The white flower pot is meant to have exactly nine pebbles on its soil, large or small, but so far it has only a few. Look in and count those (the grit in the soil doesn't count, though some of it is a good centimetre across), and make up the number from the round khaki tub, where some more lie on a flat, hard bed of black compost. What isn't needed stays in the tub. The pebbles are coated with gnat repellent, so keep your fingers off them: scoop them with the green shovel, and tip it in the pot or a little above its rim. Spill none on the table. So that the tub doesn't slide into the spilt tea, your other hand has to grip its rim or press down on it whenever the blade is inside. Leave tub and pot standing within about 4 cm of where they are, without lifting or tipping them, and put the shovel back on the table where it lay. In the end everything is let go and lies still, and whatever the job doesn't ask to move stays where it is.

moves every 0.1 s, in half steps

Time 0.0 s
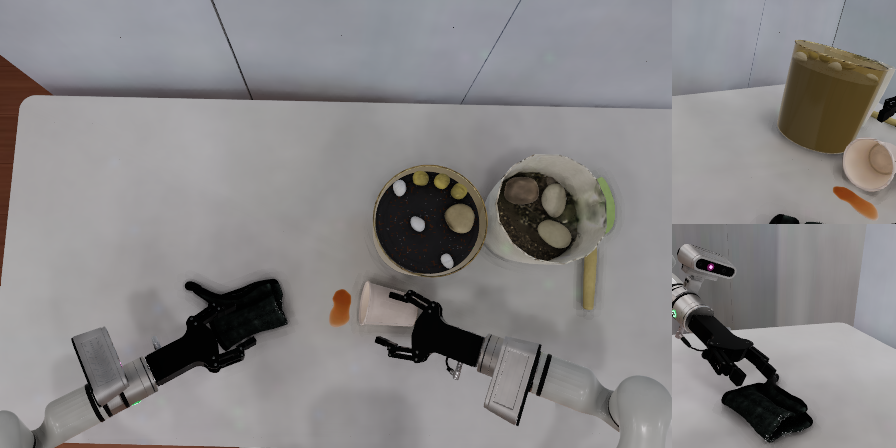C581 R519687245414539532531492595061e578635172 L465694243582536544554475420061e425635172

R516498501498508500492
R534498499498514500492
R566500501496528498484
R590496501494538498488
R612498502494546498489
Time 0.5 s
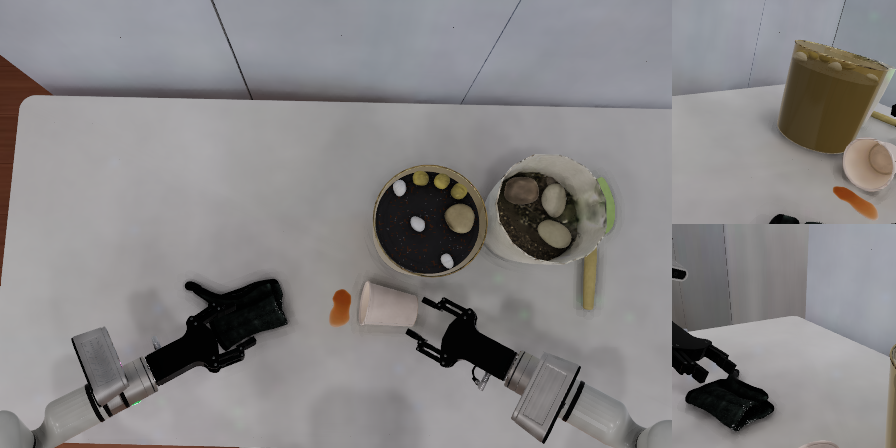C581 R531686246421540546548495588043e579637161 L465694243582536544554475420061e425635172

R622498501494552498494e505500409
R627500503494554498500e502496416
R627504503492552499500
R625506509492552497500
R623508513492552497500
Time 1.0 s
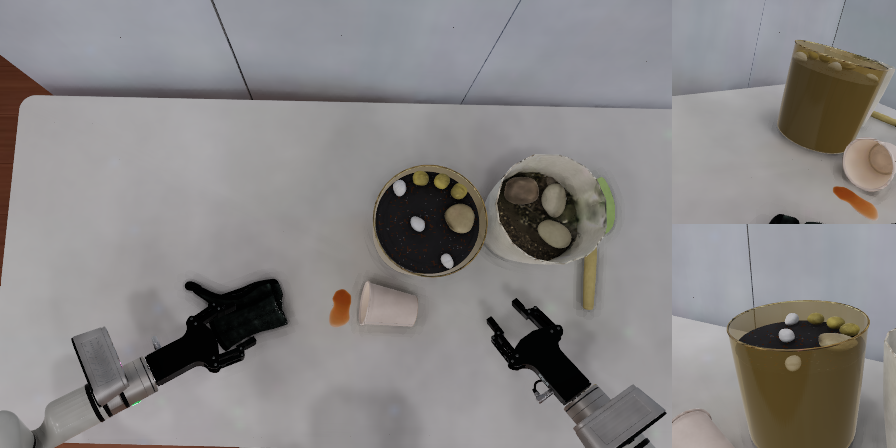C581 R566686248454546576585500552038e577637142 L465694243582536544554475420061e425635172

R620516519494552498500
R620520525494552496500e495496480
R615528532492552499500e502498494
R611536536492550497500
R595542541494546496500
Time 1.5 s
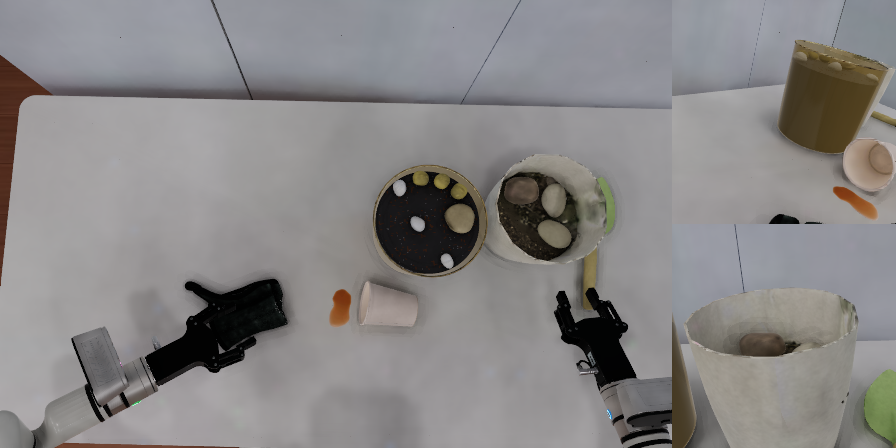C581 R597693256494552585600501506038e574637140 L465694243582536544554475420061e425635172

R584540544496540496500
R561530534496528498500e512502531
R540520523498518498500e519498519
R519510511500508496500
R502502504
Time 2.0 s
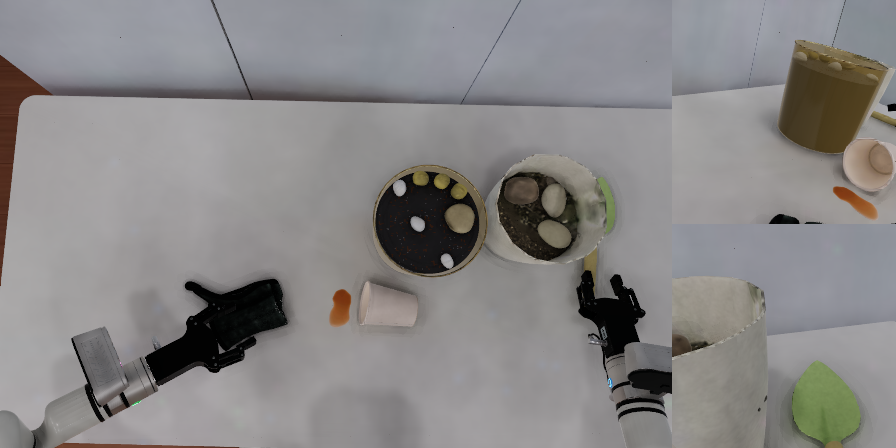C581 R609699261512554583599500486038e574638147 L465694243582536544554475420061e425635172

hold
hold
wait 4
R501508508
R503516514
R506528522
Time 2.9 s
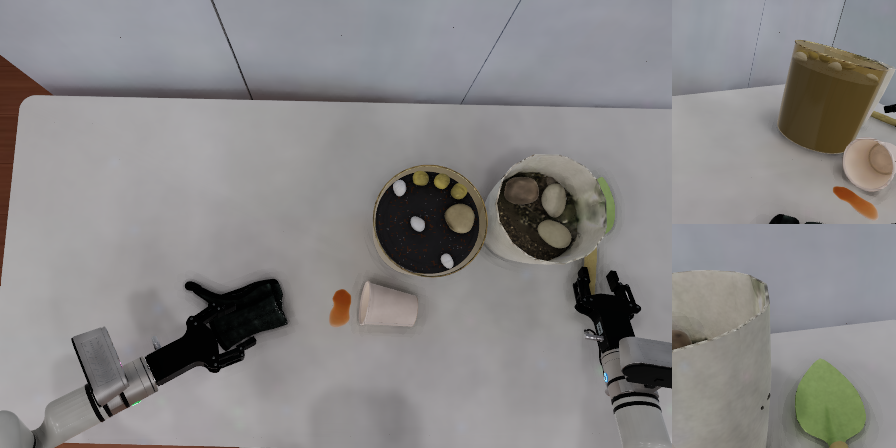C581 R609702263511554583599500486038e575638149 L465694243582536544554475420061e425635172

R508536527e531492538
R506530524e523494534
R507522516
R505512510
R499508508
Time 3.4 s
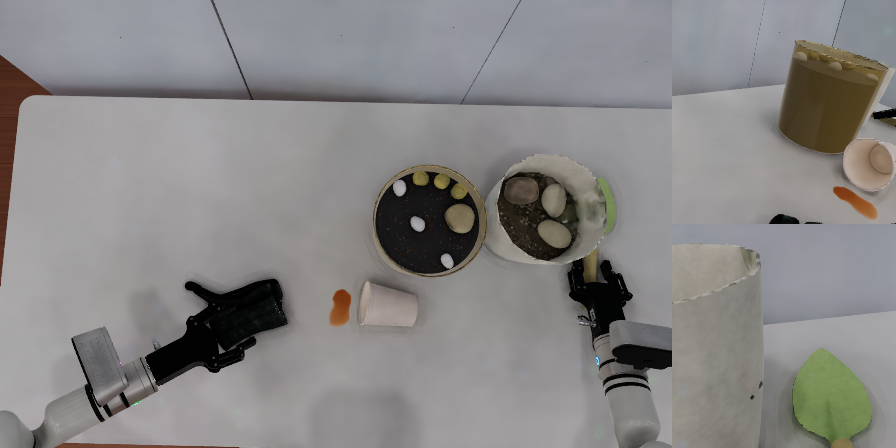C581 R610708268512554583599500486038e578637157 L465694243582536544554475420061e425635172

R500504504500500500462
R500502500500500502462
R502502498500500502476
R502502498500500500482
R502502498498500500482e510496497
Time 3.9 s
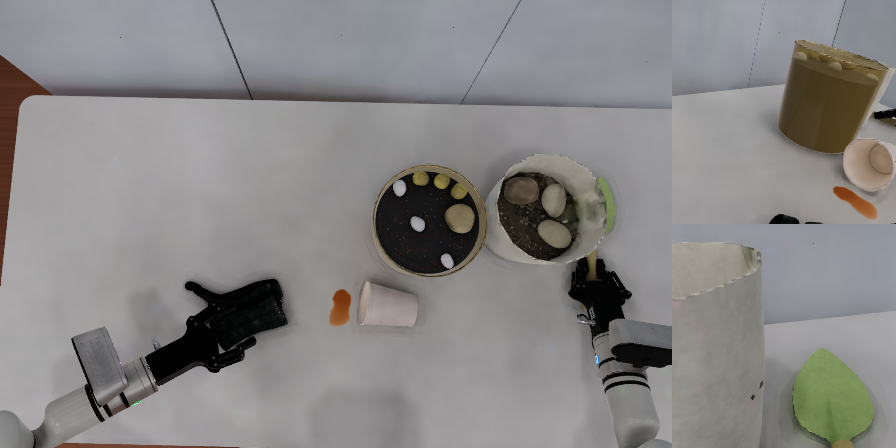C581 R609708268511554583599501486019e578637158 L465694243582536544554475420061e425635172

R502502500498500500482e510496497
R502502498
hold
hold
hold
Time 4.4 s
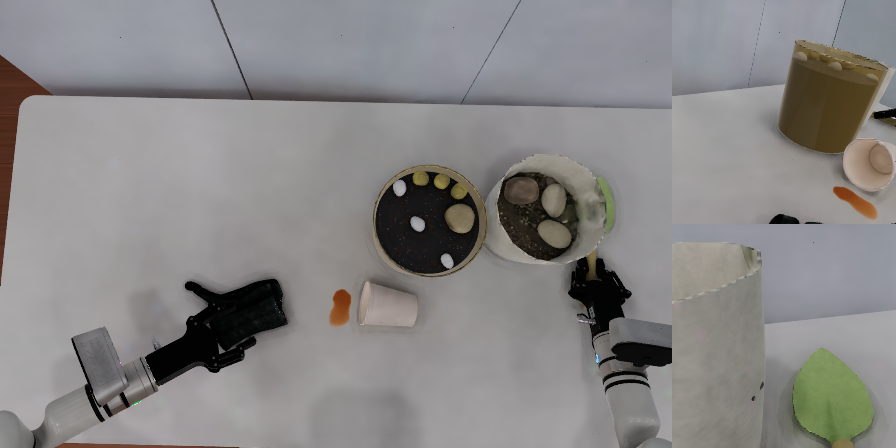C581 R610708269511554583599500487019e579637157 L465694243582536544554475420061e426635172

R502492496 L507492508496496502489
R502484494496500500490 L515482517494494504489
R503464490492498499490 L536468527489490509479
R505446488490496495490 L547458539481484513485
R506430471482498495490 L564446551481480517486
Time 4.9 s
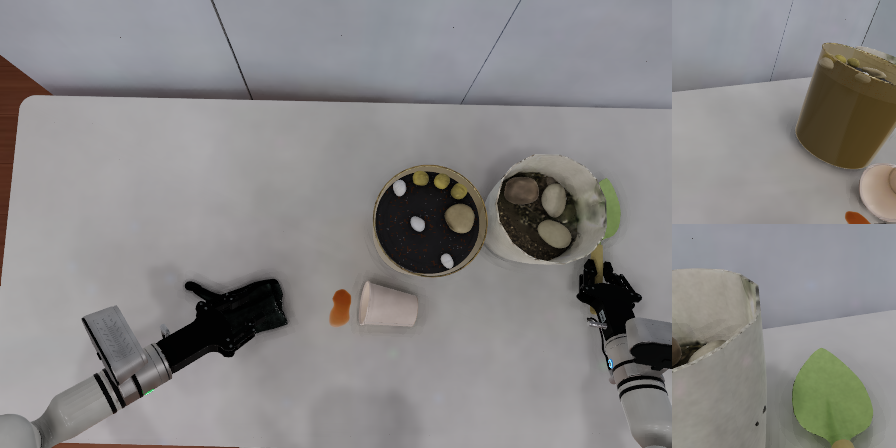C581 R609700266510560579599503485019e583636152 L472686251573549547565470430036e436638168

R509420459478502498490 L569444559479476520493
R502412448476506502490 L563442565479476520500
R494404440474510504490 L557448568478476524500
R481400439472510504490 L573448571478478524500
R472398444472510504490e556474546 L583448570480482524500
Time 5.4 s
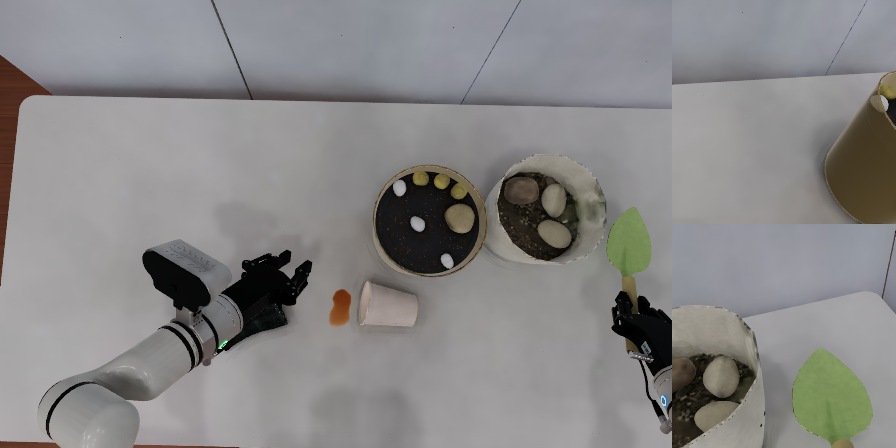C581 R607676251513578562597504476019e585634154 L490673268550572547585468458031e441633181

R454398449472510506490e558466574 L583454570480482524500
R446400454474508504490 L589456568480480524500e554398634
R429406463474508506490 L585462560482484521500e553382616
R421412466474508506490 L569462563487486519500
R410416473476506504490 L552470546491490511500
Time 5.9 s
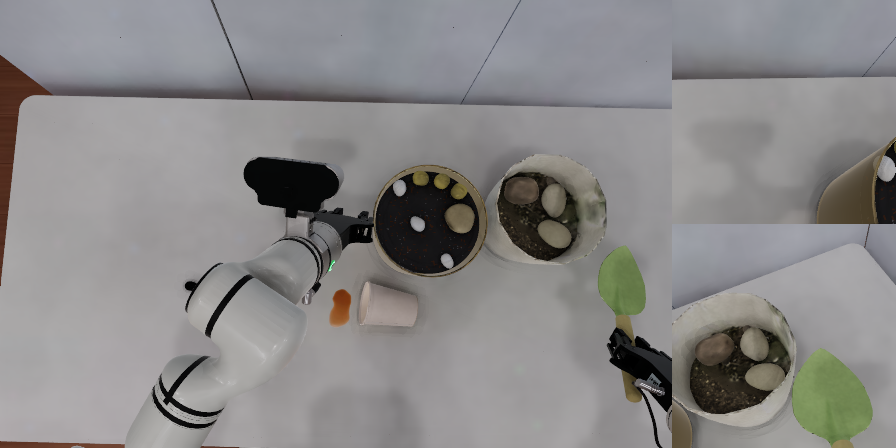C581 R589653239511591539593505462019e596619180 L509667282529588538595477480031e456609208

R410424473476504502490 L542474529494496506500
R416434470476504500490e525348590 L517486515
R422440480480502501490e486380581 L511486507
R441458488486500501490 L500496502
R459472493492500501490
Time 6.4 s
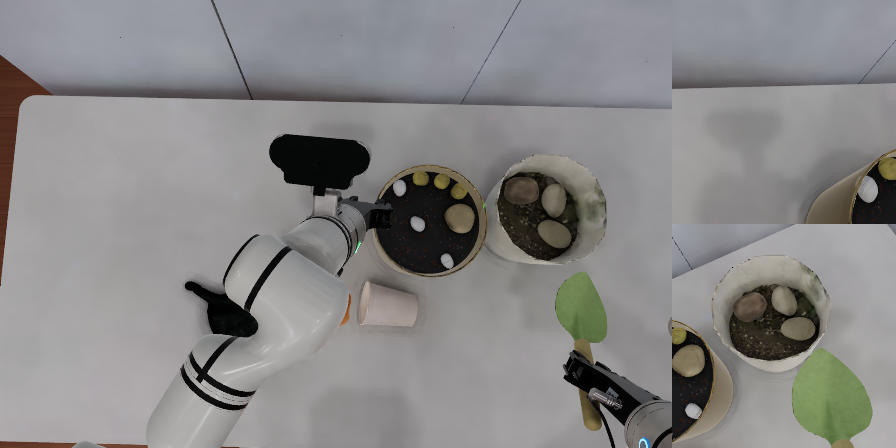C581 R570639233510597522590501457019e601590199 L512665285526590536596479482031e462599211

R482488495e495470512 Le488496505
R496496500e504482500 Le488496505
L498498504
hold
hold
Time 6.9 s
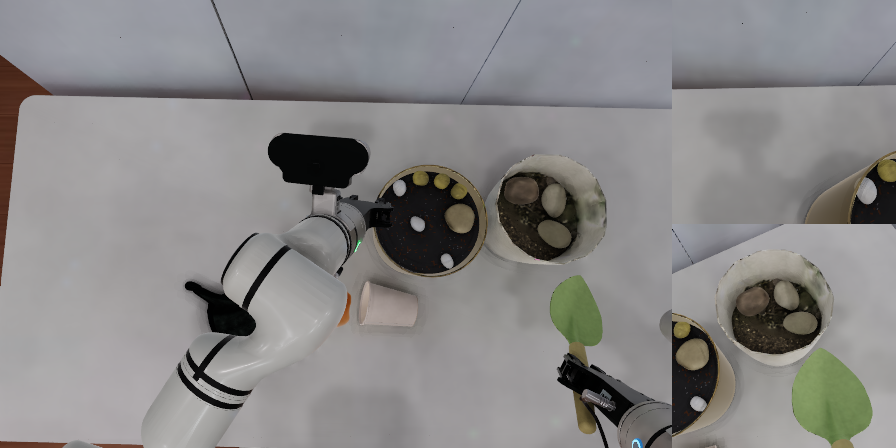C581 R568639233510597521590500457019e600587200 L512664285526589536596479482031e461599212

hold
hold
hold
hold
R490500507500502504490 L504510500502498496500
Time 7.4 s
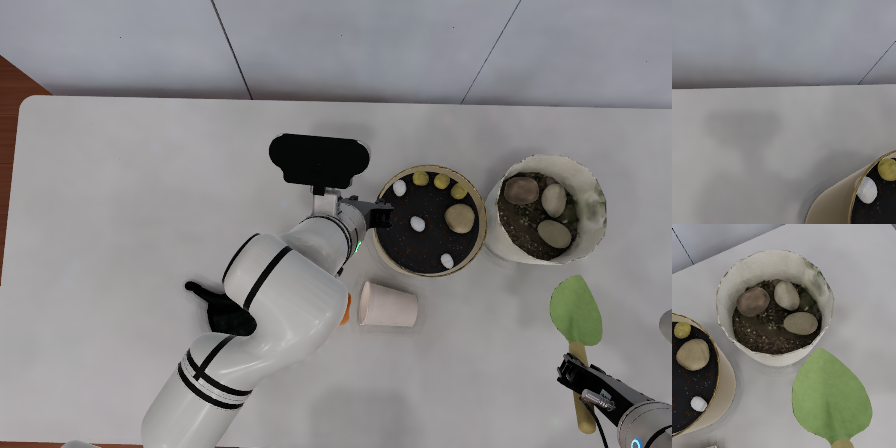C581 R568639233510597521590500457019e600586200 L512665285527589537596478483031e461599212

R479502514502504506490 L508518499501498492500
R467506520505506508490 L512532493500500494500
R462508525505508510490e500476504 L514534495500502494500
R452508532505510512490e500470504 L512530495
R451506536507512512490 L508528493
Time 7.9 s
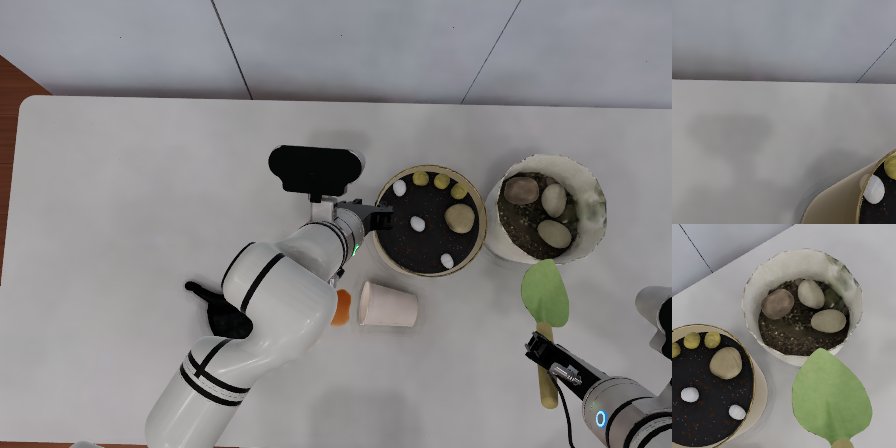C581 R559640240503597524586510449019e599584202 L514671285531588537595474483031e460603210

R445506536507512514490 L510518495
R443508536505510516490 L506514496
R443510538507510516490e483498513 L504506498500500500469e490496505
R443510538507512514490e483498513 L506502498502500500469e490494507
R445508538507512514490 L500498502502500500483
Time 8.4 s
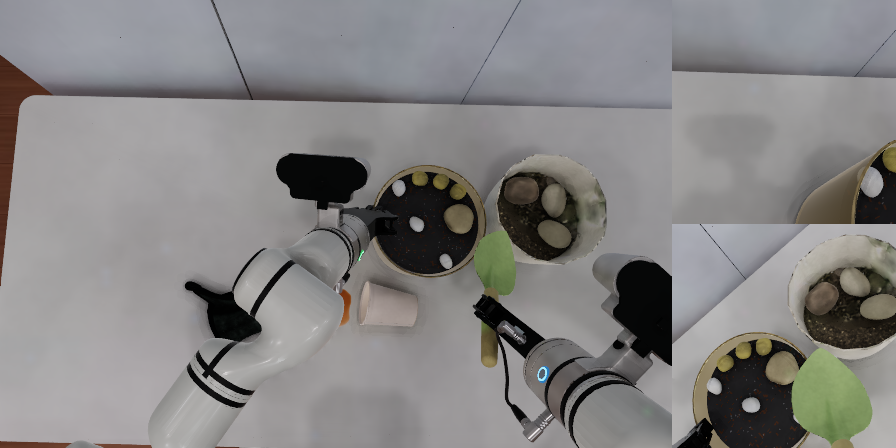C581 R544642250493595530577524441019e593585206 L516674284531588537595474483006e459604210

R443508536507512514490 L496498502500500502495
R444510534507512514490 L498498502500500500495
R443508536507510514490 L498498502500500500495
R450508532505508514490
R456506527505508512490
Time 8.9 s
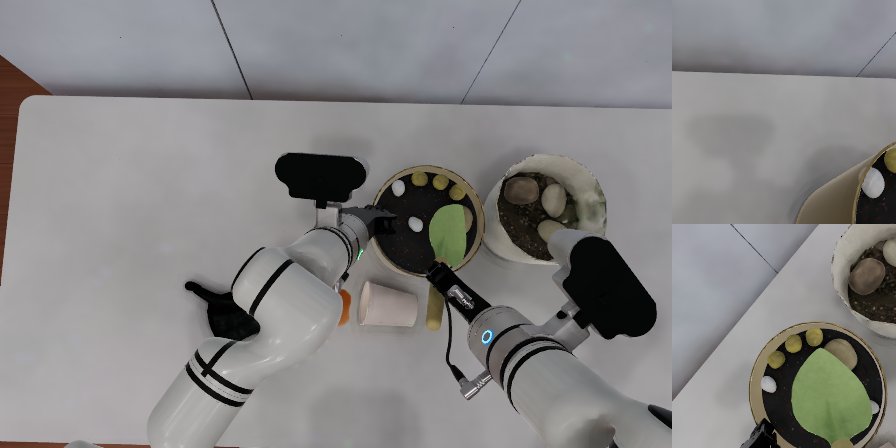C581 R531644259485592537567537435019e587589209 L515674284531588537595474483006e459603211

R465506521505508508490
R469504518504506506490
R485504509 Le492492507
R496502502 Le492492507
hold
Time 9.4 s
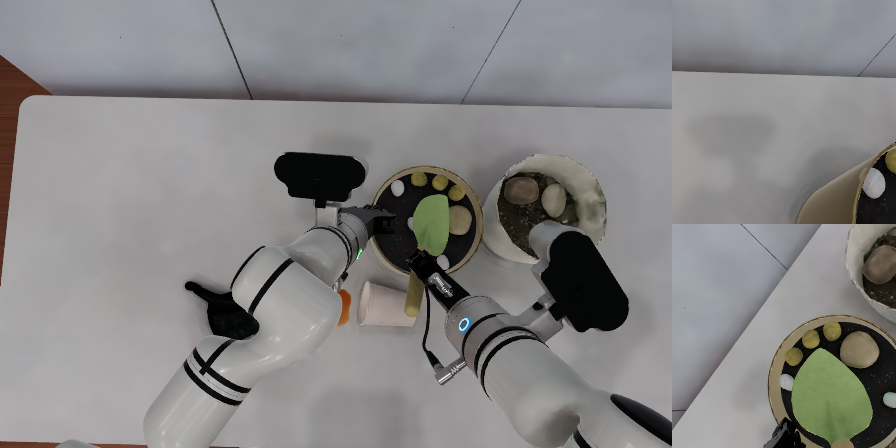C581 R526645262484590539563540433019e584591211 L515674284530588537595474484005e458602211

hold
hold
hold
R494516498
R490532495
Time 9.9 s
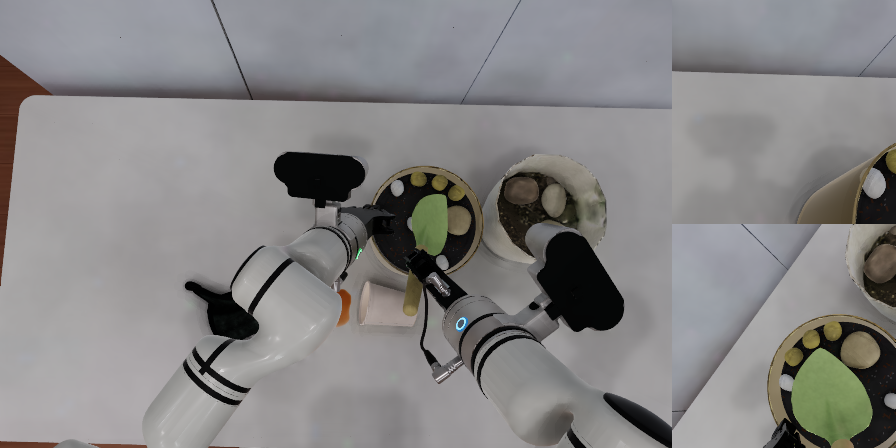C581 R525647262484590540563541433019e584592210 L515674284530588537595474483005e458602211

R491548493
R496554496
R504544498502500500490
R508530497504498498490
R514524493509494489490
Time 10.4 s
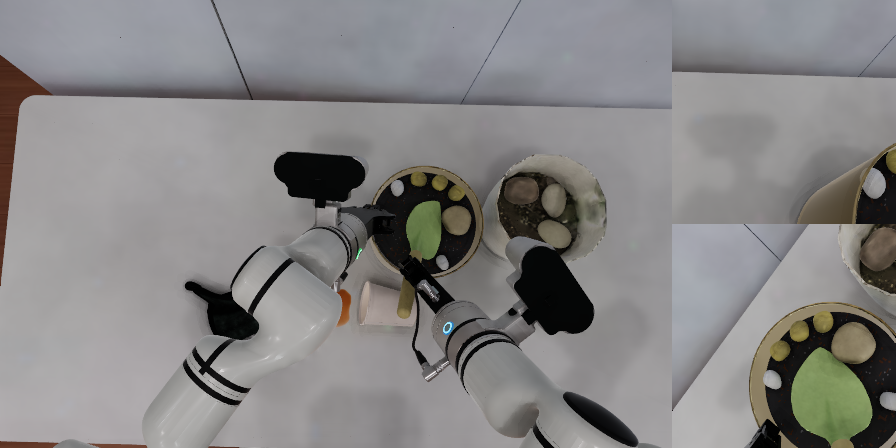C581 R526657261485589542564541435019e584598208 L515674284530588537595474483005e458602211

R517524489513488481490
R517526485510484473490
R519526487508484469490
R517524489508484469490
R519522491508486471490
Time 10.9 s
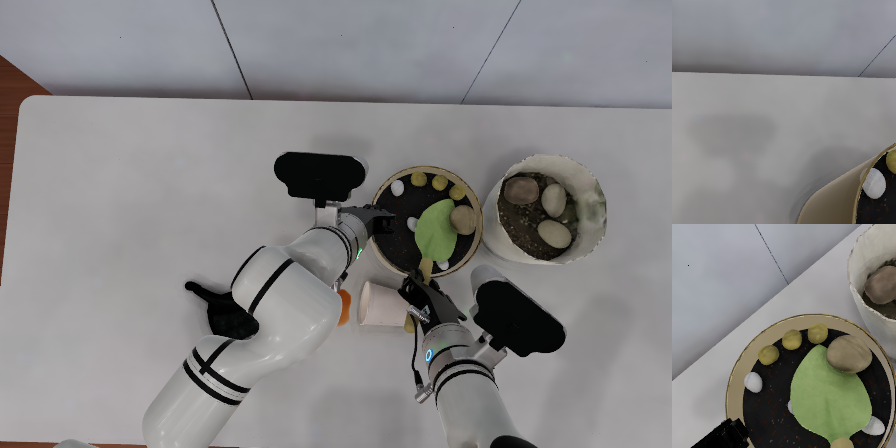C581 R530664258500587549581529449019e582600209 L515674284530588537595474483005e458602211

R524514496505490482490e494512498
R528506502503496490490e511510491
R531502506
R529500506
R518500503
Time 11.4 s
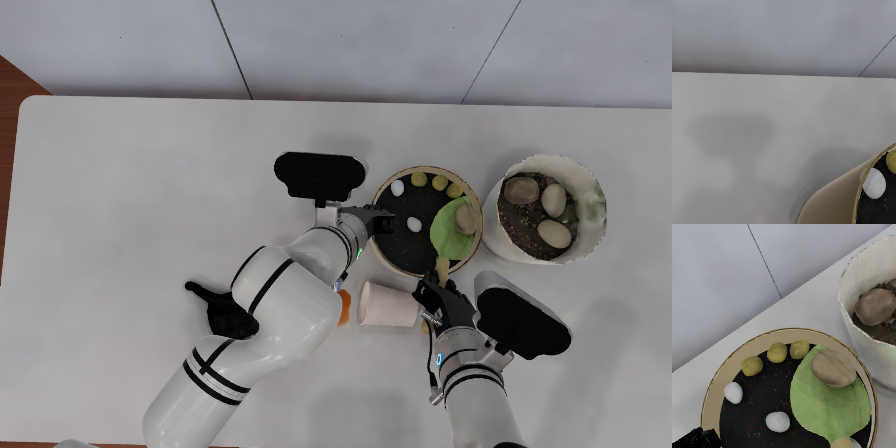C581 R536665258504586551584524452019e583601208 L515674284530588537595474483005e458602211

R508500499502498496490
R504502500505498490490
R504504498507498487490
R500504498509498483490
R498504498509500481490
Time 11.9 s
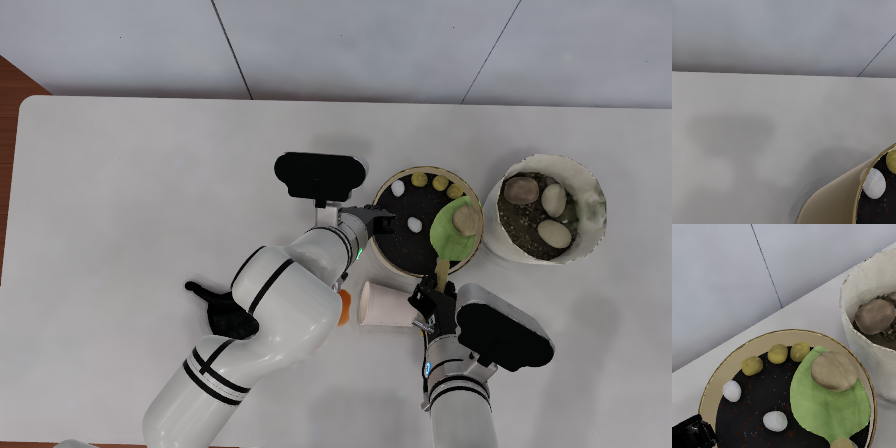C581 R536667258511583555587518455019e578602209 L515674284530588537595474483005e458602211

R496502498508500475490
R494500498510500471490
R494498496512498469490
R494498496510496469490
R494496494508490471490
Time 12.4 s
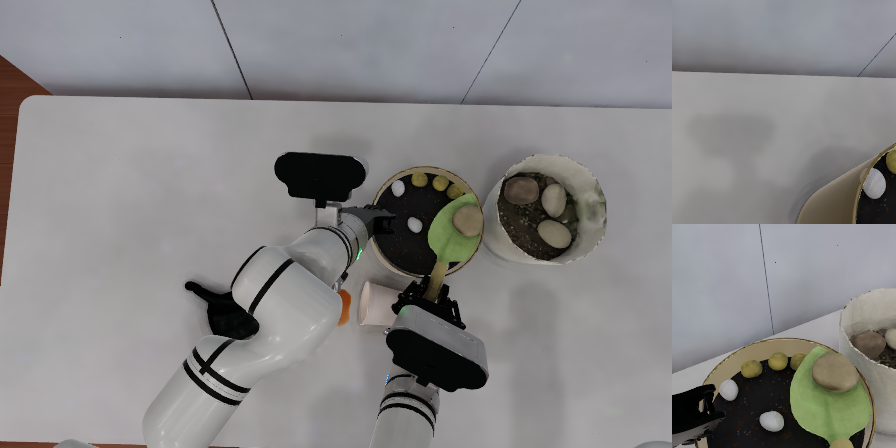C581 R534667257530573562590499457019e562604212 L515674284530588537595474483005e458602211

R495494492508486475490
R499492488505478482490
R501488488503474486490
R505486492501480492490
R506488494500484494490e515476509
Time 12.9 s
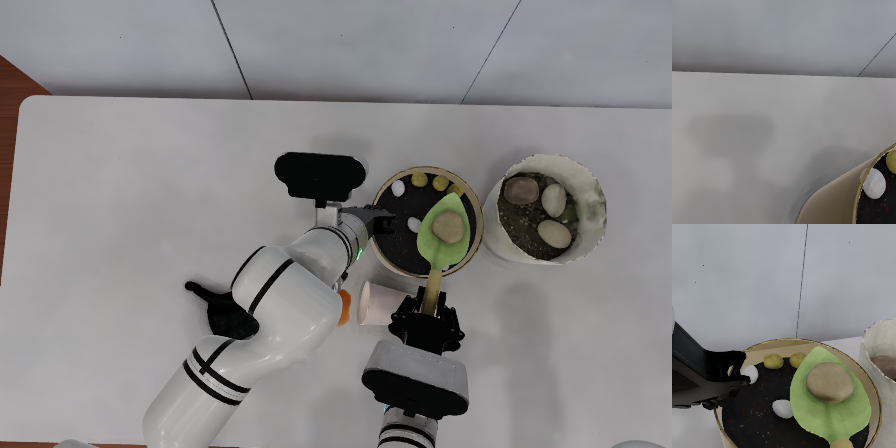C581 R534665254526567569596488475019e560603212 L515674284530588537595474483005e458602211

R506492498500492496490e507480508
R502496502
hold
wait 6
R508496499500502502490
R516492499500504502490
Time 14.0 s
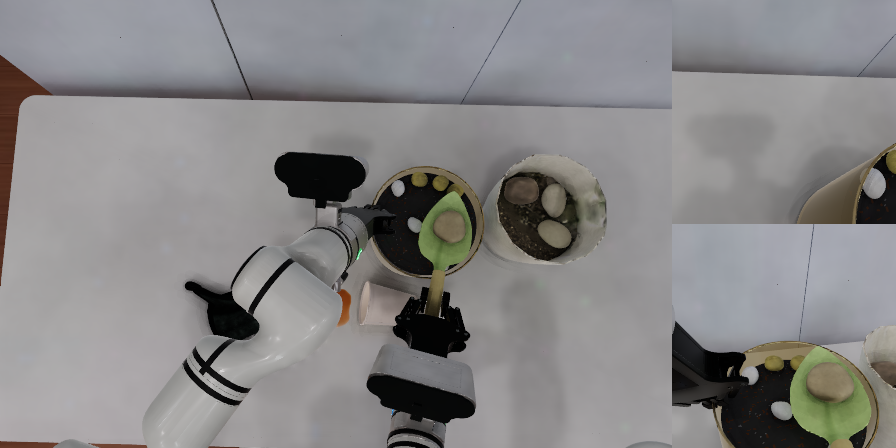C581 R535664254525567570597488477019e562600213 L515674284530588537595474483005e458602211

R532490498498508504490
R542488499498512506490
R560486498499518508490
R568488497497520508490e558474498
R574492496493518509490e568468493
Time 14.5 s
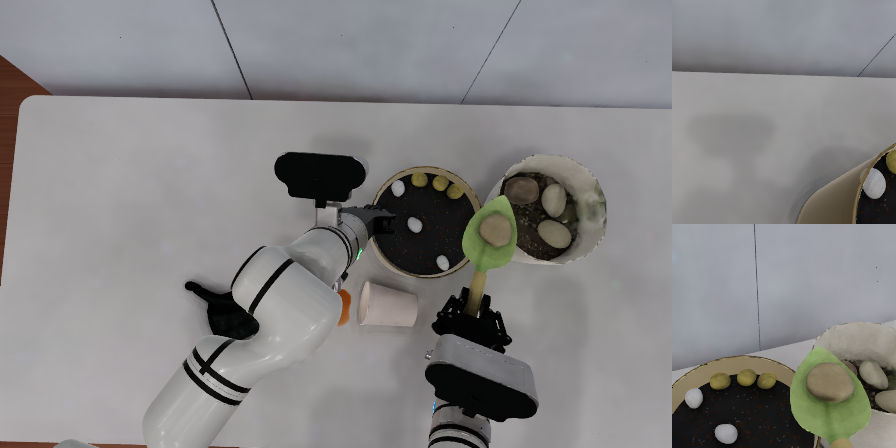C581 R548661253530570565593493465019e573596212 L515674284530588537595474483005e458602211

R570494495493514511490
R564494491487510511490
R555494490483502511490
R544490493479494514490
R539488489473490512490
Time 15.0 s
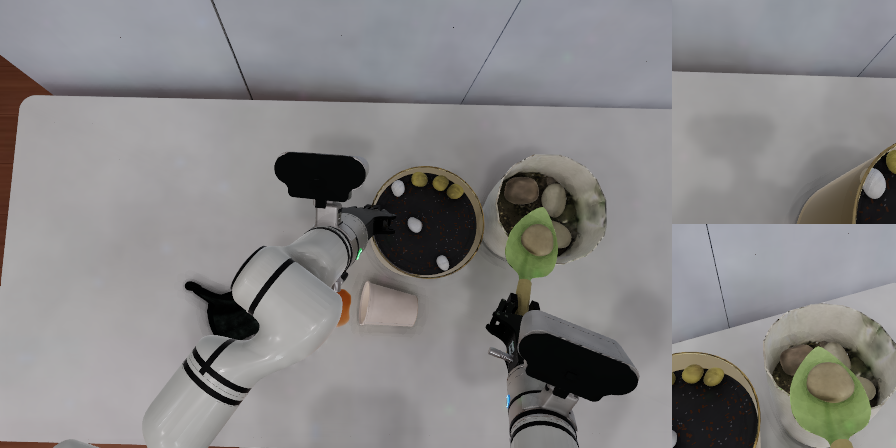C581 R562659250523583552594495466019e594586205 L515674284530588537595474483005e458602211

R530482494471488512490
R528482496471486512490
R522482500471488512490
R520484500471490510490
R512484505477492510490
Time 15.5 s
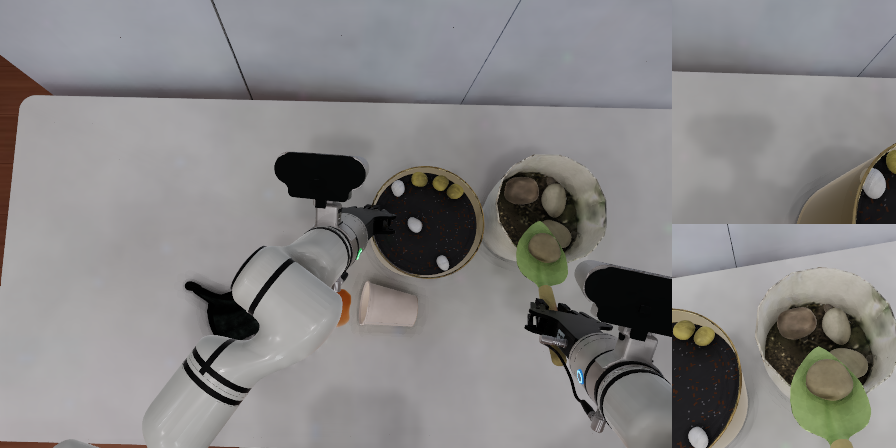C581 R569656249510595529598495481019e605573197 L515674284530588537595474483005e458602211

R508486505481494507490
R504490506486496505490
R502492504492498503490
R500496502
hold
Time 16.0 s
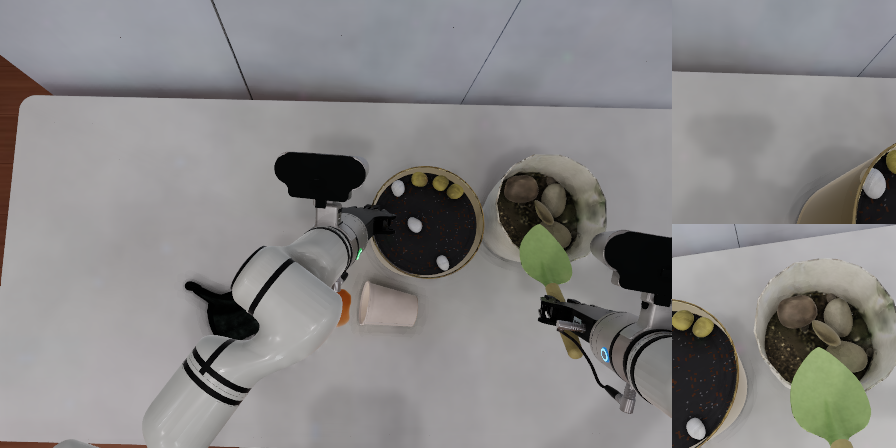C581 R571654250507598520599496485019e604572197 L515674284530588537595474483005e458602211

hold
hold
hold
hold
hold
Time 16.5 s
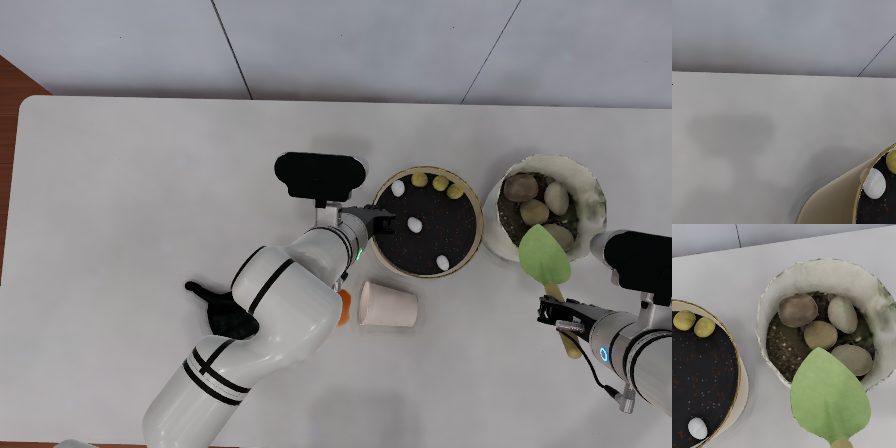C581 R570654250507598520599496485019e604571198 L515674284530588537595474483005e458602211

hold
R496482494
R493462490498500502490
R464450495499496512490
R438448499498492522490
R412462505496488530490
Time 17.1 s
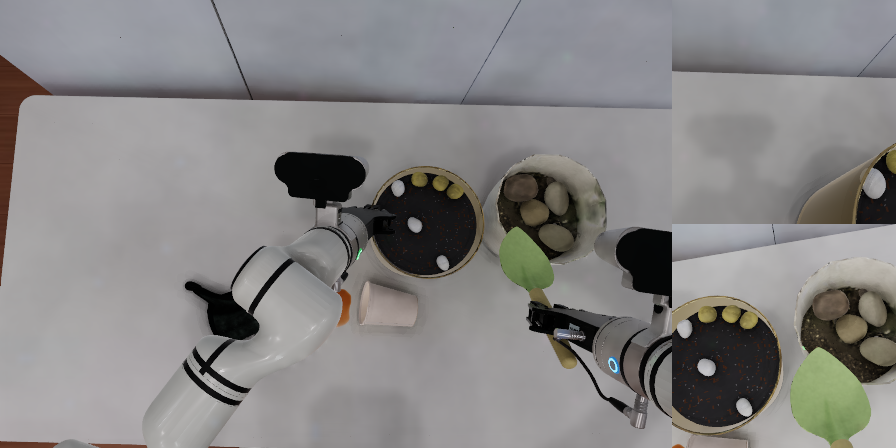C581 R560644249494598518599508490019e603569198 L515674284530588537595474483005e458602211

R398476508495488535490
R390500508493486539490
R392514510495486538490
R422524504494492527490
R444524502495494518490
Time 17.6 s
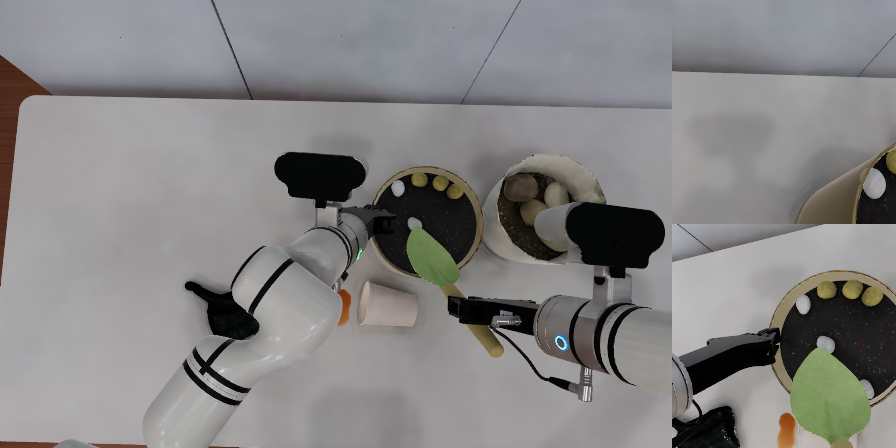C581 R537645250465593511594535500019e600577202 L515674284530588537595474483005e458602211

R472514502499498510490
R492504501
hold
hold
R500512502
R498526502502502502490
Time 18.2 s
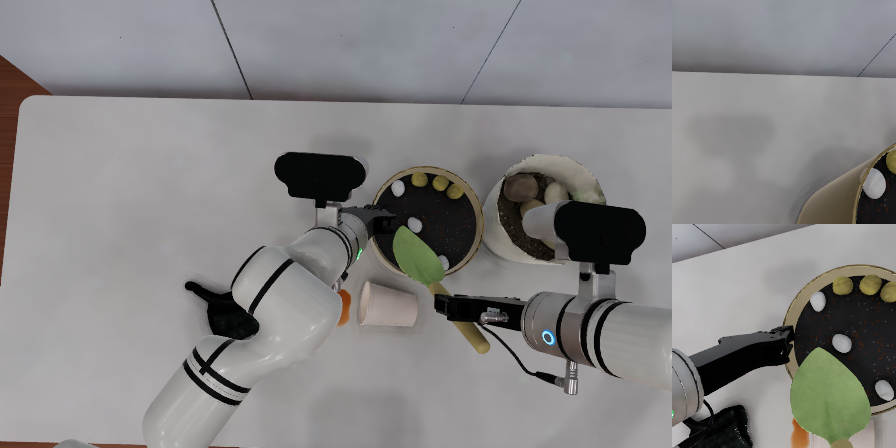C581 R534647251462592511592538500019e599580202 L515674284530588537595474483005e458602211

R498540502
R498546500500502502490
R504540502506502504490
R512532501512500503490
R520528502520492499490
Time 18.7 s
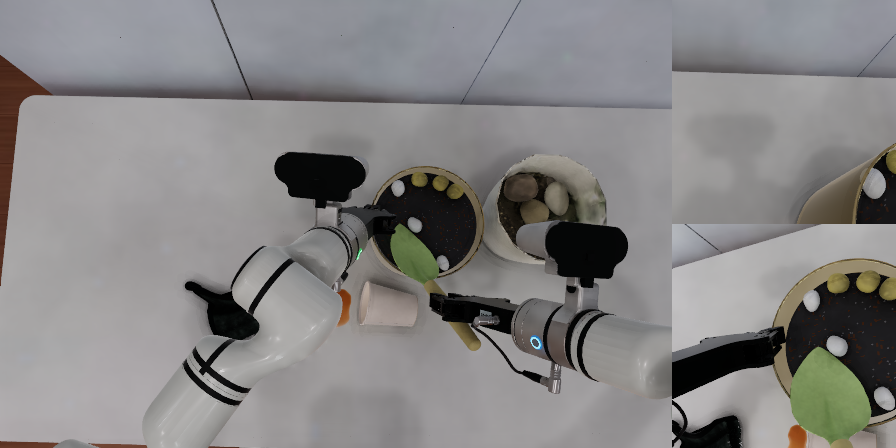C581 R535657252460590517592540503019e603587197 L515674284530588537595474483005e458602211

R527526506526486494490
R529526508527484488490
R527524510527484486490
R525520518521488488490
R530518524517492491490
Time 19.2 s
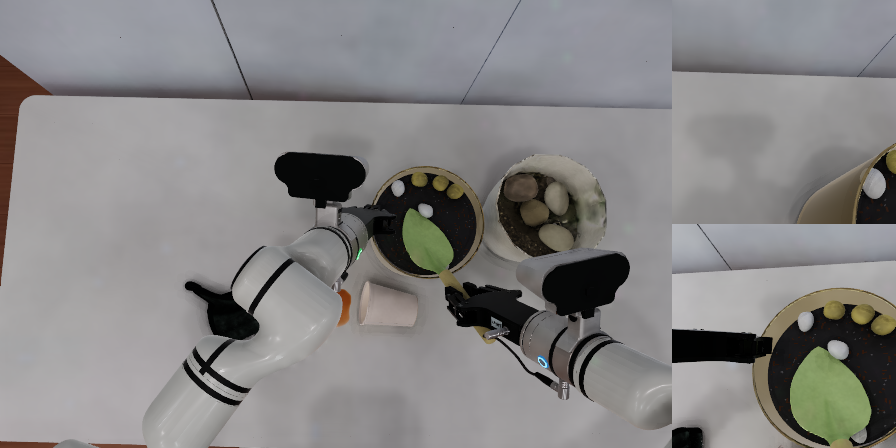C581 R542663256465588533593528523019e608590190 L515674284530588537595474483005e458602211

R528514530514494493490
R528512530508496495490
R527506536
R525504534
R520500531
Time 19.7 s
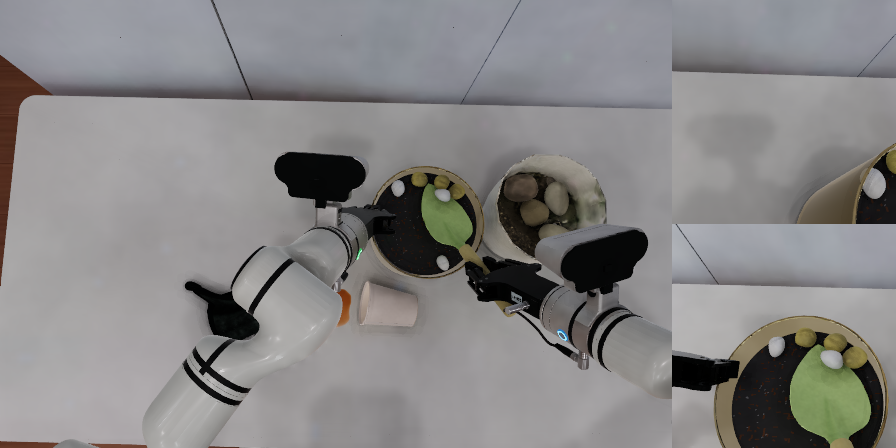C581 R549665264467587536593524527019e608591190 L515674284530588537595474483005e458602211

R514498527
R510498521
R507498516
R502500506504498500490
R502502504510498497490
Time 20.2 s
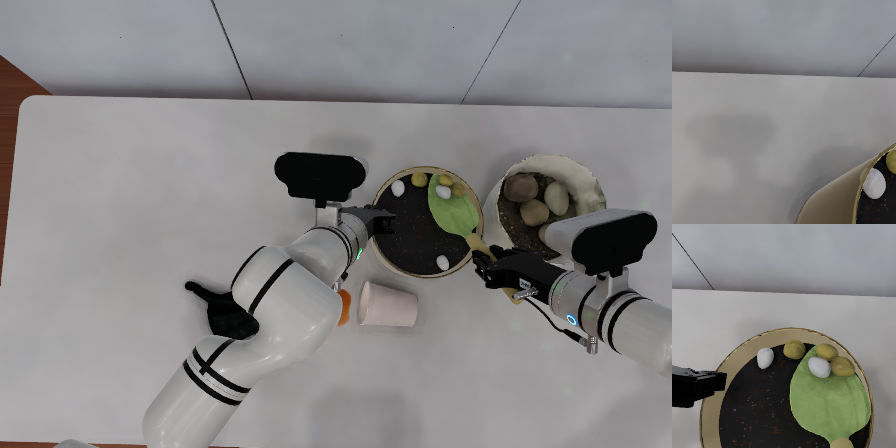C581 R551665267467587537593524528019e608592191 L515674284530588537595474483005e458602211

R502504502514498497490
R502504500516498497490
R502504496520500495490
R500504494523500490490
R500504494527498488490
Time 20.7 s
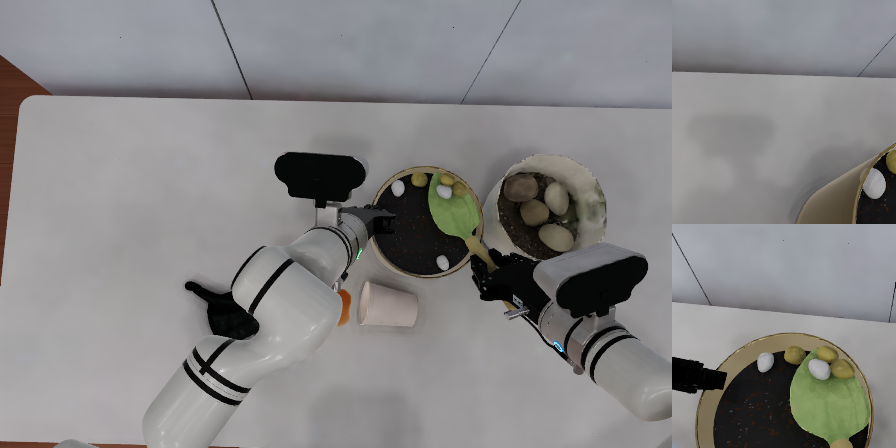C581 R551666266471581551594513532019e611596183 L515674284530588537595474483005e458602211

R498502494529498486490
R497502492529498486490
R497502490527496486490
R493500481523496486490
R486496471519496485490e481562457
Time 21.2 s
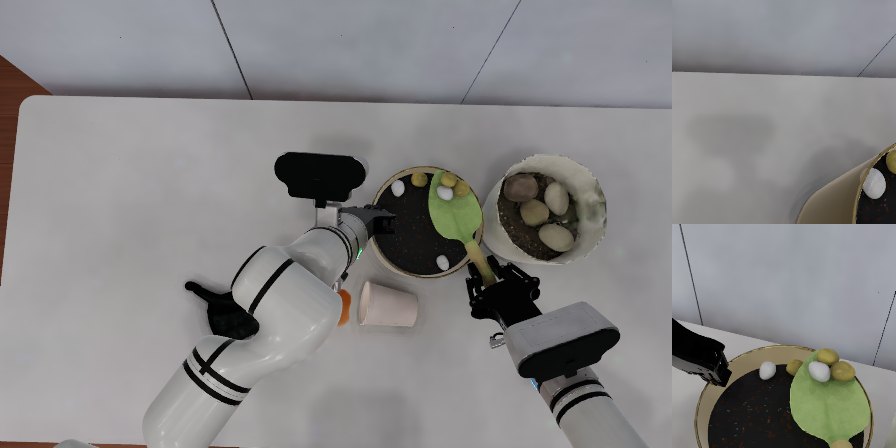C581 R550665263479569569593493535019e610607174 L515674284530588537595474483005e458602211

R486492473511498489490e482546471
R488490479504500496490
R495494490
R498500494
hold
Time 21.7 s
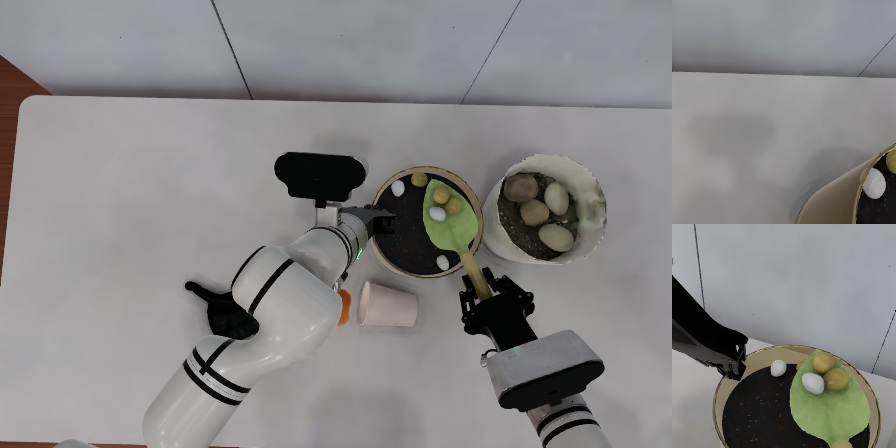C581 R548664260481568571593488535019e608612171 L515674284530588537595474483005e458602211

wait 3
R506498502
R514496503
R530490504
R542488505500498502490
R559488506
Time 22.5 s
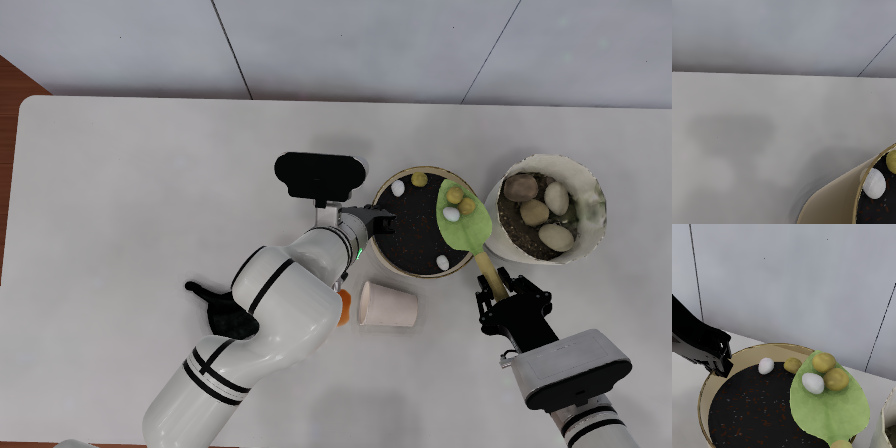C581 R554662260480568571592489537019e613605167 L515674284530588537595474483005e458602211

R568486503500498502490e533450455
R574488496e530446448
R575492490500500504490
R575498482500498504490
R575502478498498504490
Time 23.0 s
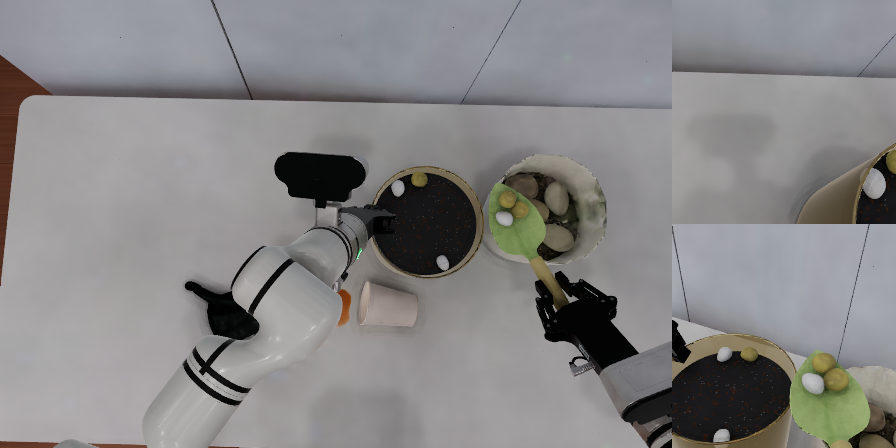C581 R572661257476567570591491540019e620588157 L515674284530588537595474483005e458602211

R568506475
R566502477496500500490e506414500
R551500480488500499490
R541492489484502497490
R522480500479500492490
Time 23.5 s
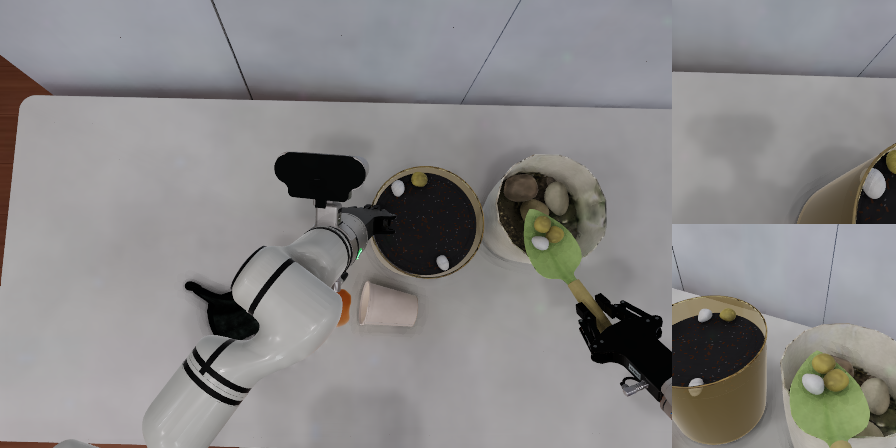C581 R585662250477576561591494541019e619565162 L515674284530588537595474483005e458602211

R517476507473500488490
R501472512469500490490e487478535
R493472511465506493490e485490547
R489472517469500488490
R485474519471500488490
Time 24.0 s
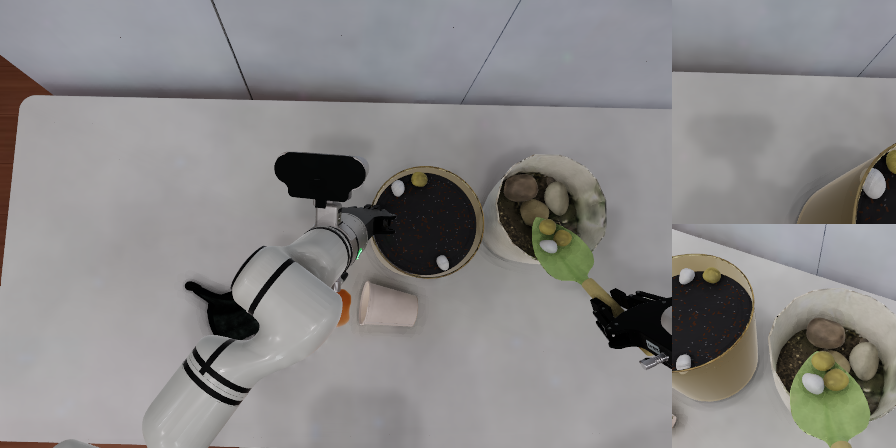C581 R587657252487592537591496541019e614558175 L515674284530588537595474483005e458602211

R487478517475500490490
R489482513479500492490
R492490507486500495490
R490492507492500497490
R496496502
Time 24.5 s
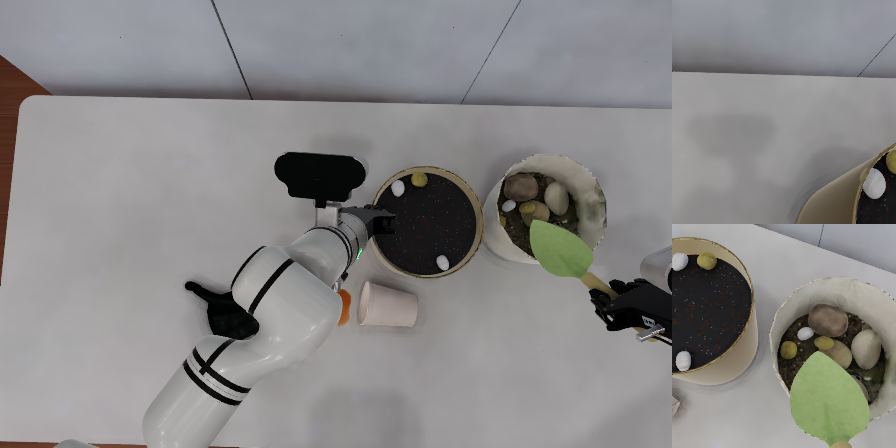C581 R585654254493597523591497541019e609559186 L515674284530588537595474483005e458602211

R496498502
hold
hold
hold
hold
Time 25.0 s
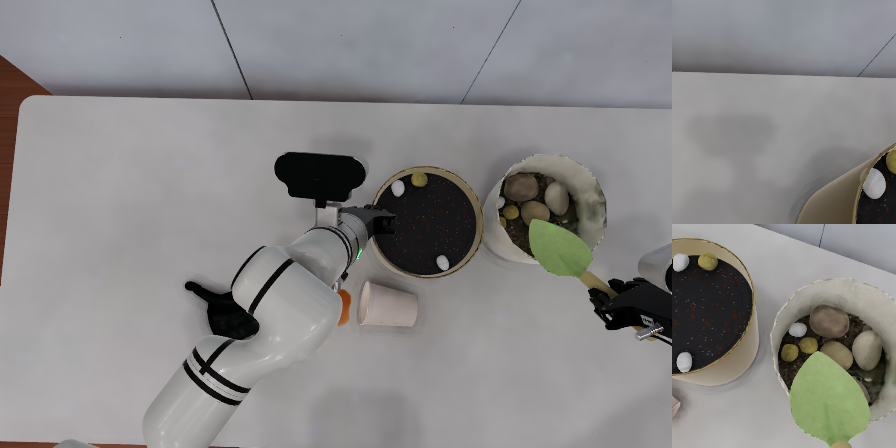C581 R585654254493597523591497541019e609558187 L515674284530588537595474483005e458602211

hold
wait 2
R500480498500500502490
R500460494
R469452512503492512490
R438458527505484520490
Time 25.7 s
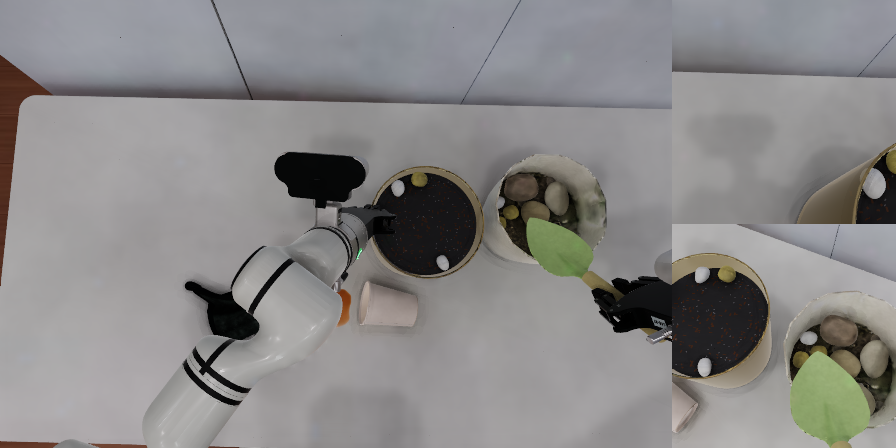C581 R581647255487596523589501545019e609558187 L515674284530588537595474483005e458602211

R413482541506482528490
R399504546506480532490
R397528544506482532490
R405544543506482532490
R430546531504486524490
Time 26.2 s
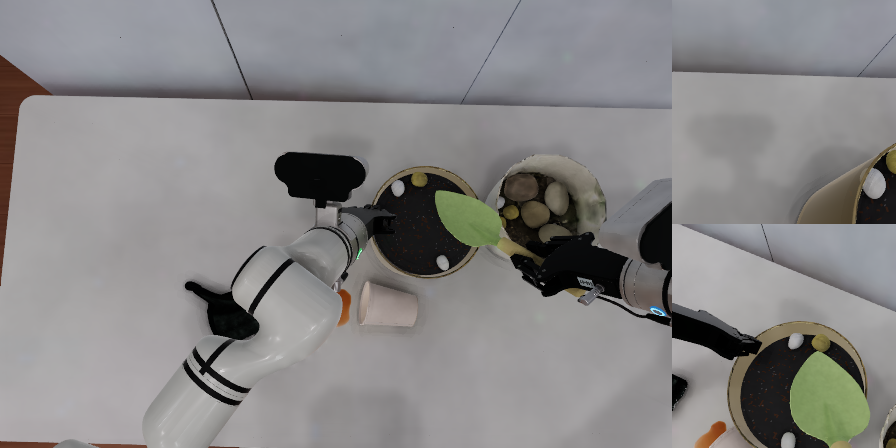C581 R557652266459588524577520561019e606570195 L515674284530588537595474483005e458602211

R451538522501494516490
R475518512501498508490
R490504505
R500498504
R498498504
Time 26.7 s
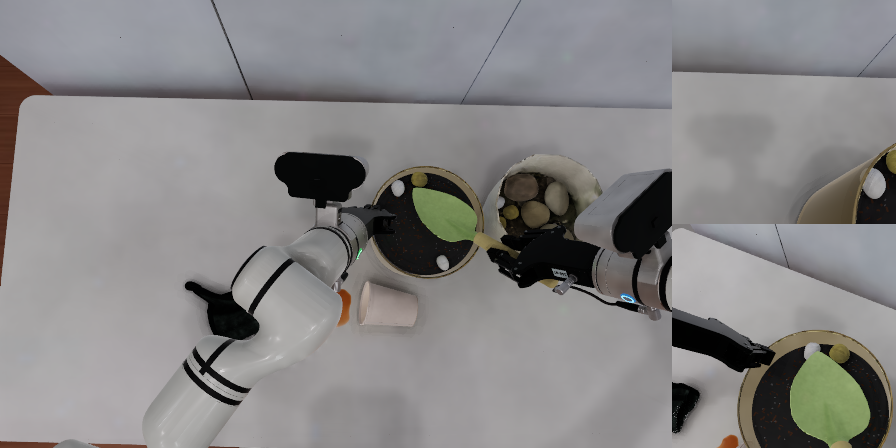C581 R553655268454586523575523563019e604576198 L515674284530588537595474483005e458602211

hold
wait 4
R500512500
R500526500
R502542500
R504550500
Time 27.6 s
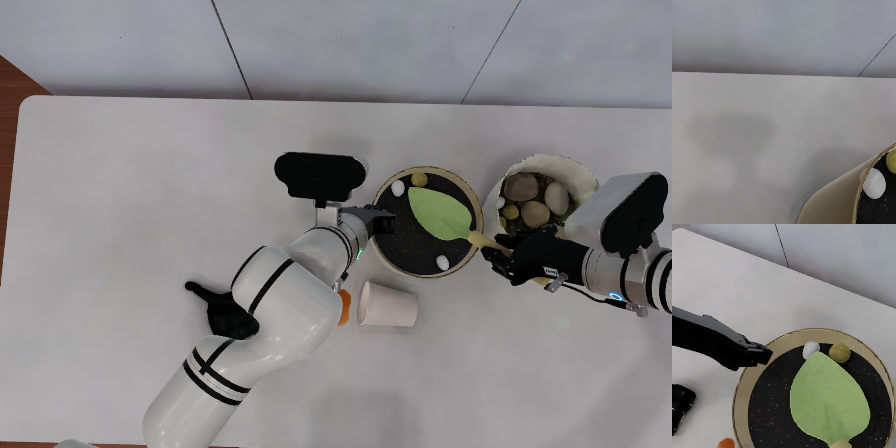C581 R552661269453585523574523563019e603579199 L515674284530588537595474483005e458602211

R504538504
R503522512
R504508524
R502504528
R500502524
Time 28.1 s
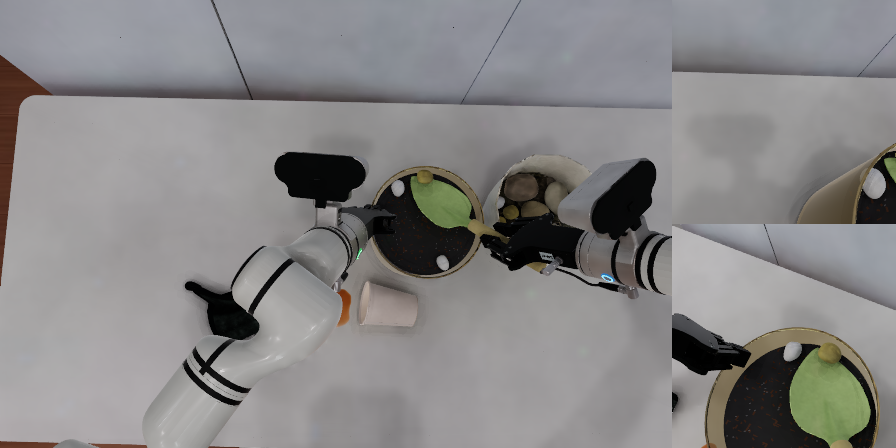C581 R554665274454586524575523562019e599583202 L515674284530588537595474483005e458602211

R497500518
R499502510502498502490
R501502508506498504490
R502502506512496505490
R504502506516494505490
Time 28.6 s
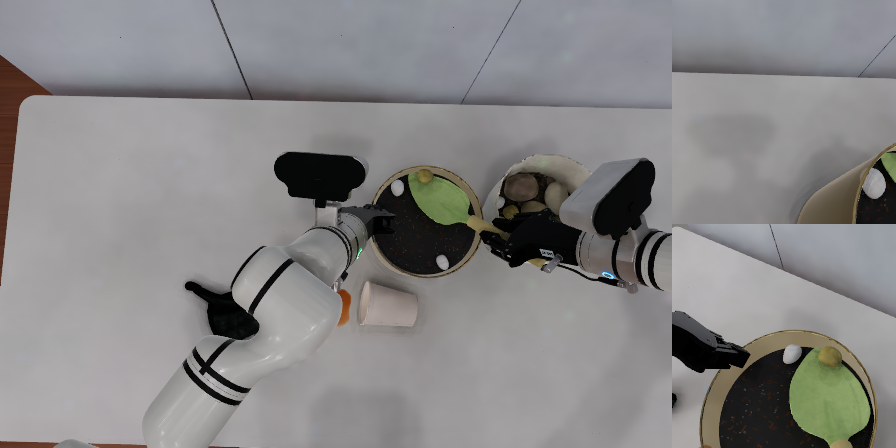C581 R554666275451584526571521567019e599585201 L515674284530588537595474483005e458602211

R506502502520496502490
R506502498522500502490
R506502496528500502490
R508500493532502502490
R507500491532502500490
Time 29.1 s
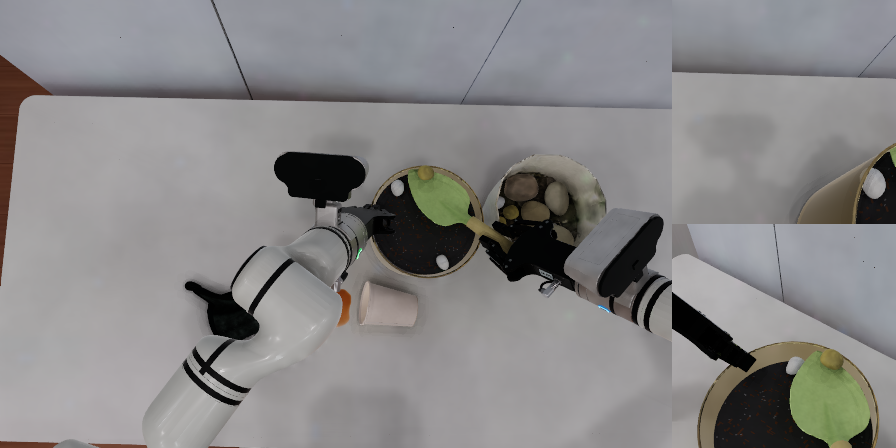C581 R554666274449574544570505571019e610589188 L515674284530588537595474483005e458602211

R507502491530500500490
R507498481526498498490
R504494472524498496490
R502490472516498495490
R504490476506500496490
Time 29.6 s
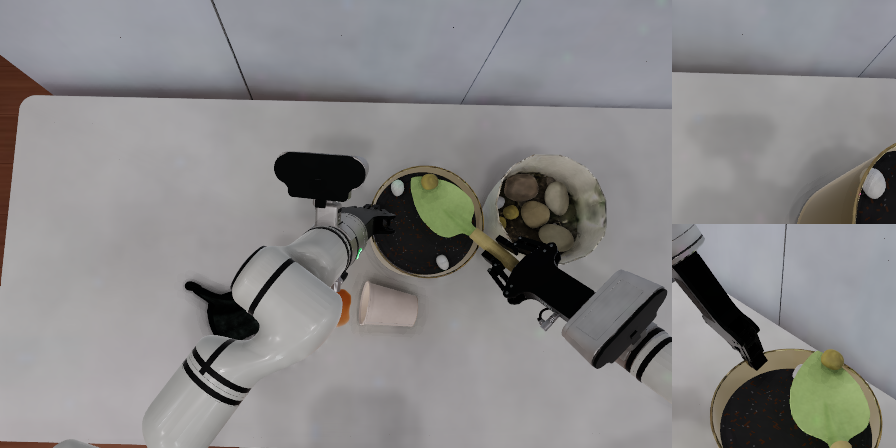C581 R554665269450565557568489572019e616591176 L515674284530588537595474483005e458602211

R505494488
R504502494e501504492
R502502498
hold
hold
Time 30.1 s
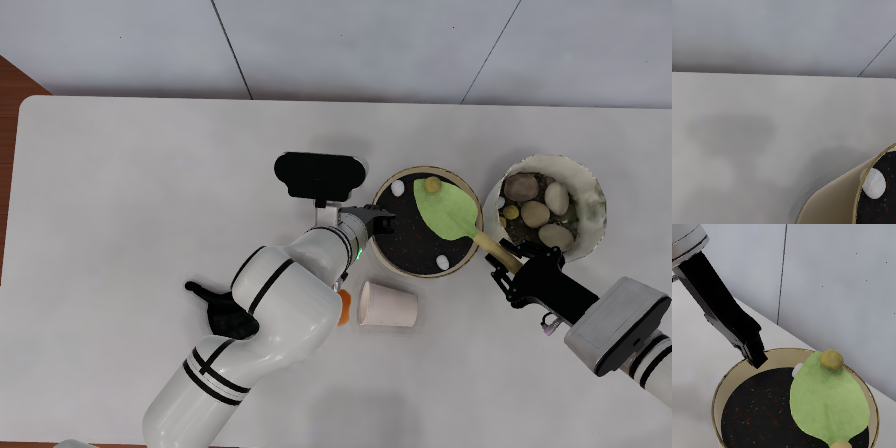C581 R555664268451565558568488572019e616590174 L515674284530588537595474483005e458602211

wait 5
R508498495
R516496493502502500490
R531492488502506500490
R543490483500508500490
R558488478500510500490
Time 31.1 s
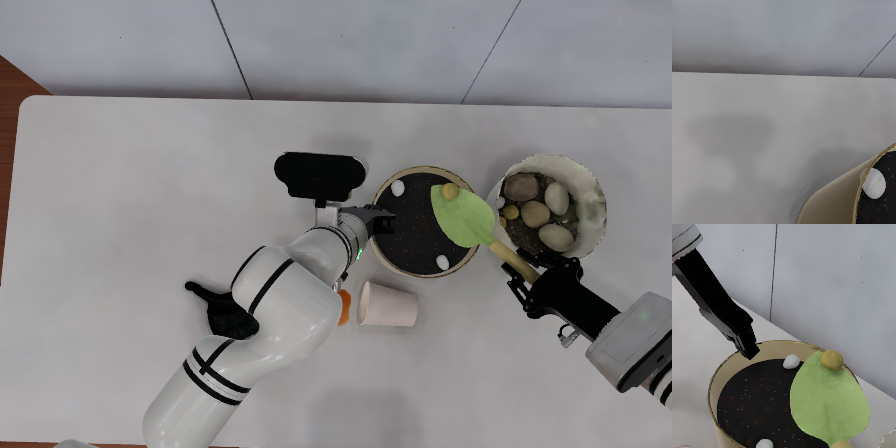C581 R562663265453565560571488569019e618589168 L515674284530588537595474483005e458602211

R566490471502510500490
R572496467500512500490
R574500464500512500490
R574502464500512500490
R574506464500514500490
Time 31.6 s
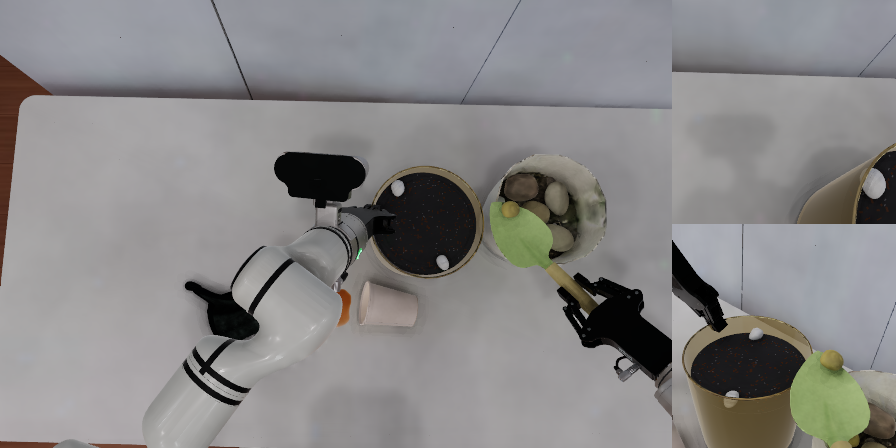C581 R580662256459564565577486562019e620588153 L515674284530588537595474483005e458602211

R570506469498514498490
R564506469496512498490
R550500476490510495490
R539496481481510491490
R519486493477504484490
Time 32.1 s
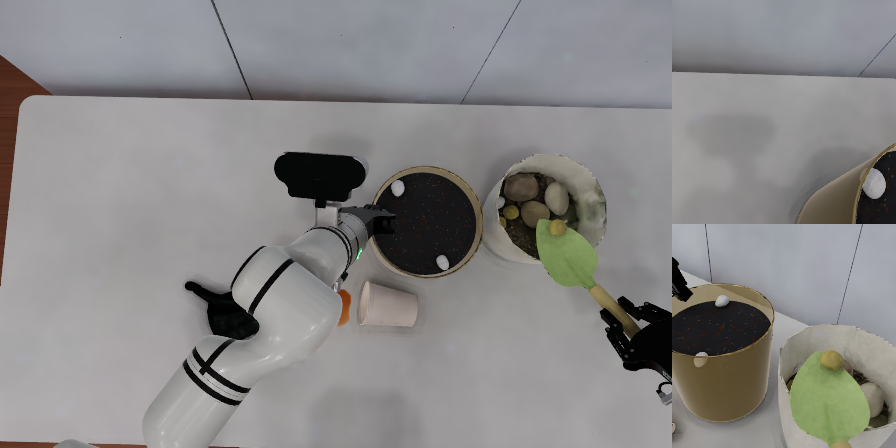C581 R592662249469573561583490555019e620580150 L515674284530588537595474483005e458602211

R508480497473504482490
R498472506470502480490
R495472510468500478490
R491468515468500480490
R491470515471502482490
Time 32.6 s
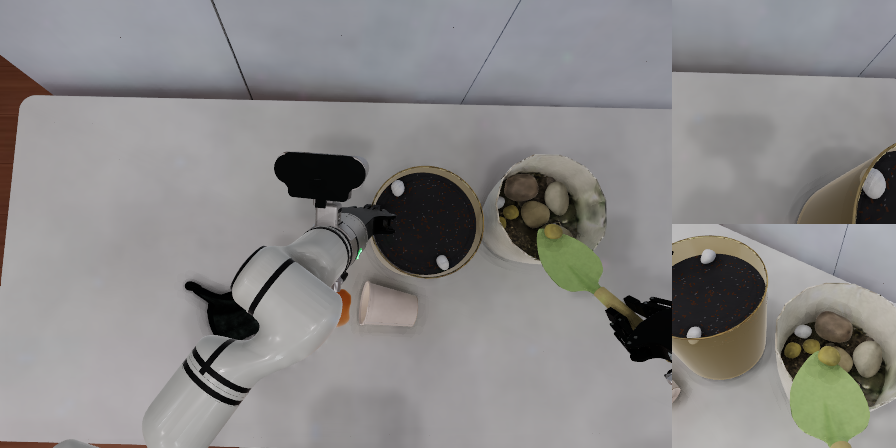C581 R592657249484592537585494553019e617561170 L515674284530588537595474483005e458602211

R491474515475502486490e479500568
R489480513479500490490e479508562
R491486509485500493490
R492490507490500495490
R498496502494500496490
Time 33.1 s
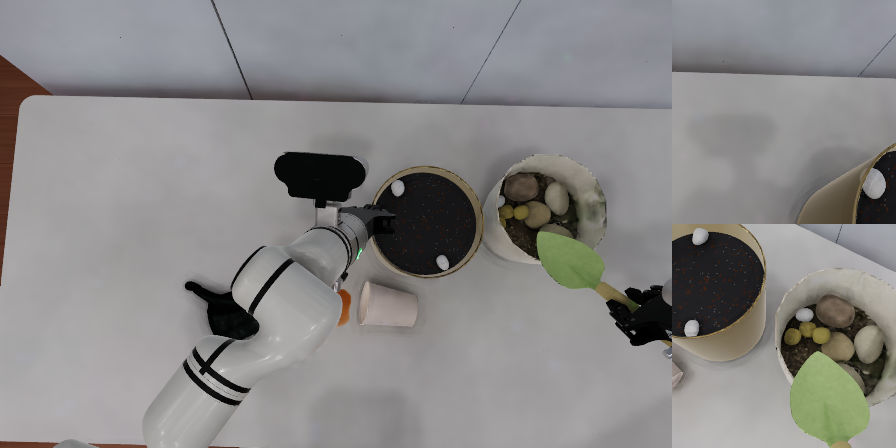C581 R590653251491597523585496553019e613561182 L515674284530588537595474483005e458602211

hold
hold
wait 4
R502484496
R502468494
R474460500506504502490
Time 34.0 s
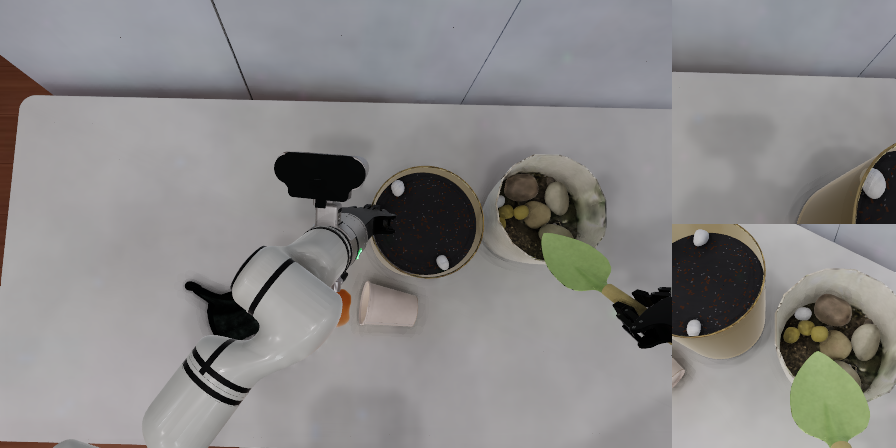C581 R589649250492597522586496551019e612559182 L515674284530588537595474483005e458602211

R444460504510504503490
R419474514514504503490
R405486521516506503490
R397498520516502505490
R397506520516504505490
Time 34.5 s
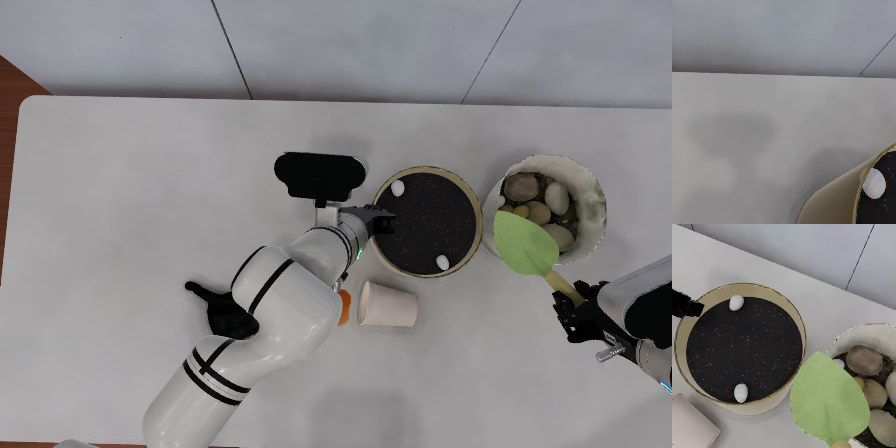C581 R567645254490593535590493543019e609557186 L515674284530588537595474483005e458602211

R399516518516504503490
R397520518516502503490
R401532517514500503490e465552565
R407542515514500503490e457568567
R430538509510502501490
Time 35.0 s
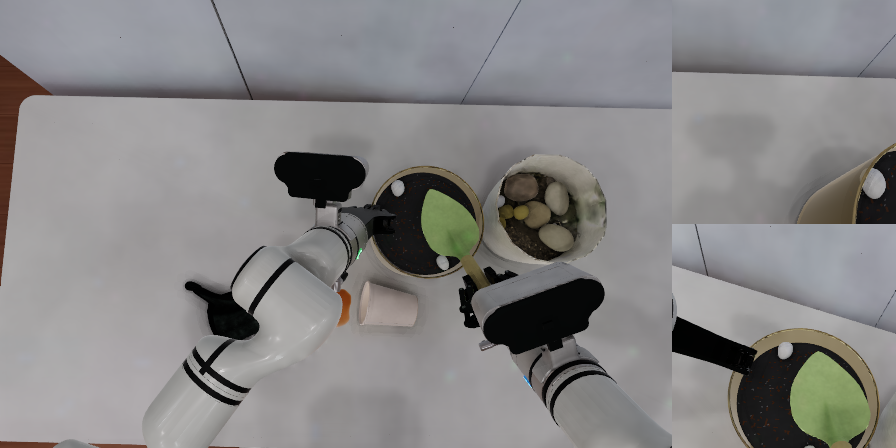C581 R545652259490588547593492536019e601566199 L515674284530588537595474483005e458602211

R450528506506498500490
R476514504
R492504501
hold
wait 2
R502514500
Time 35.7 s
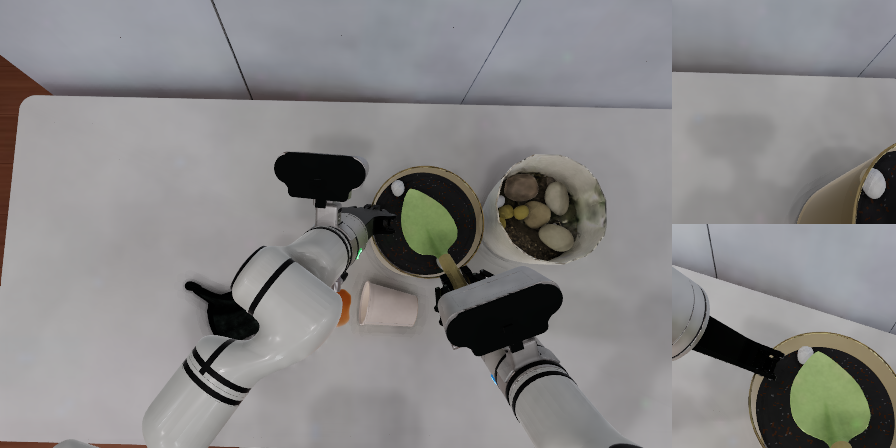C581 R539656259490587549593490537019e597571204 L515674284530588537595474483005e458602211

R504526500500496502490
R506540496500494502490
R506544498500496502490
R496534504
R489518513
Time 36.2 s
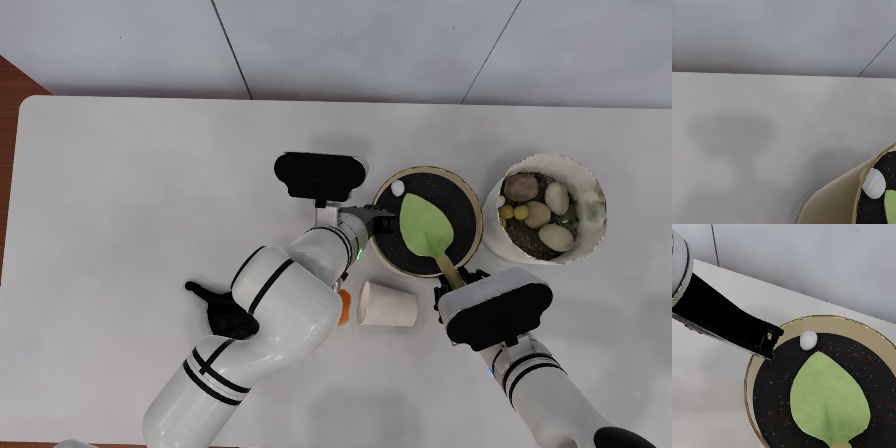C581 R540664260488586549592491539019e598576203 L515674284530588537595474483005e458602211

R479506520
R476502522
R477500520
R481500515e488512507
R490502507502498504490e502516498
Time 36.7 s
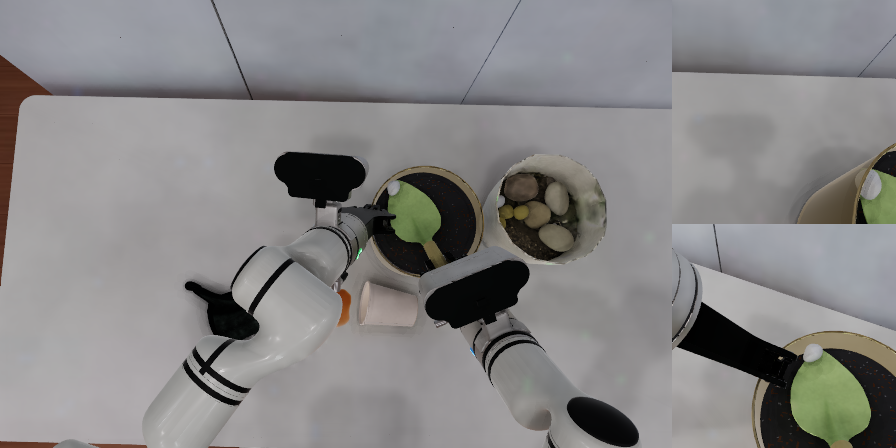C581 R536665265488587548591491539019e595579206 L515674284530588537595474483005e458602211

R496502502504498506490
R496500500509498507490
R498500500511498507490
R504502500515494511490
R508502497517492513490
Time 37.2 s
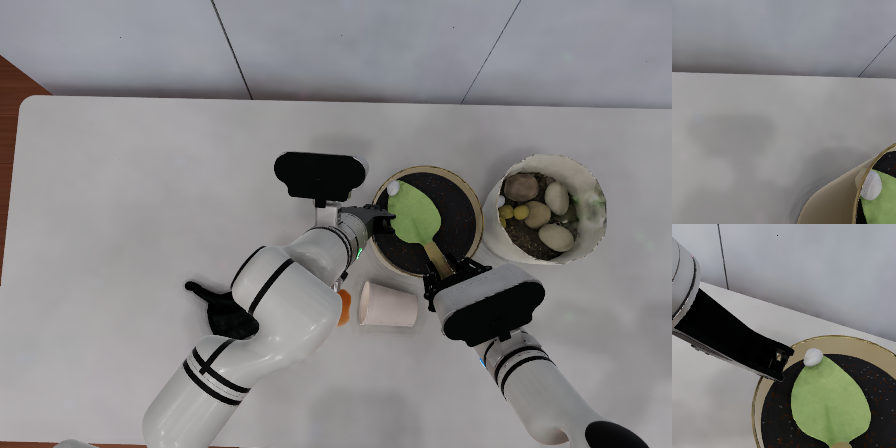C581 R537666264481581556591494541019e601584200 L515674284530588537595474483005e458602211

R514500497521490516490
R518496497523488518490
R523492486519494517490
R524490476515498515490
R518488477509500509490e529528430
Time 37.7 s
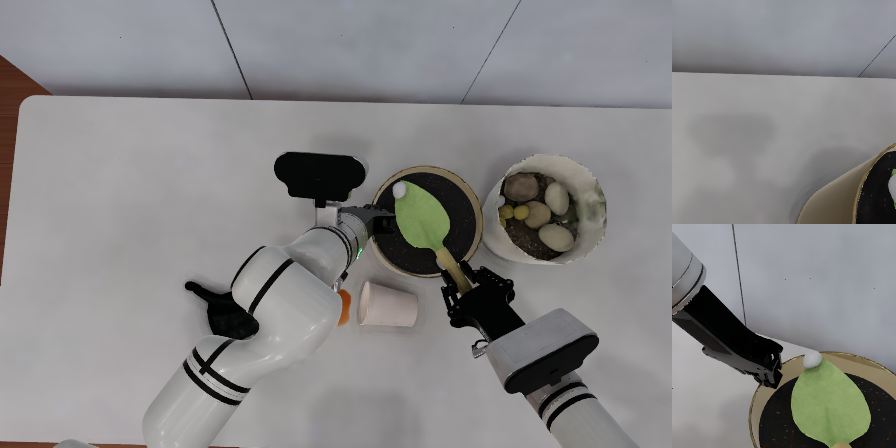C581 R542665261467567567589498546019e613591182 L515674284530588537595474483005e458602211

R517488481e518514452
R505490490
R504498498
hold
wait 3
R502498500502500504490
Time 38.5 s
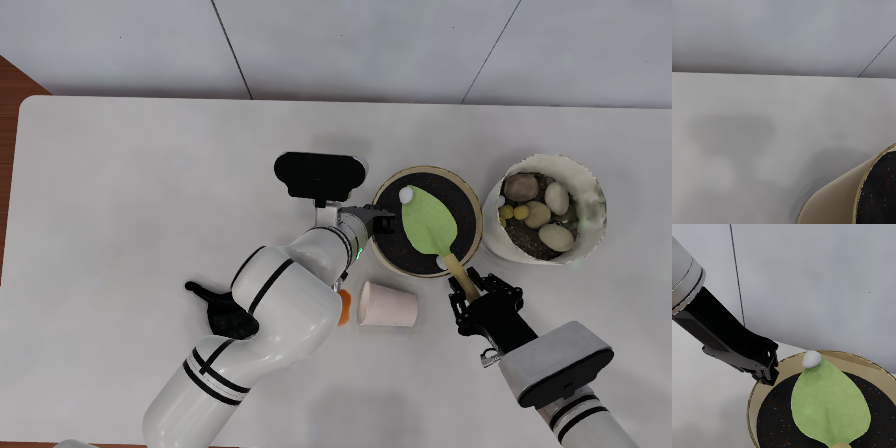C581 R543664259466566567589500545019e615593176 L515674284530588537595474483005e458602211

R504498498502500506490
R508500497503500510490
R510498499505500514490
R514500499505500516490
R512500497503500516490e504520452
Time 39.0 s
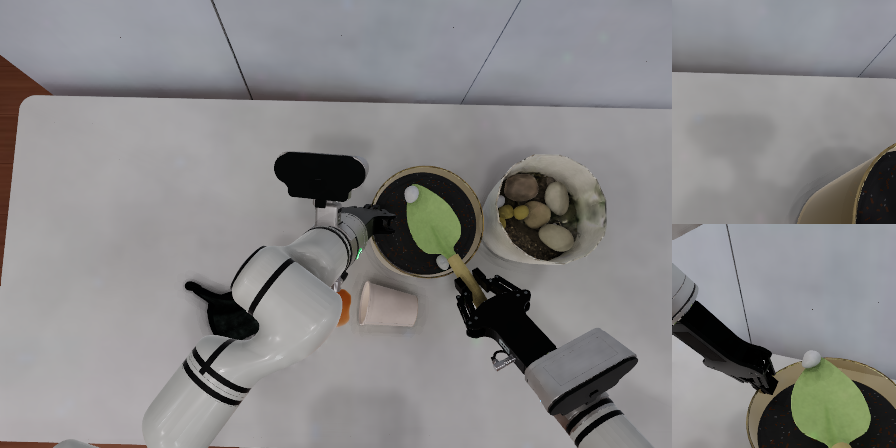C581 R545664259459560569588507546019e617595169 L515674284530588537595474483005e458602211

R510500497503500512490e501520462
R504498498501502512490
hold
hold
hold
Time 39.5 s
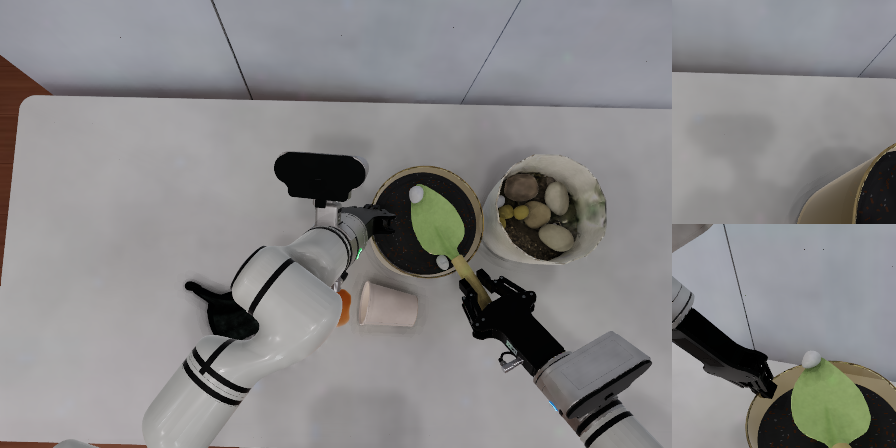C581 R546663259456557570588511546019e617597164 L515674284530588537595474483005e458602211

hold
hold
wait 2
R506500500
R512500497
R521502492500502500490
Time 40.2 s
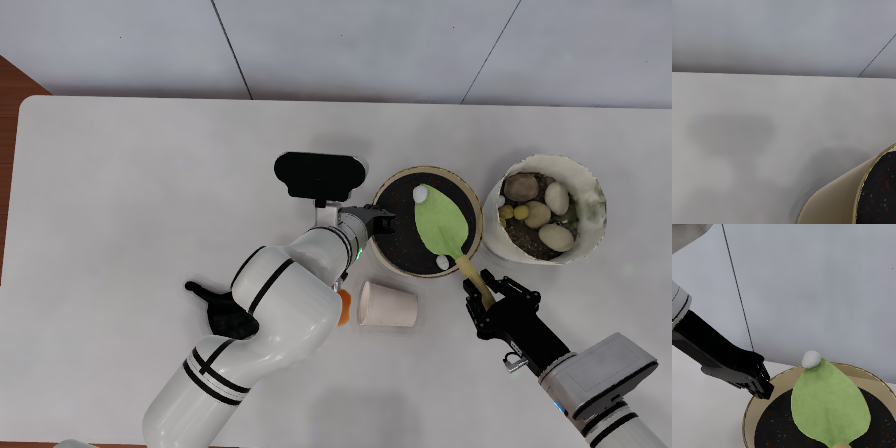C581 R548663259456556570588511546019e618596163 L515674284530588537595474483005e458602211

R529502490498504500490
R541500489
R547496488500504498490
R555500484500506498490e508476467
R557498482500506500490
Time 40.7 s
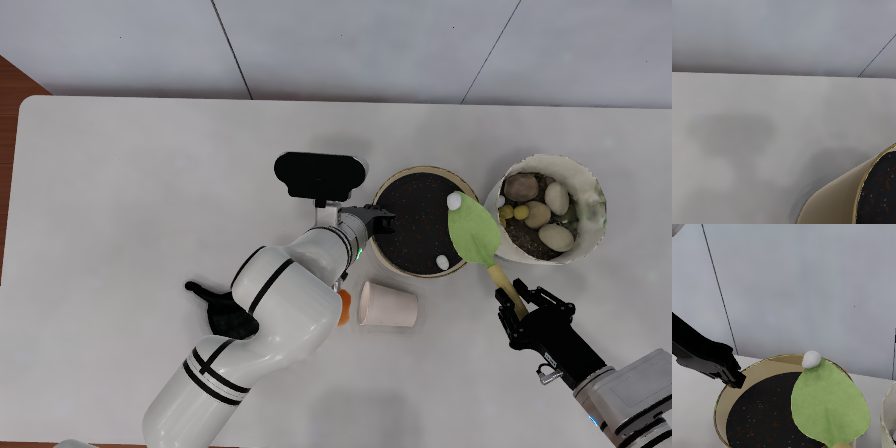C581 R559663255459557572590510543019e620590157 L515674284530588537595474483005e458602211

R559500482498506498490
R561500481498506498490
R559500482500506498490
R559504480500508498490
R556504478500508498490
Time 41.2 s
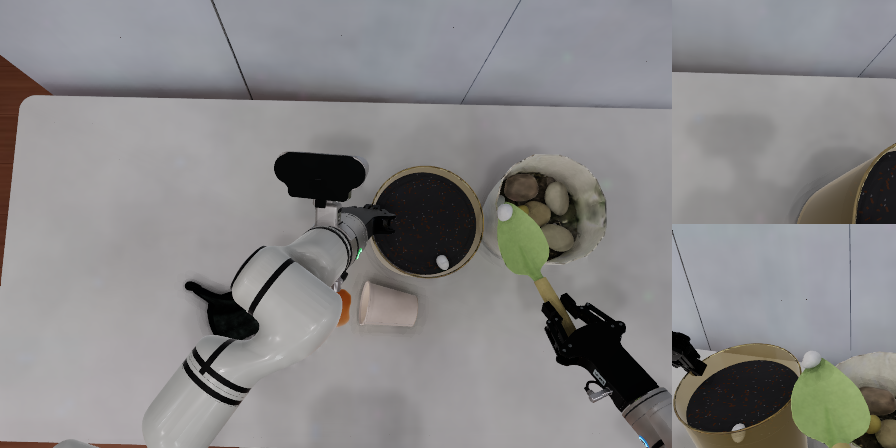C581 R574663250465558574592509537019e621583150 L515674284530588537595474483005e458602211

R558504478498508498490
R553502478496508496490
R545500481492510495490
R529494486485510493490
R521490488481508489490
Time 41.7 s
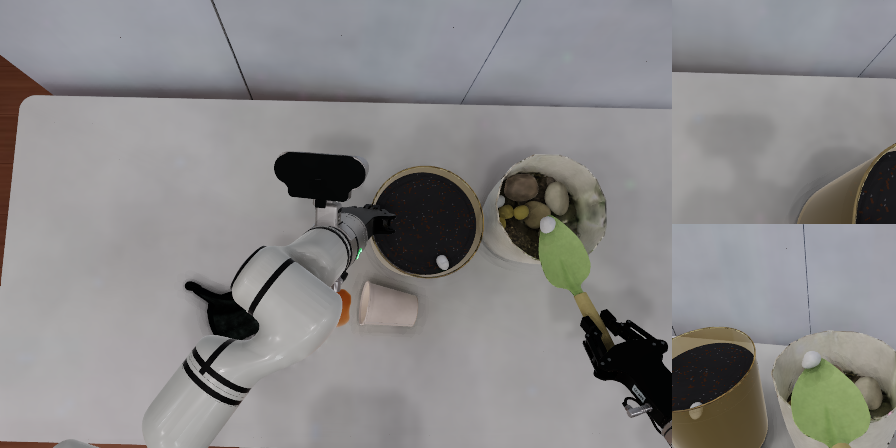C581 R586662246474565571596507529019e620573149 L515674284530588537595474483005e458602211

R508484493475506486490
R502482498471508484490
R494474506469506484490
R491472509465504485490
R491466517465506483490
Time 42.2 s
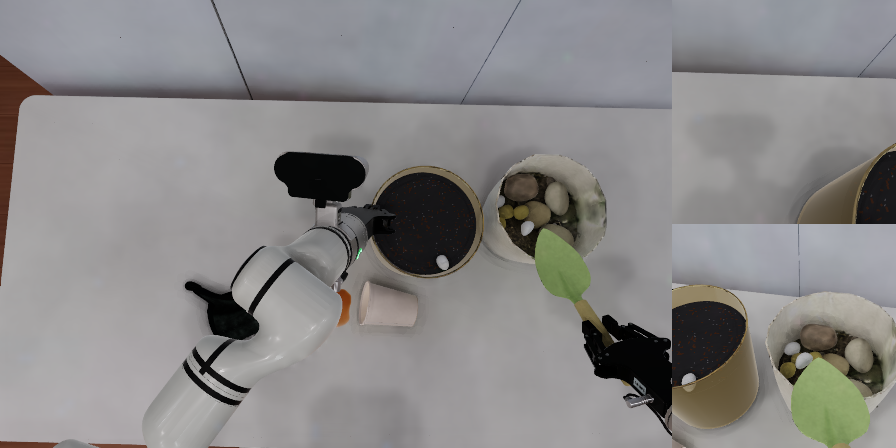C581 R585660245486584552597501525019e614551168 L515674284530588537595474483005e458602211

R494460523465510483490
R485462515467510488490e489504537
R472474506474506496490e502528530
R490494497482504497490
R498500496488502497490
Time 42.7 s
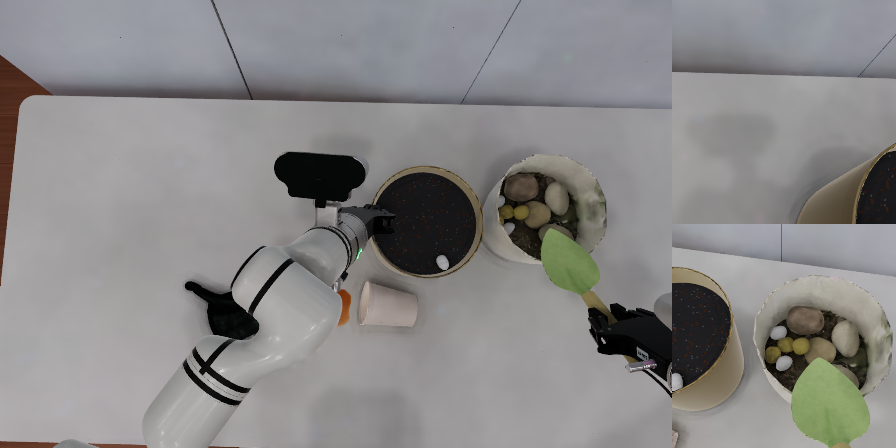C581 R584654248496594534598497519018e610549178 L515674284530588537595474483005e458602211

R494498500
hold
hold
hold
R500490498 L500500502500500500526
R504480500 L500498502500500500526
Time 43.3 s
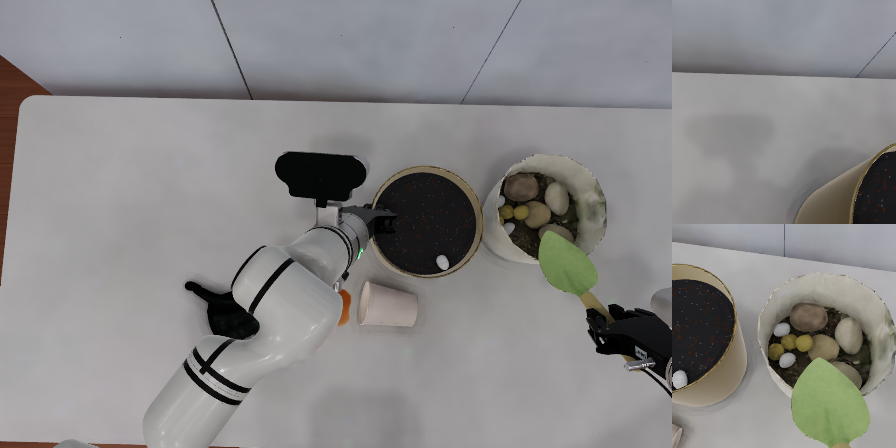C581 R583652248496595532598498520018e609549178 L516673284531587537595473483019e458602211

R523474508504506500490 L498500500500500502519
R537476511508510499490 L492504501
R562496521514520499490 L492496501
R578512530520528500490 L492490501
R592534529524530498490 L488476501
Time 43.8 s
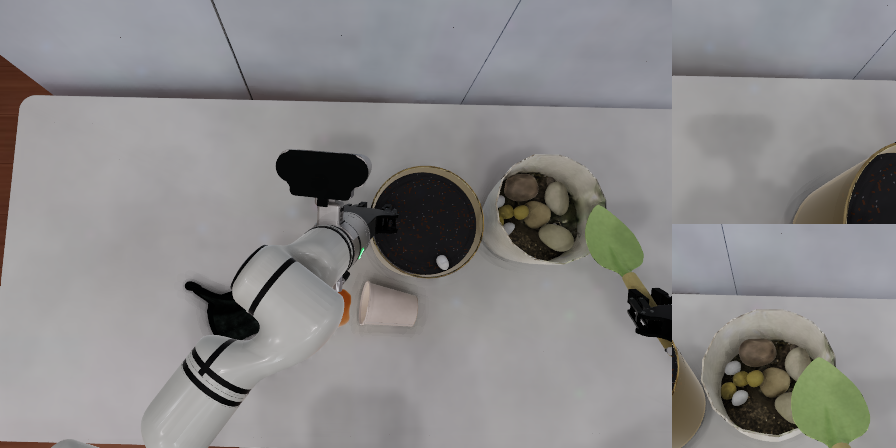C581 R598650254502589545600496502018e611550174 L516671284531588537595474483030e457602212

R595544531526530498490 L482468499e471492510
R570564527526520498490e532568494 L469466488e450504508
R552578524528514496490e545610483 L460466475
R527602518530504494490 L447474462
R513616515532500494490 L443476456
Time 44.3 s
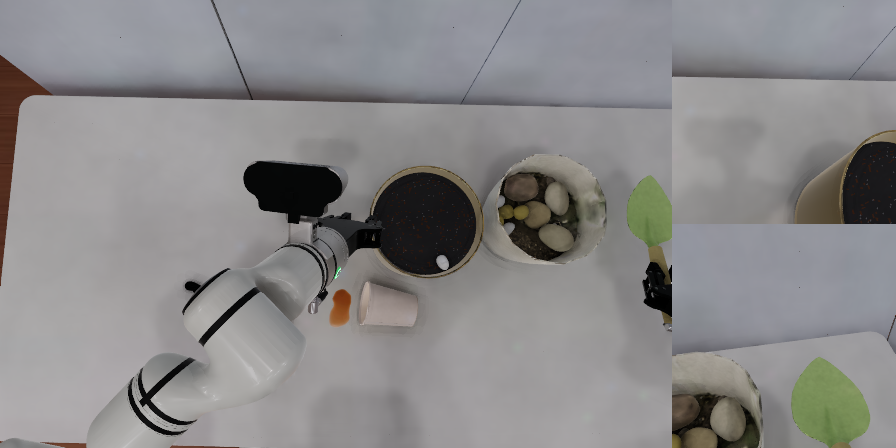C581 R612669263512574566599496485018e616575168 L508662277531587537595473482030e446604212

R503626510530500496490e492728416 L451486468
R499624508528502496490 L464492481
R493616511528504500490 L481498489
R491614509527508506490e339686446 L492502497
R488598505523508508490 L496502500
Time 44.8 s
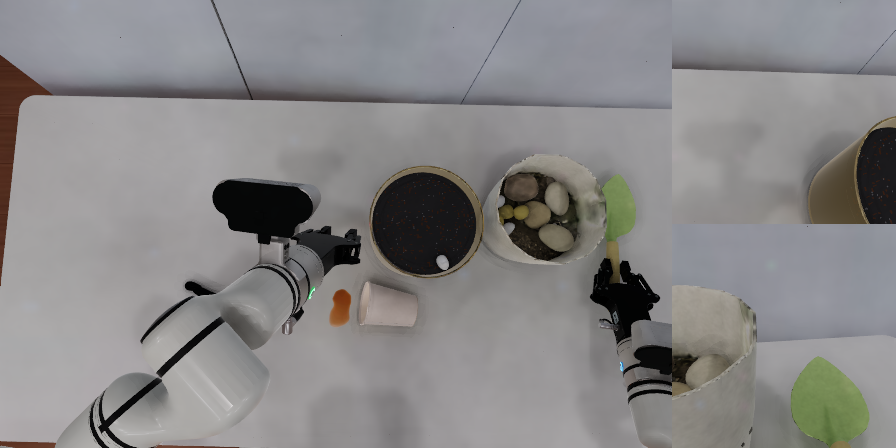C581 R613696266516556581599493486018e597627150 L503660273531588537595474483030e440607211

R481570513521504506490
R485542515514500503490
R487526511510500503490
R493510509506498500490
R492506505
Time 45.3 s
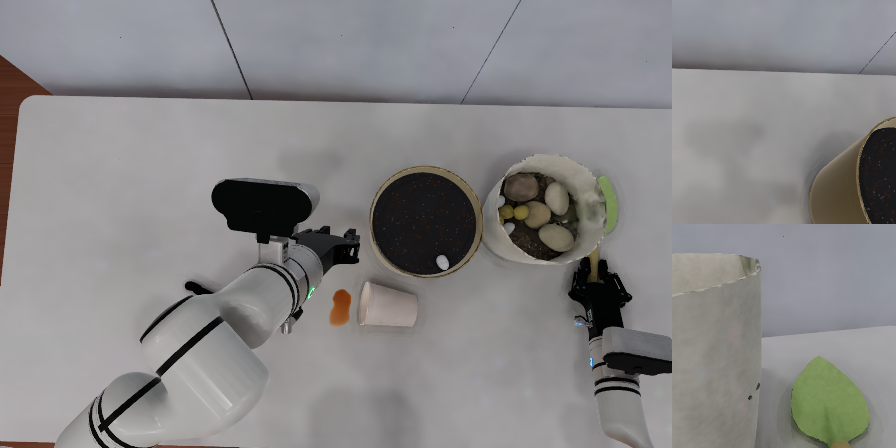C581 R610708268516547587599497484019e585635156 L502660274530588537595474483030e440607211

R496502502
Le490496503
Le490496503
L502496502
hold
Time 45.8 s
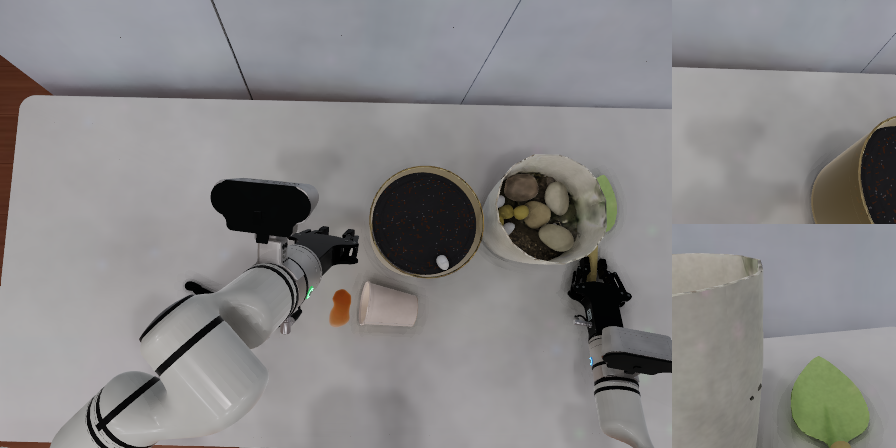C581 R610708268515547587599497484019e585635156 L502660273530588537595474483030e440606211

hold
hold
R498500500500500500520
R498500500500500500520
R500498500500500500515
R502496498
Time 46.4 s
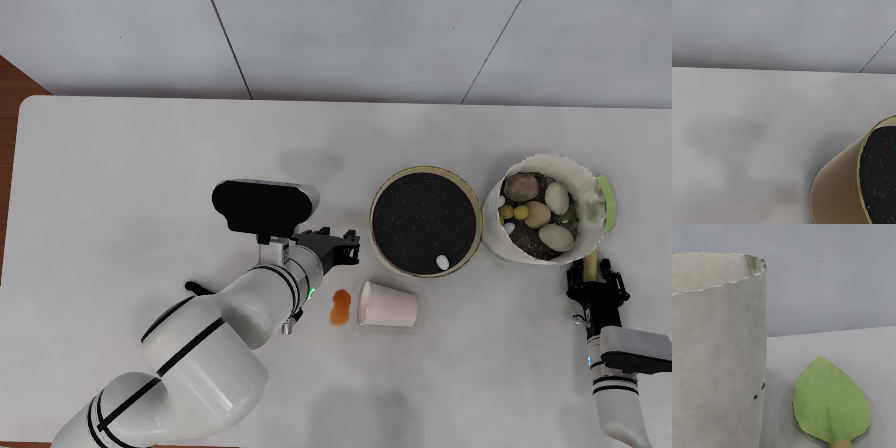C581 R610708269515547587599497484036e585635155 L502661273530588537595474483030e440606211

R500484494
R501476488
R500460480
R500452472
R500444468
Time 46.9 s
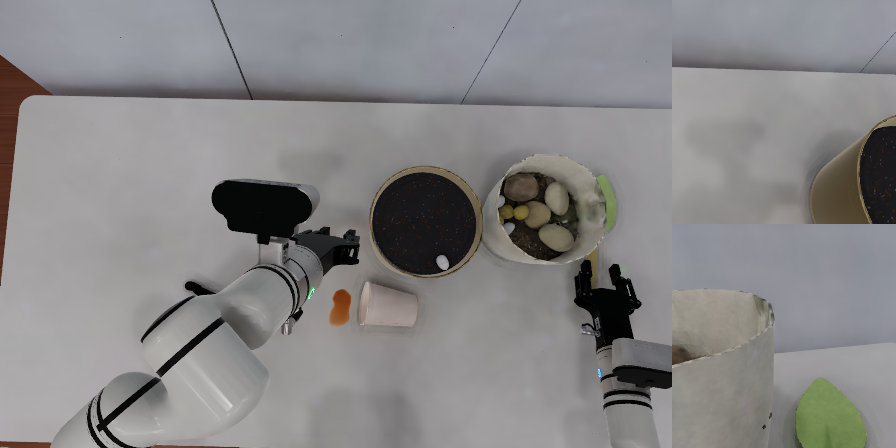C581 R609698265515547587599497485036e587633146 L502660273530588537595474483030e440606211

R499444464
R500458472
R500474480e490498471
R501488490e485504485
R502494496503506510500
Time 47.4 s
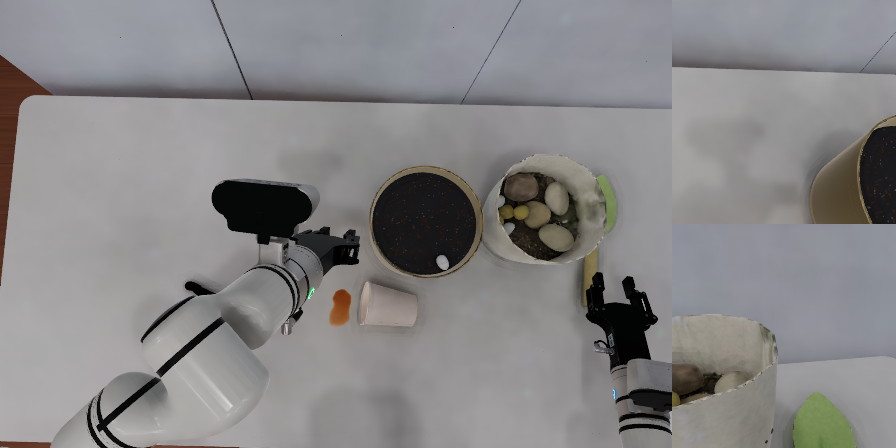C581 R608690260515547587599495486036e588631138 L502660273530588537595474483030e440606211

R502498498500504506500
hold
hold
hold
hold
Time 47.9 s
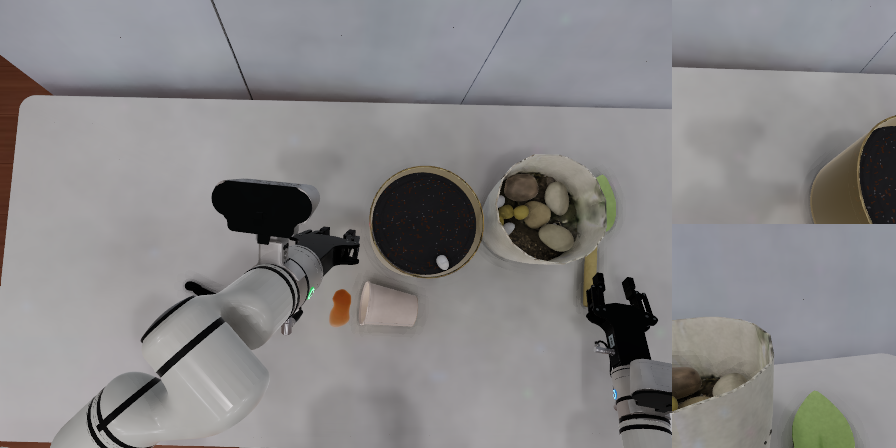C581 R608689260515547587599497484036e587631138 L502660273530588537595474483030e440606211

hold
hold
hold
hold
hold
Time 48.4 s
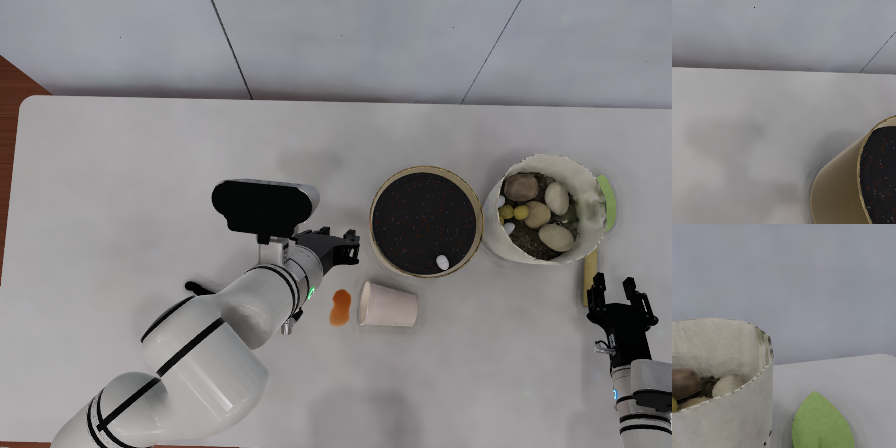C581 R608689260515547587599498484036e587631138 L502660273530588537595474483030e440606211

hold
hold
hold
hold
hold
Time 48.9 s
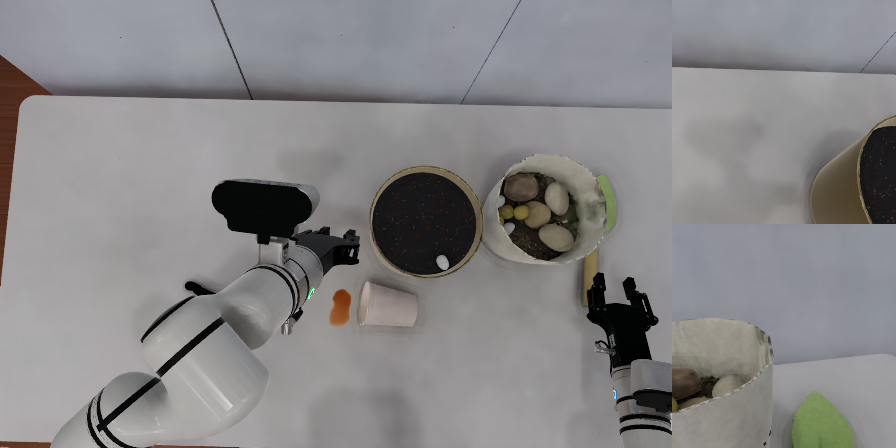C581 R608689260515547587599498484036e587631138 L502660273530588537595474483030e440606211

hold
hold
hold
hold
hold
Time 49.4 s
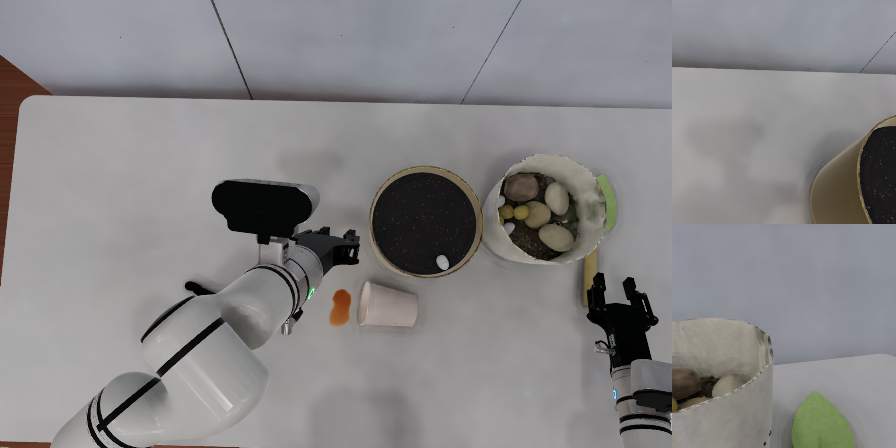C581 R608689260515547587599498484036e587631138 L502660273530588537595474483030e440606211

done
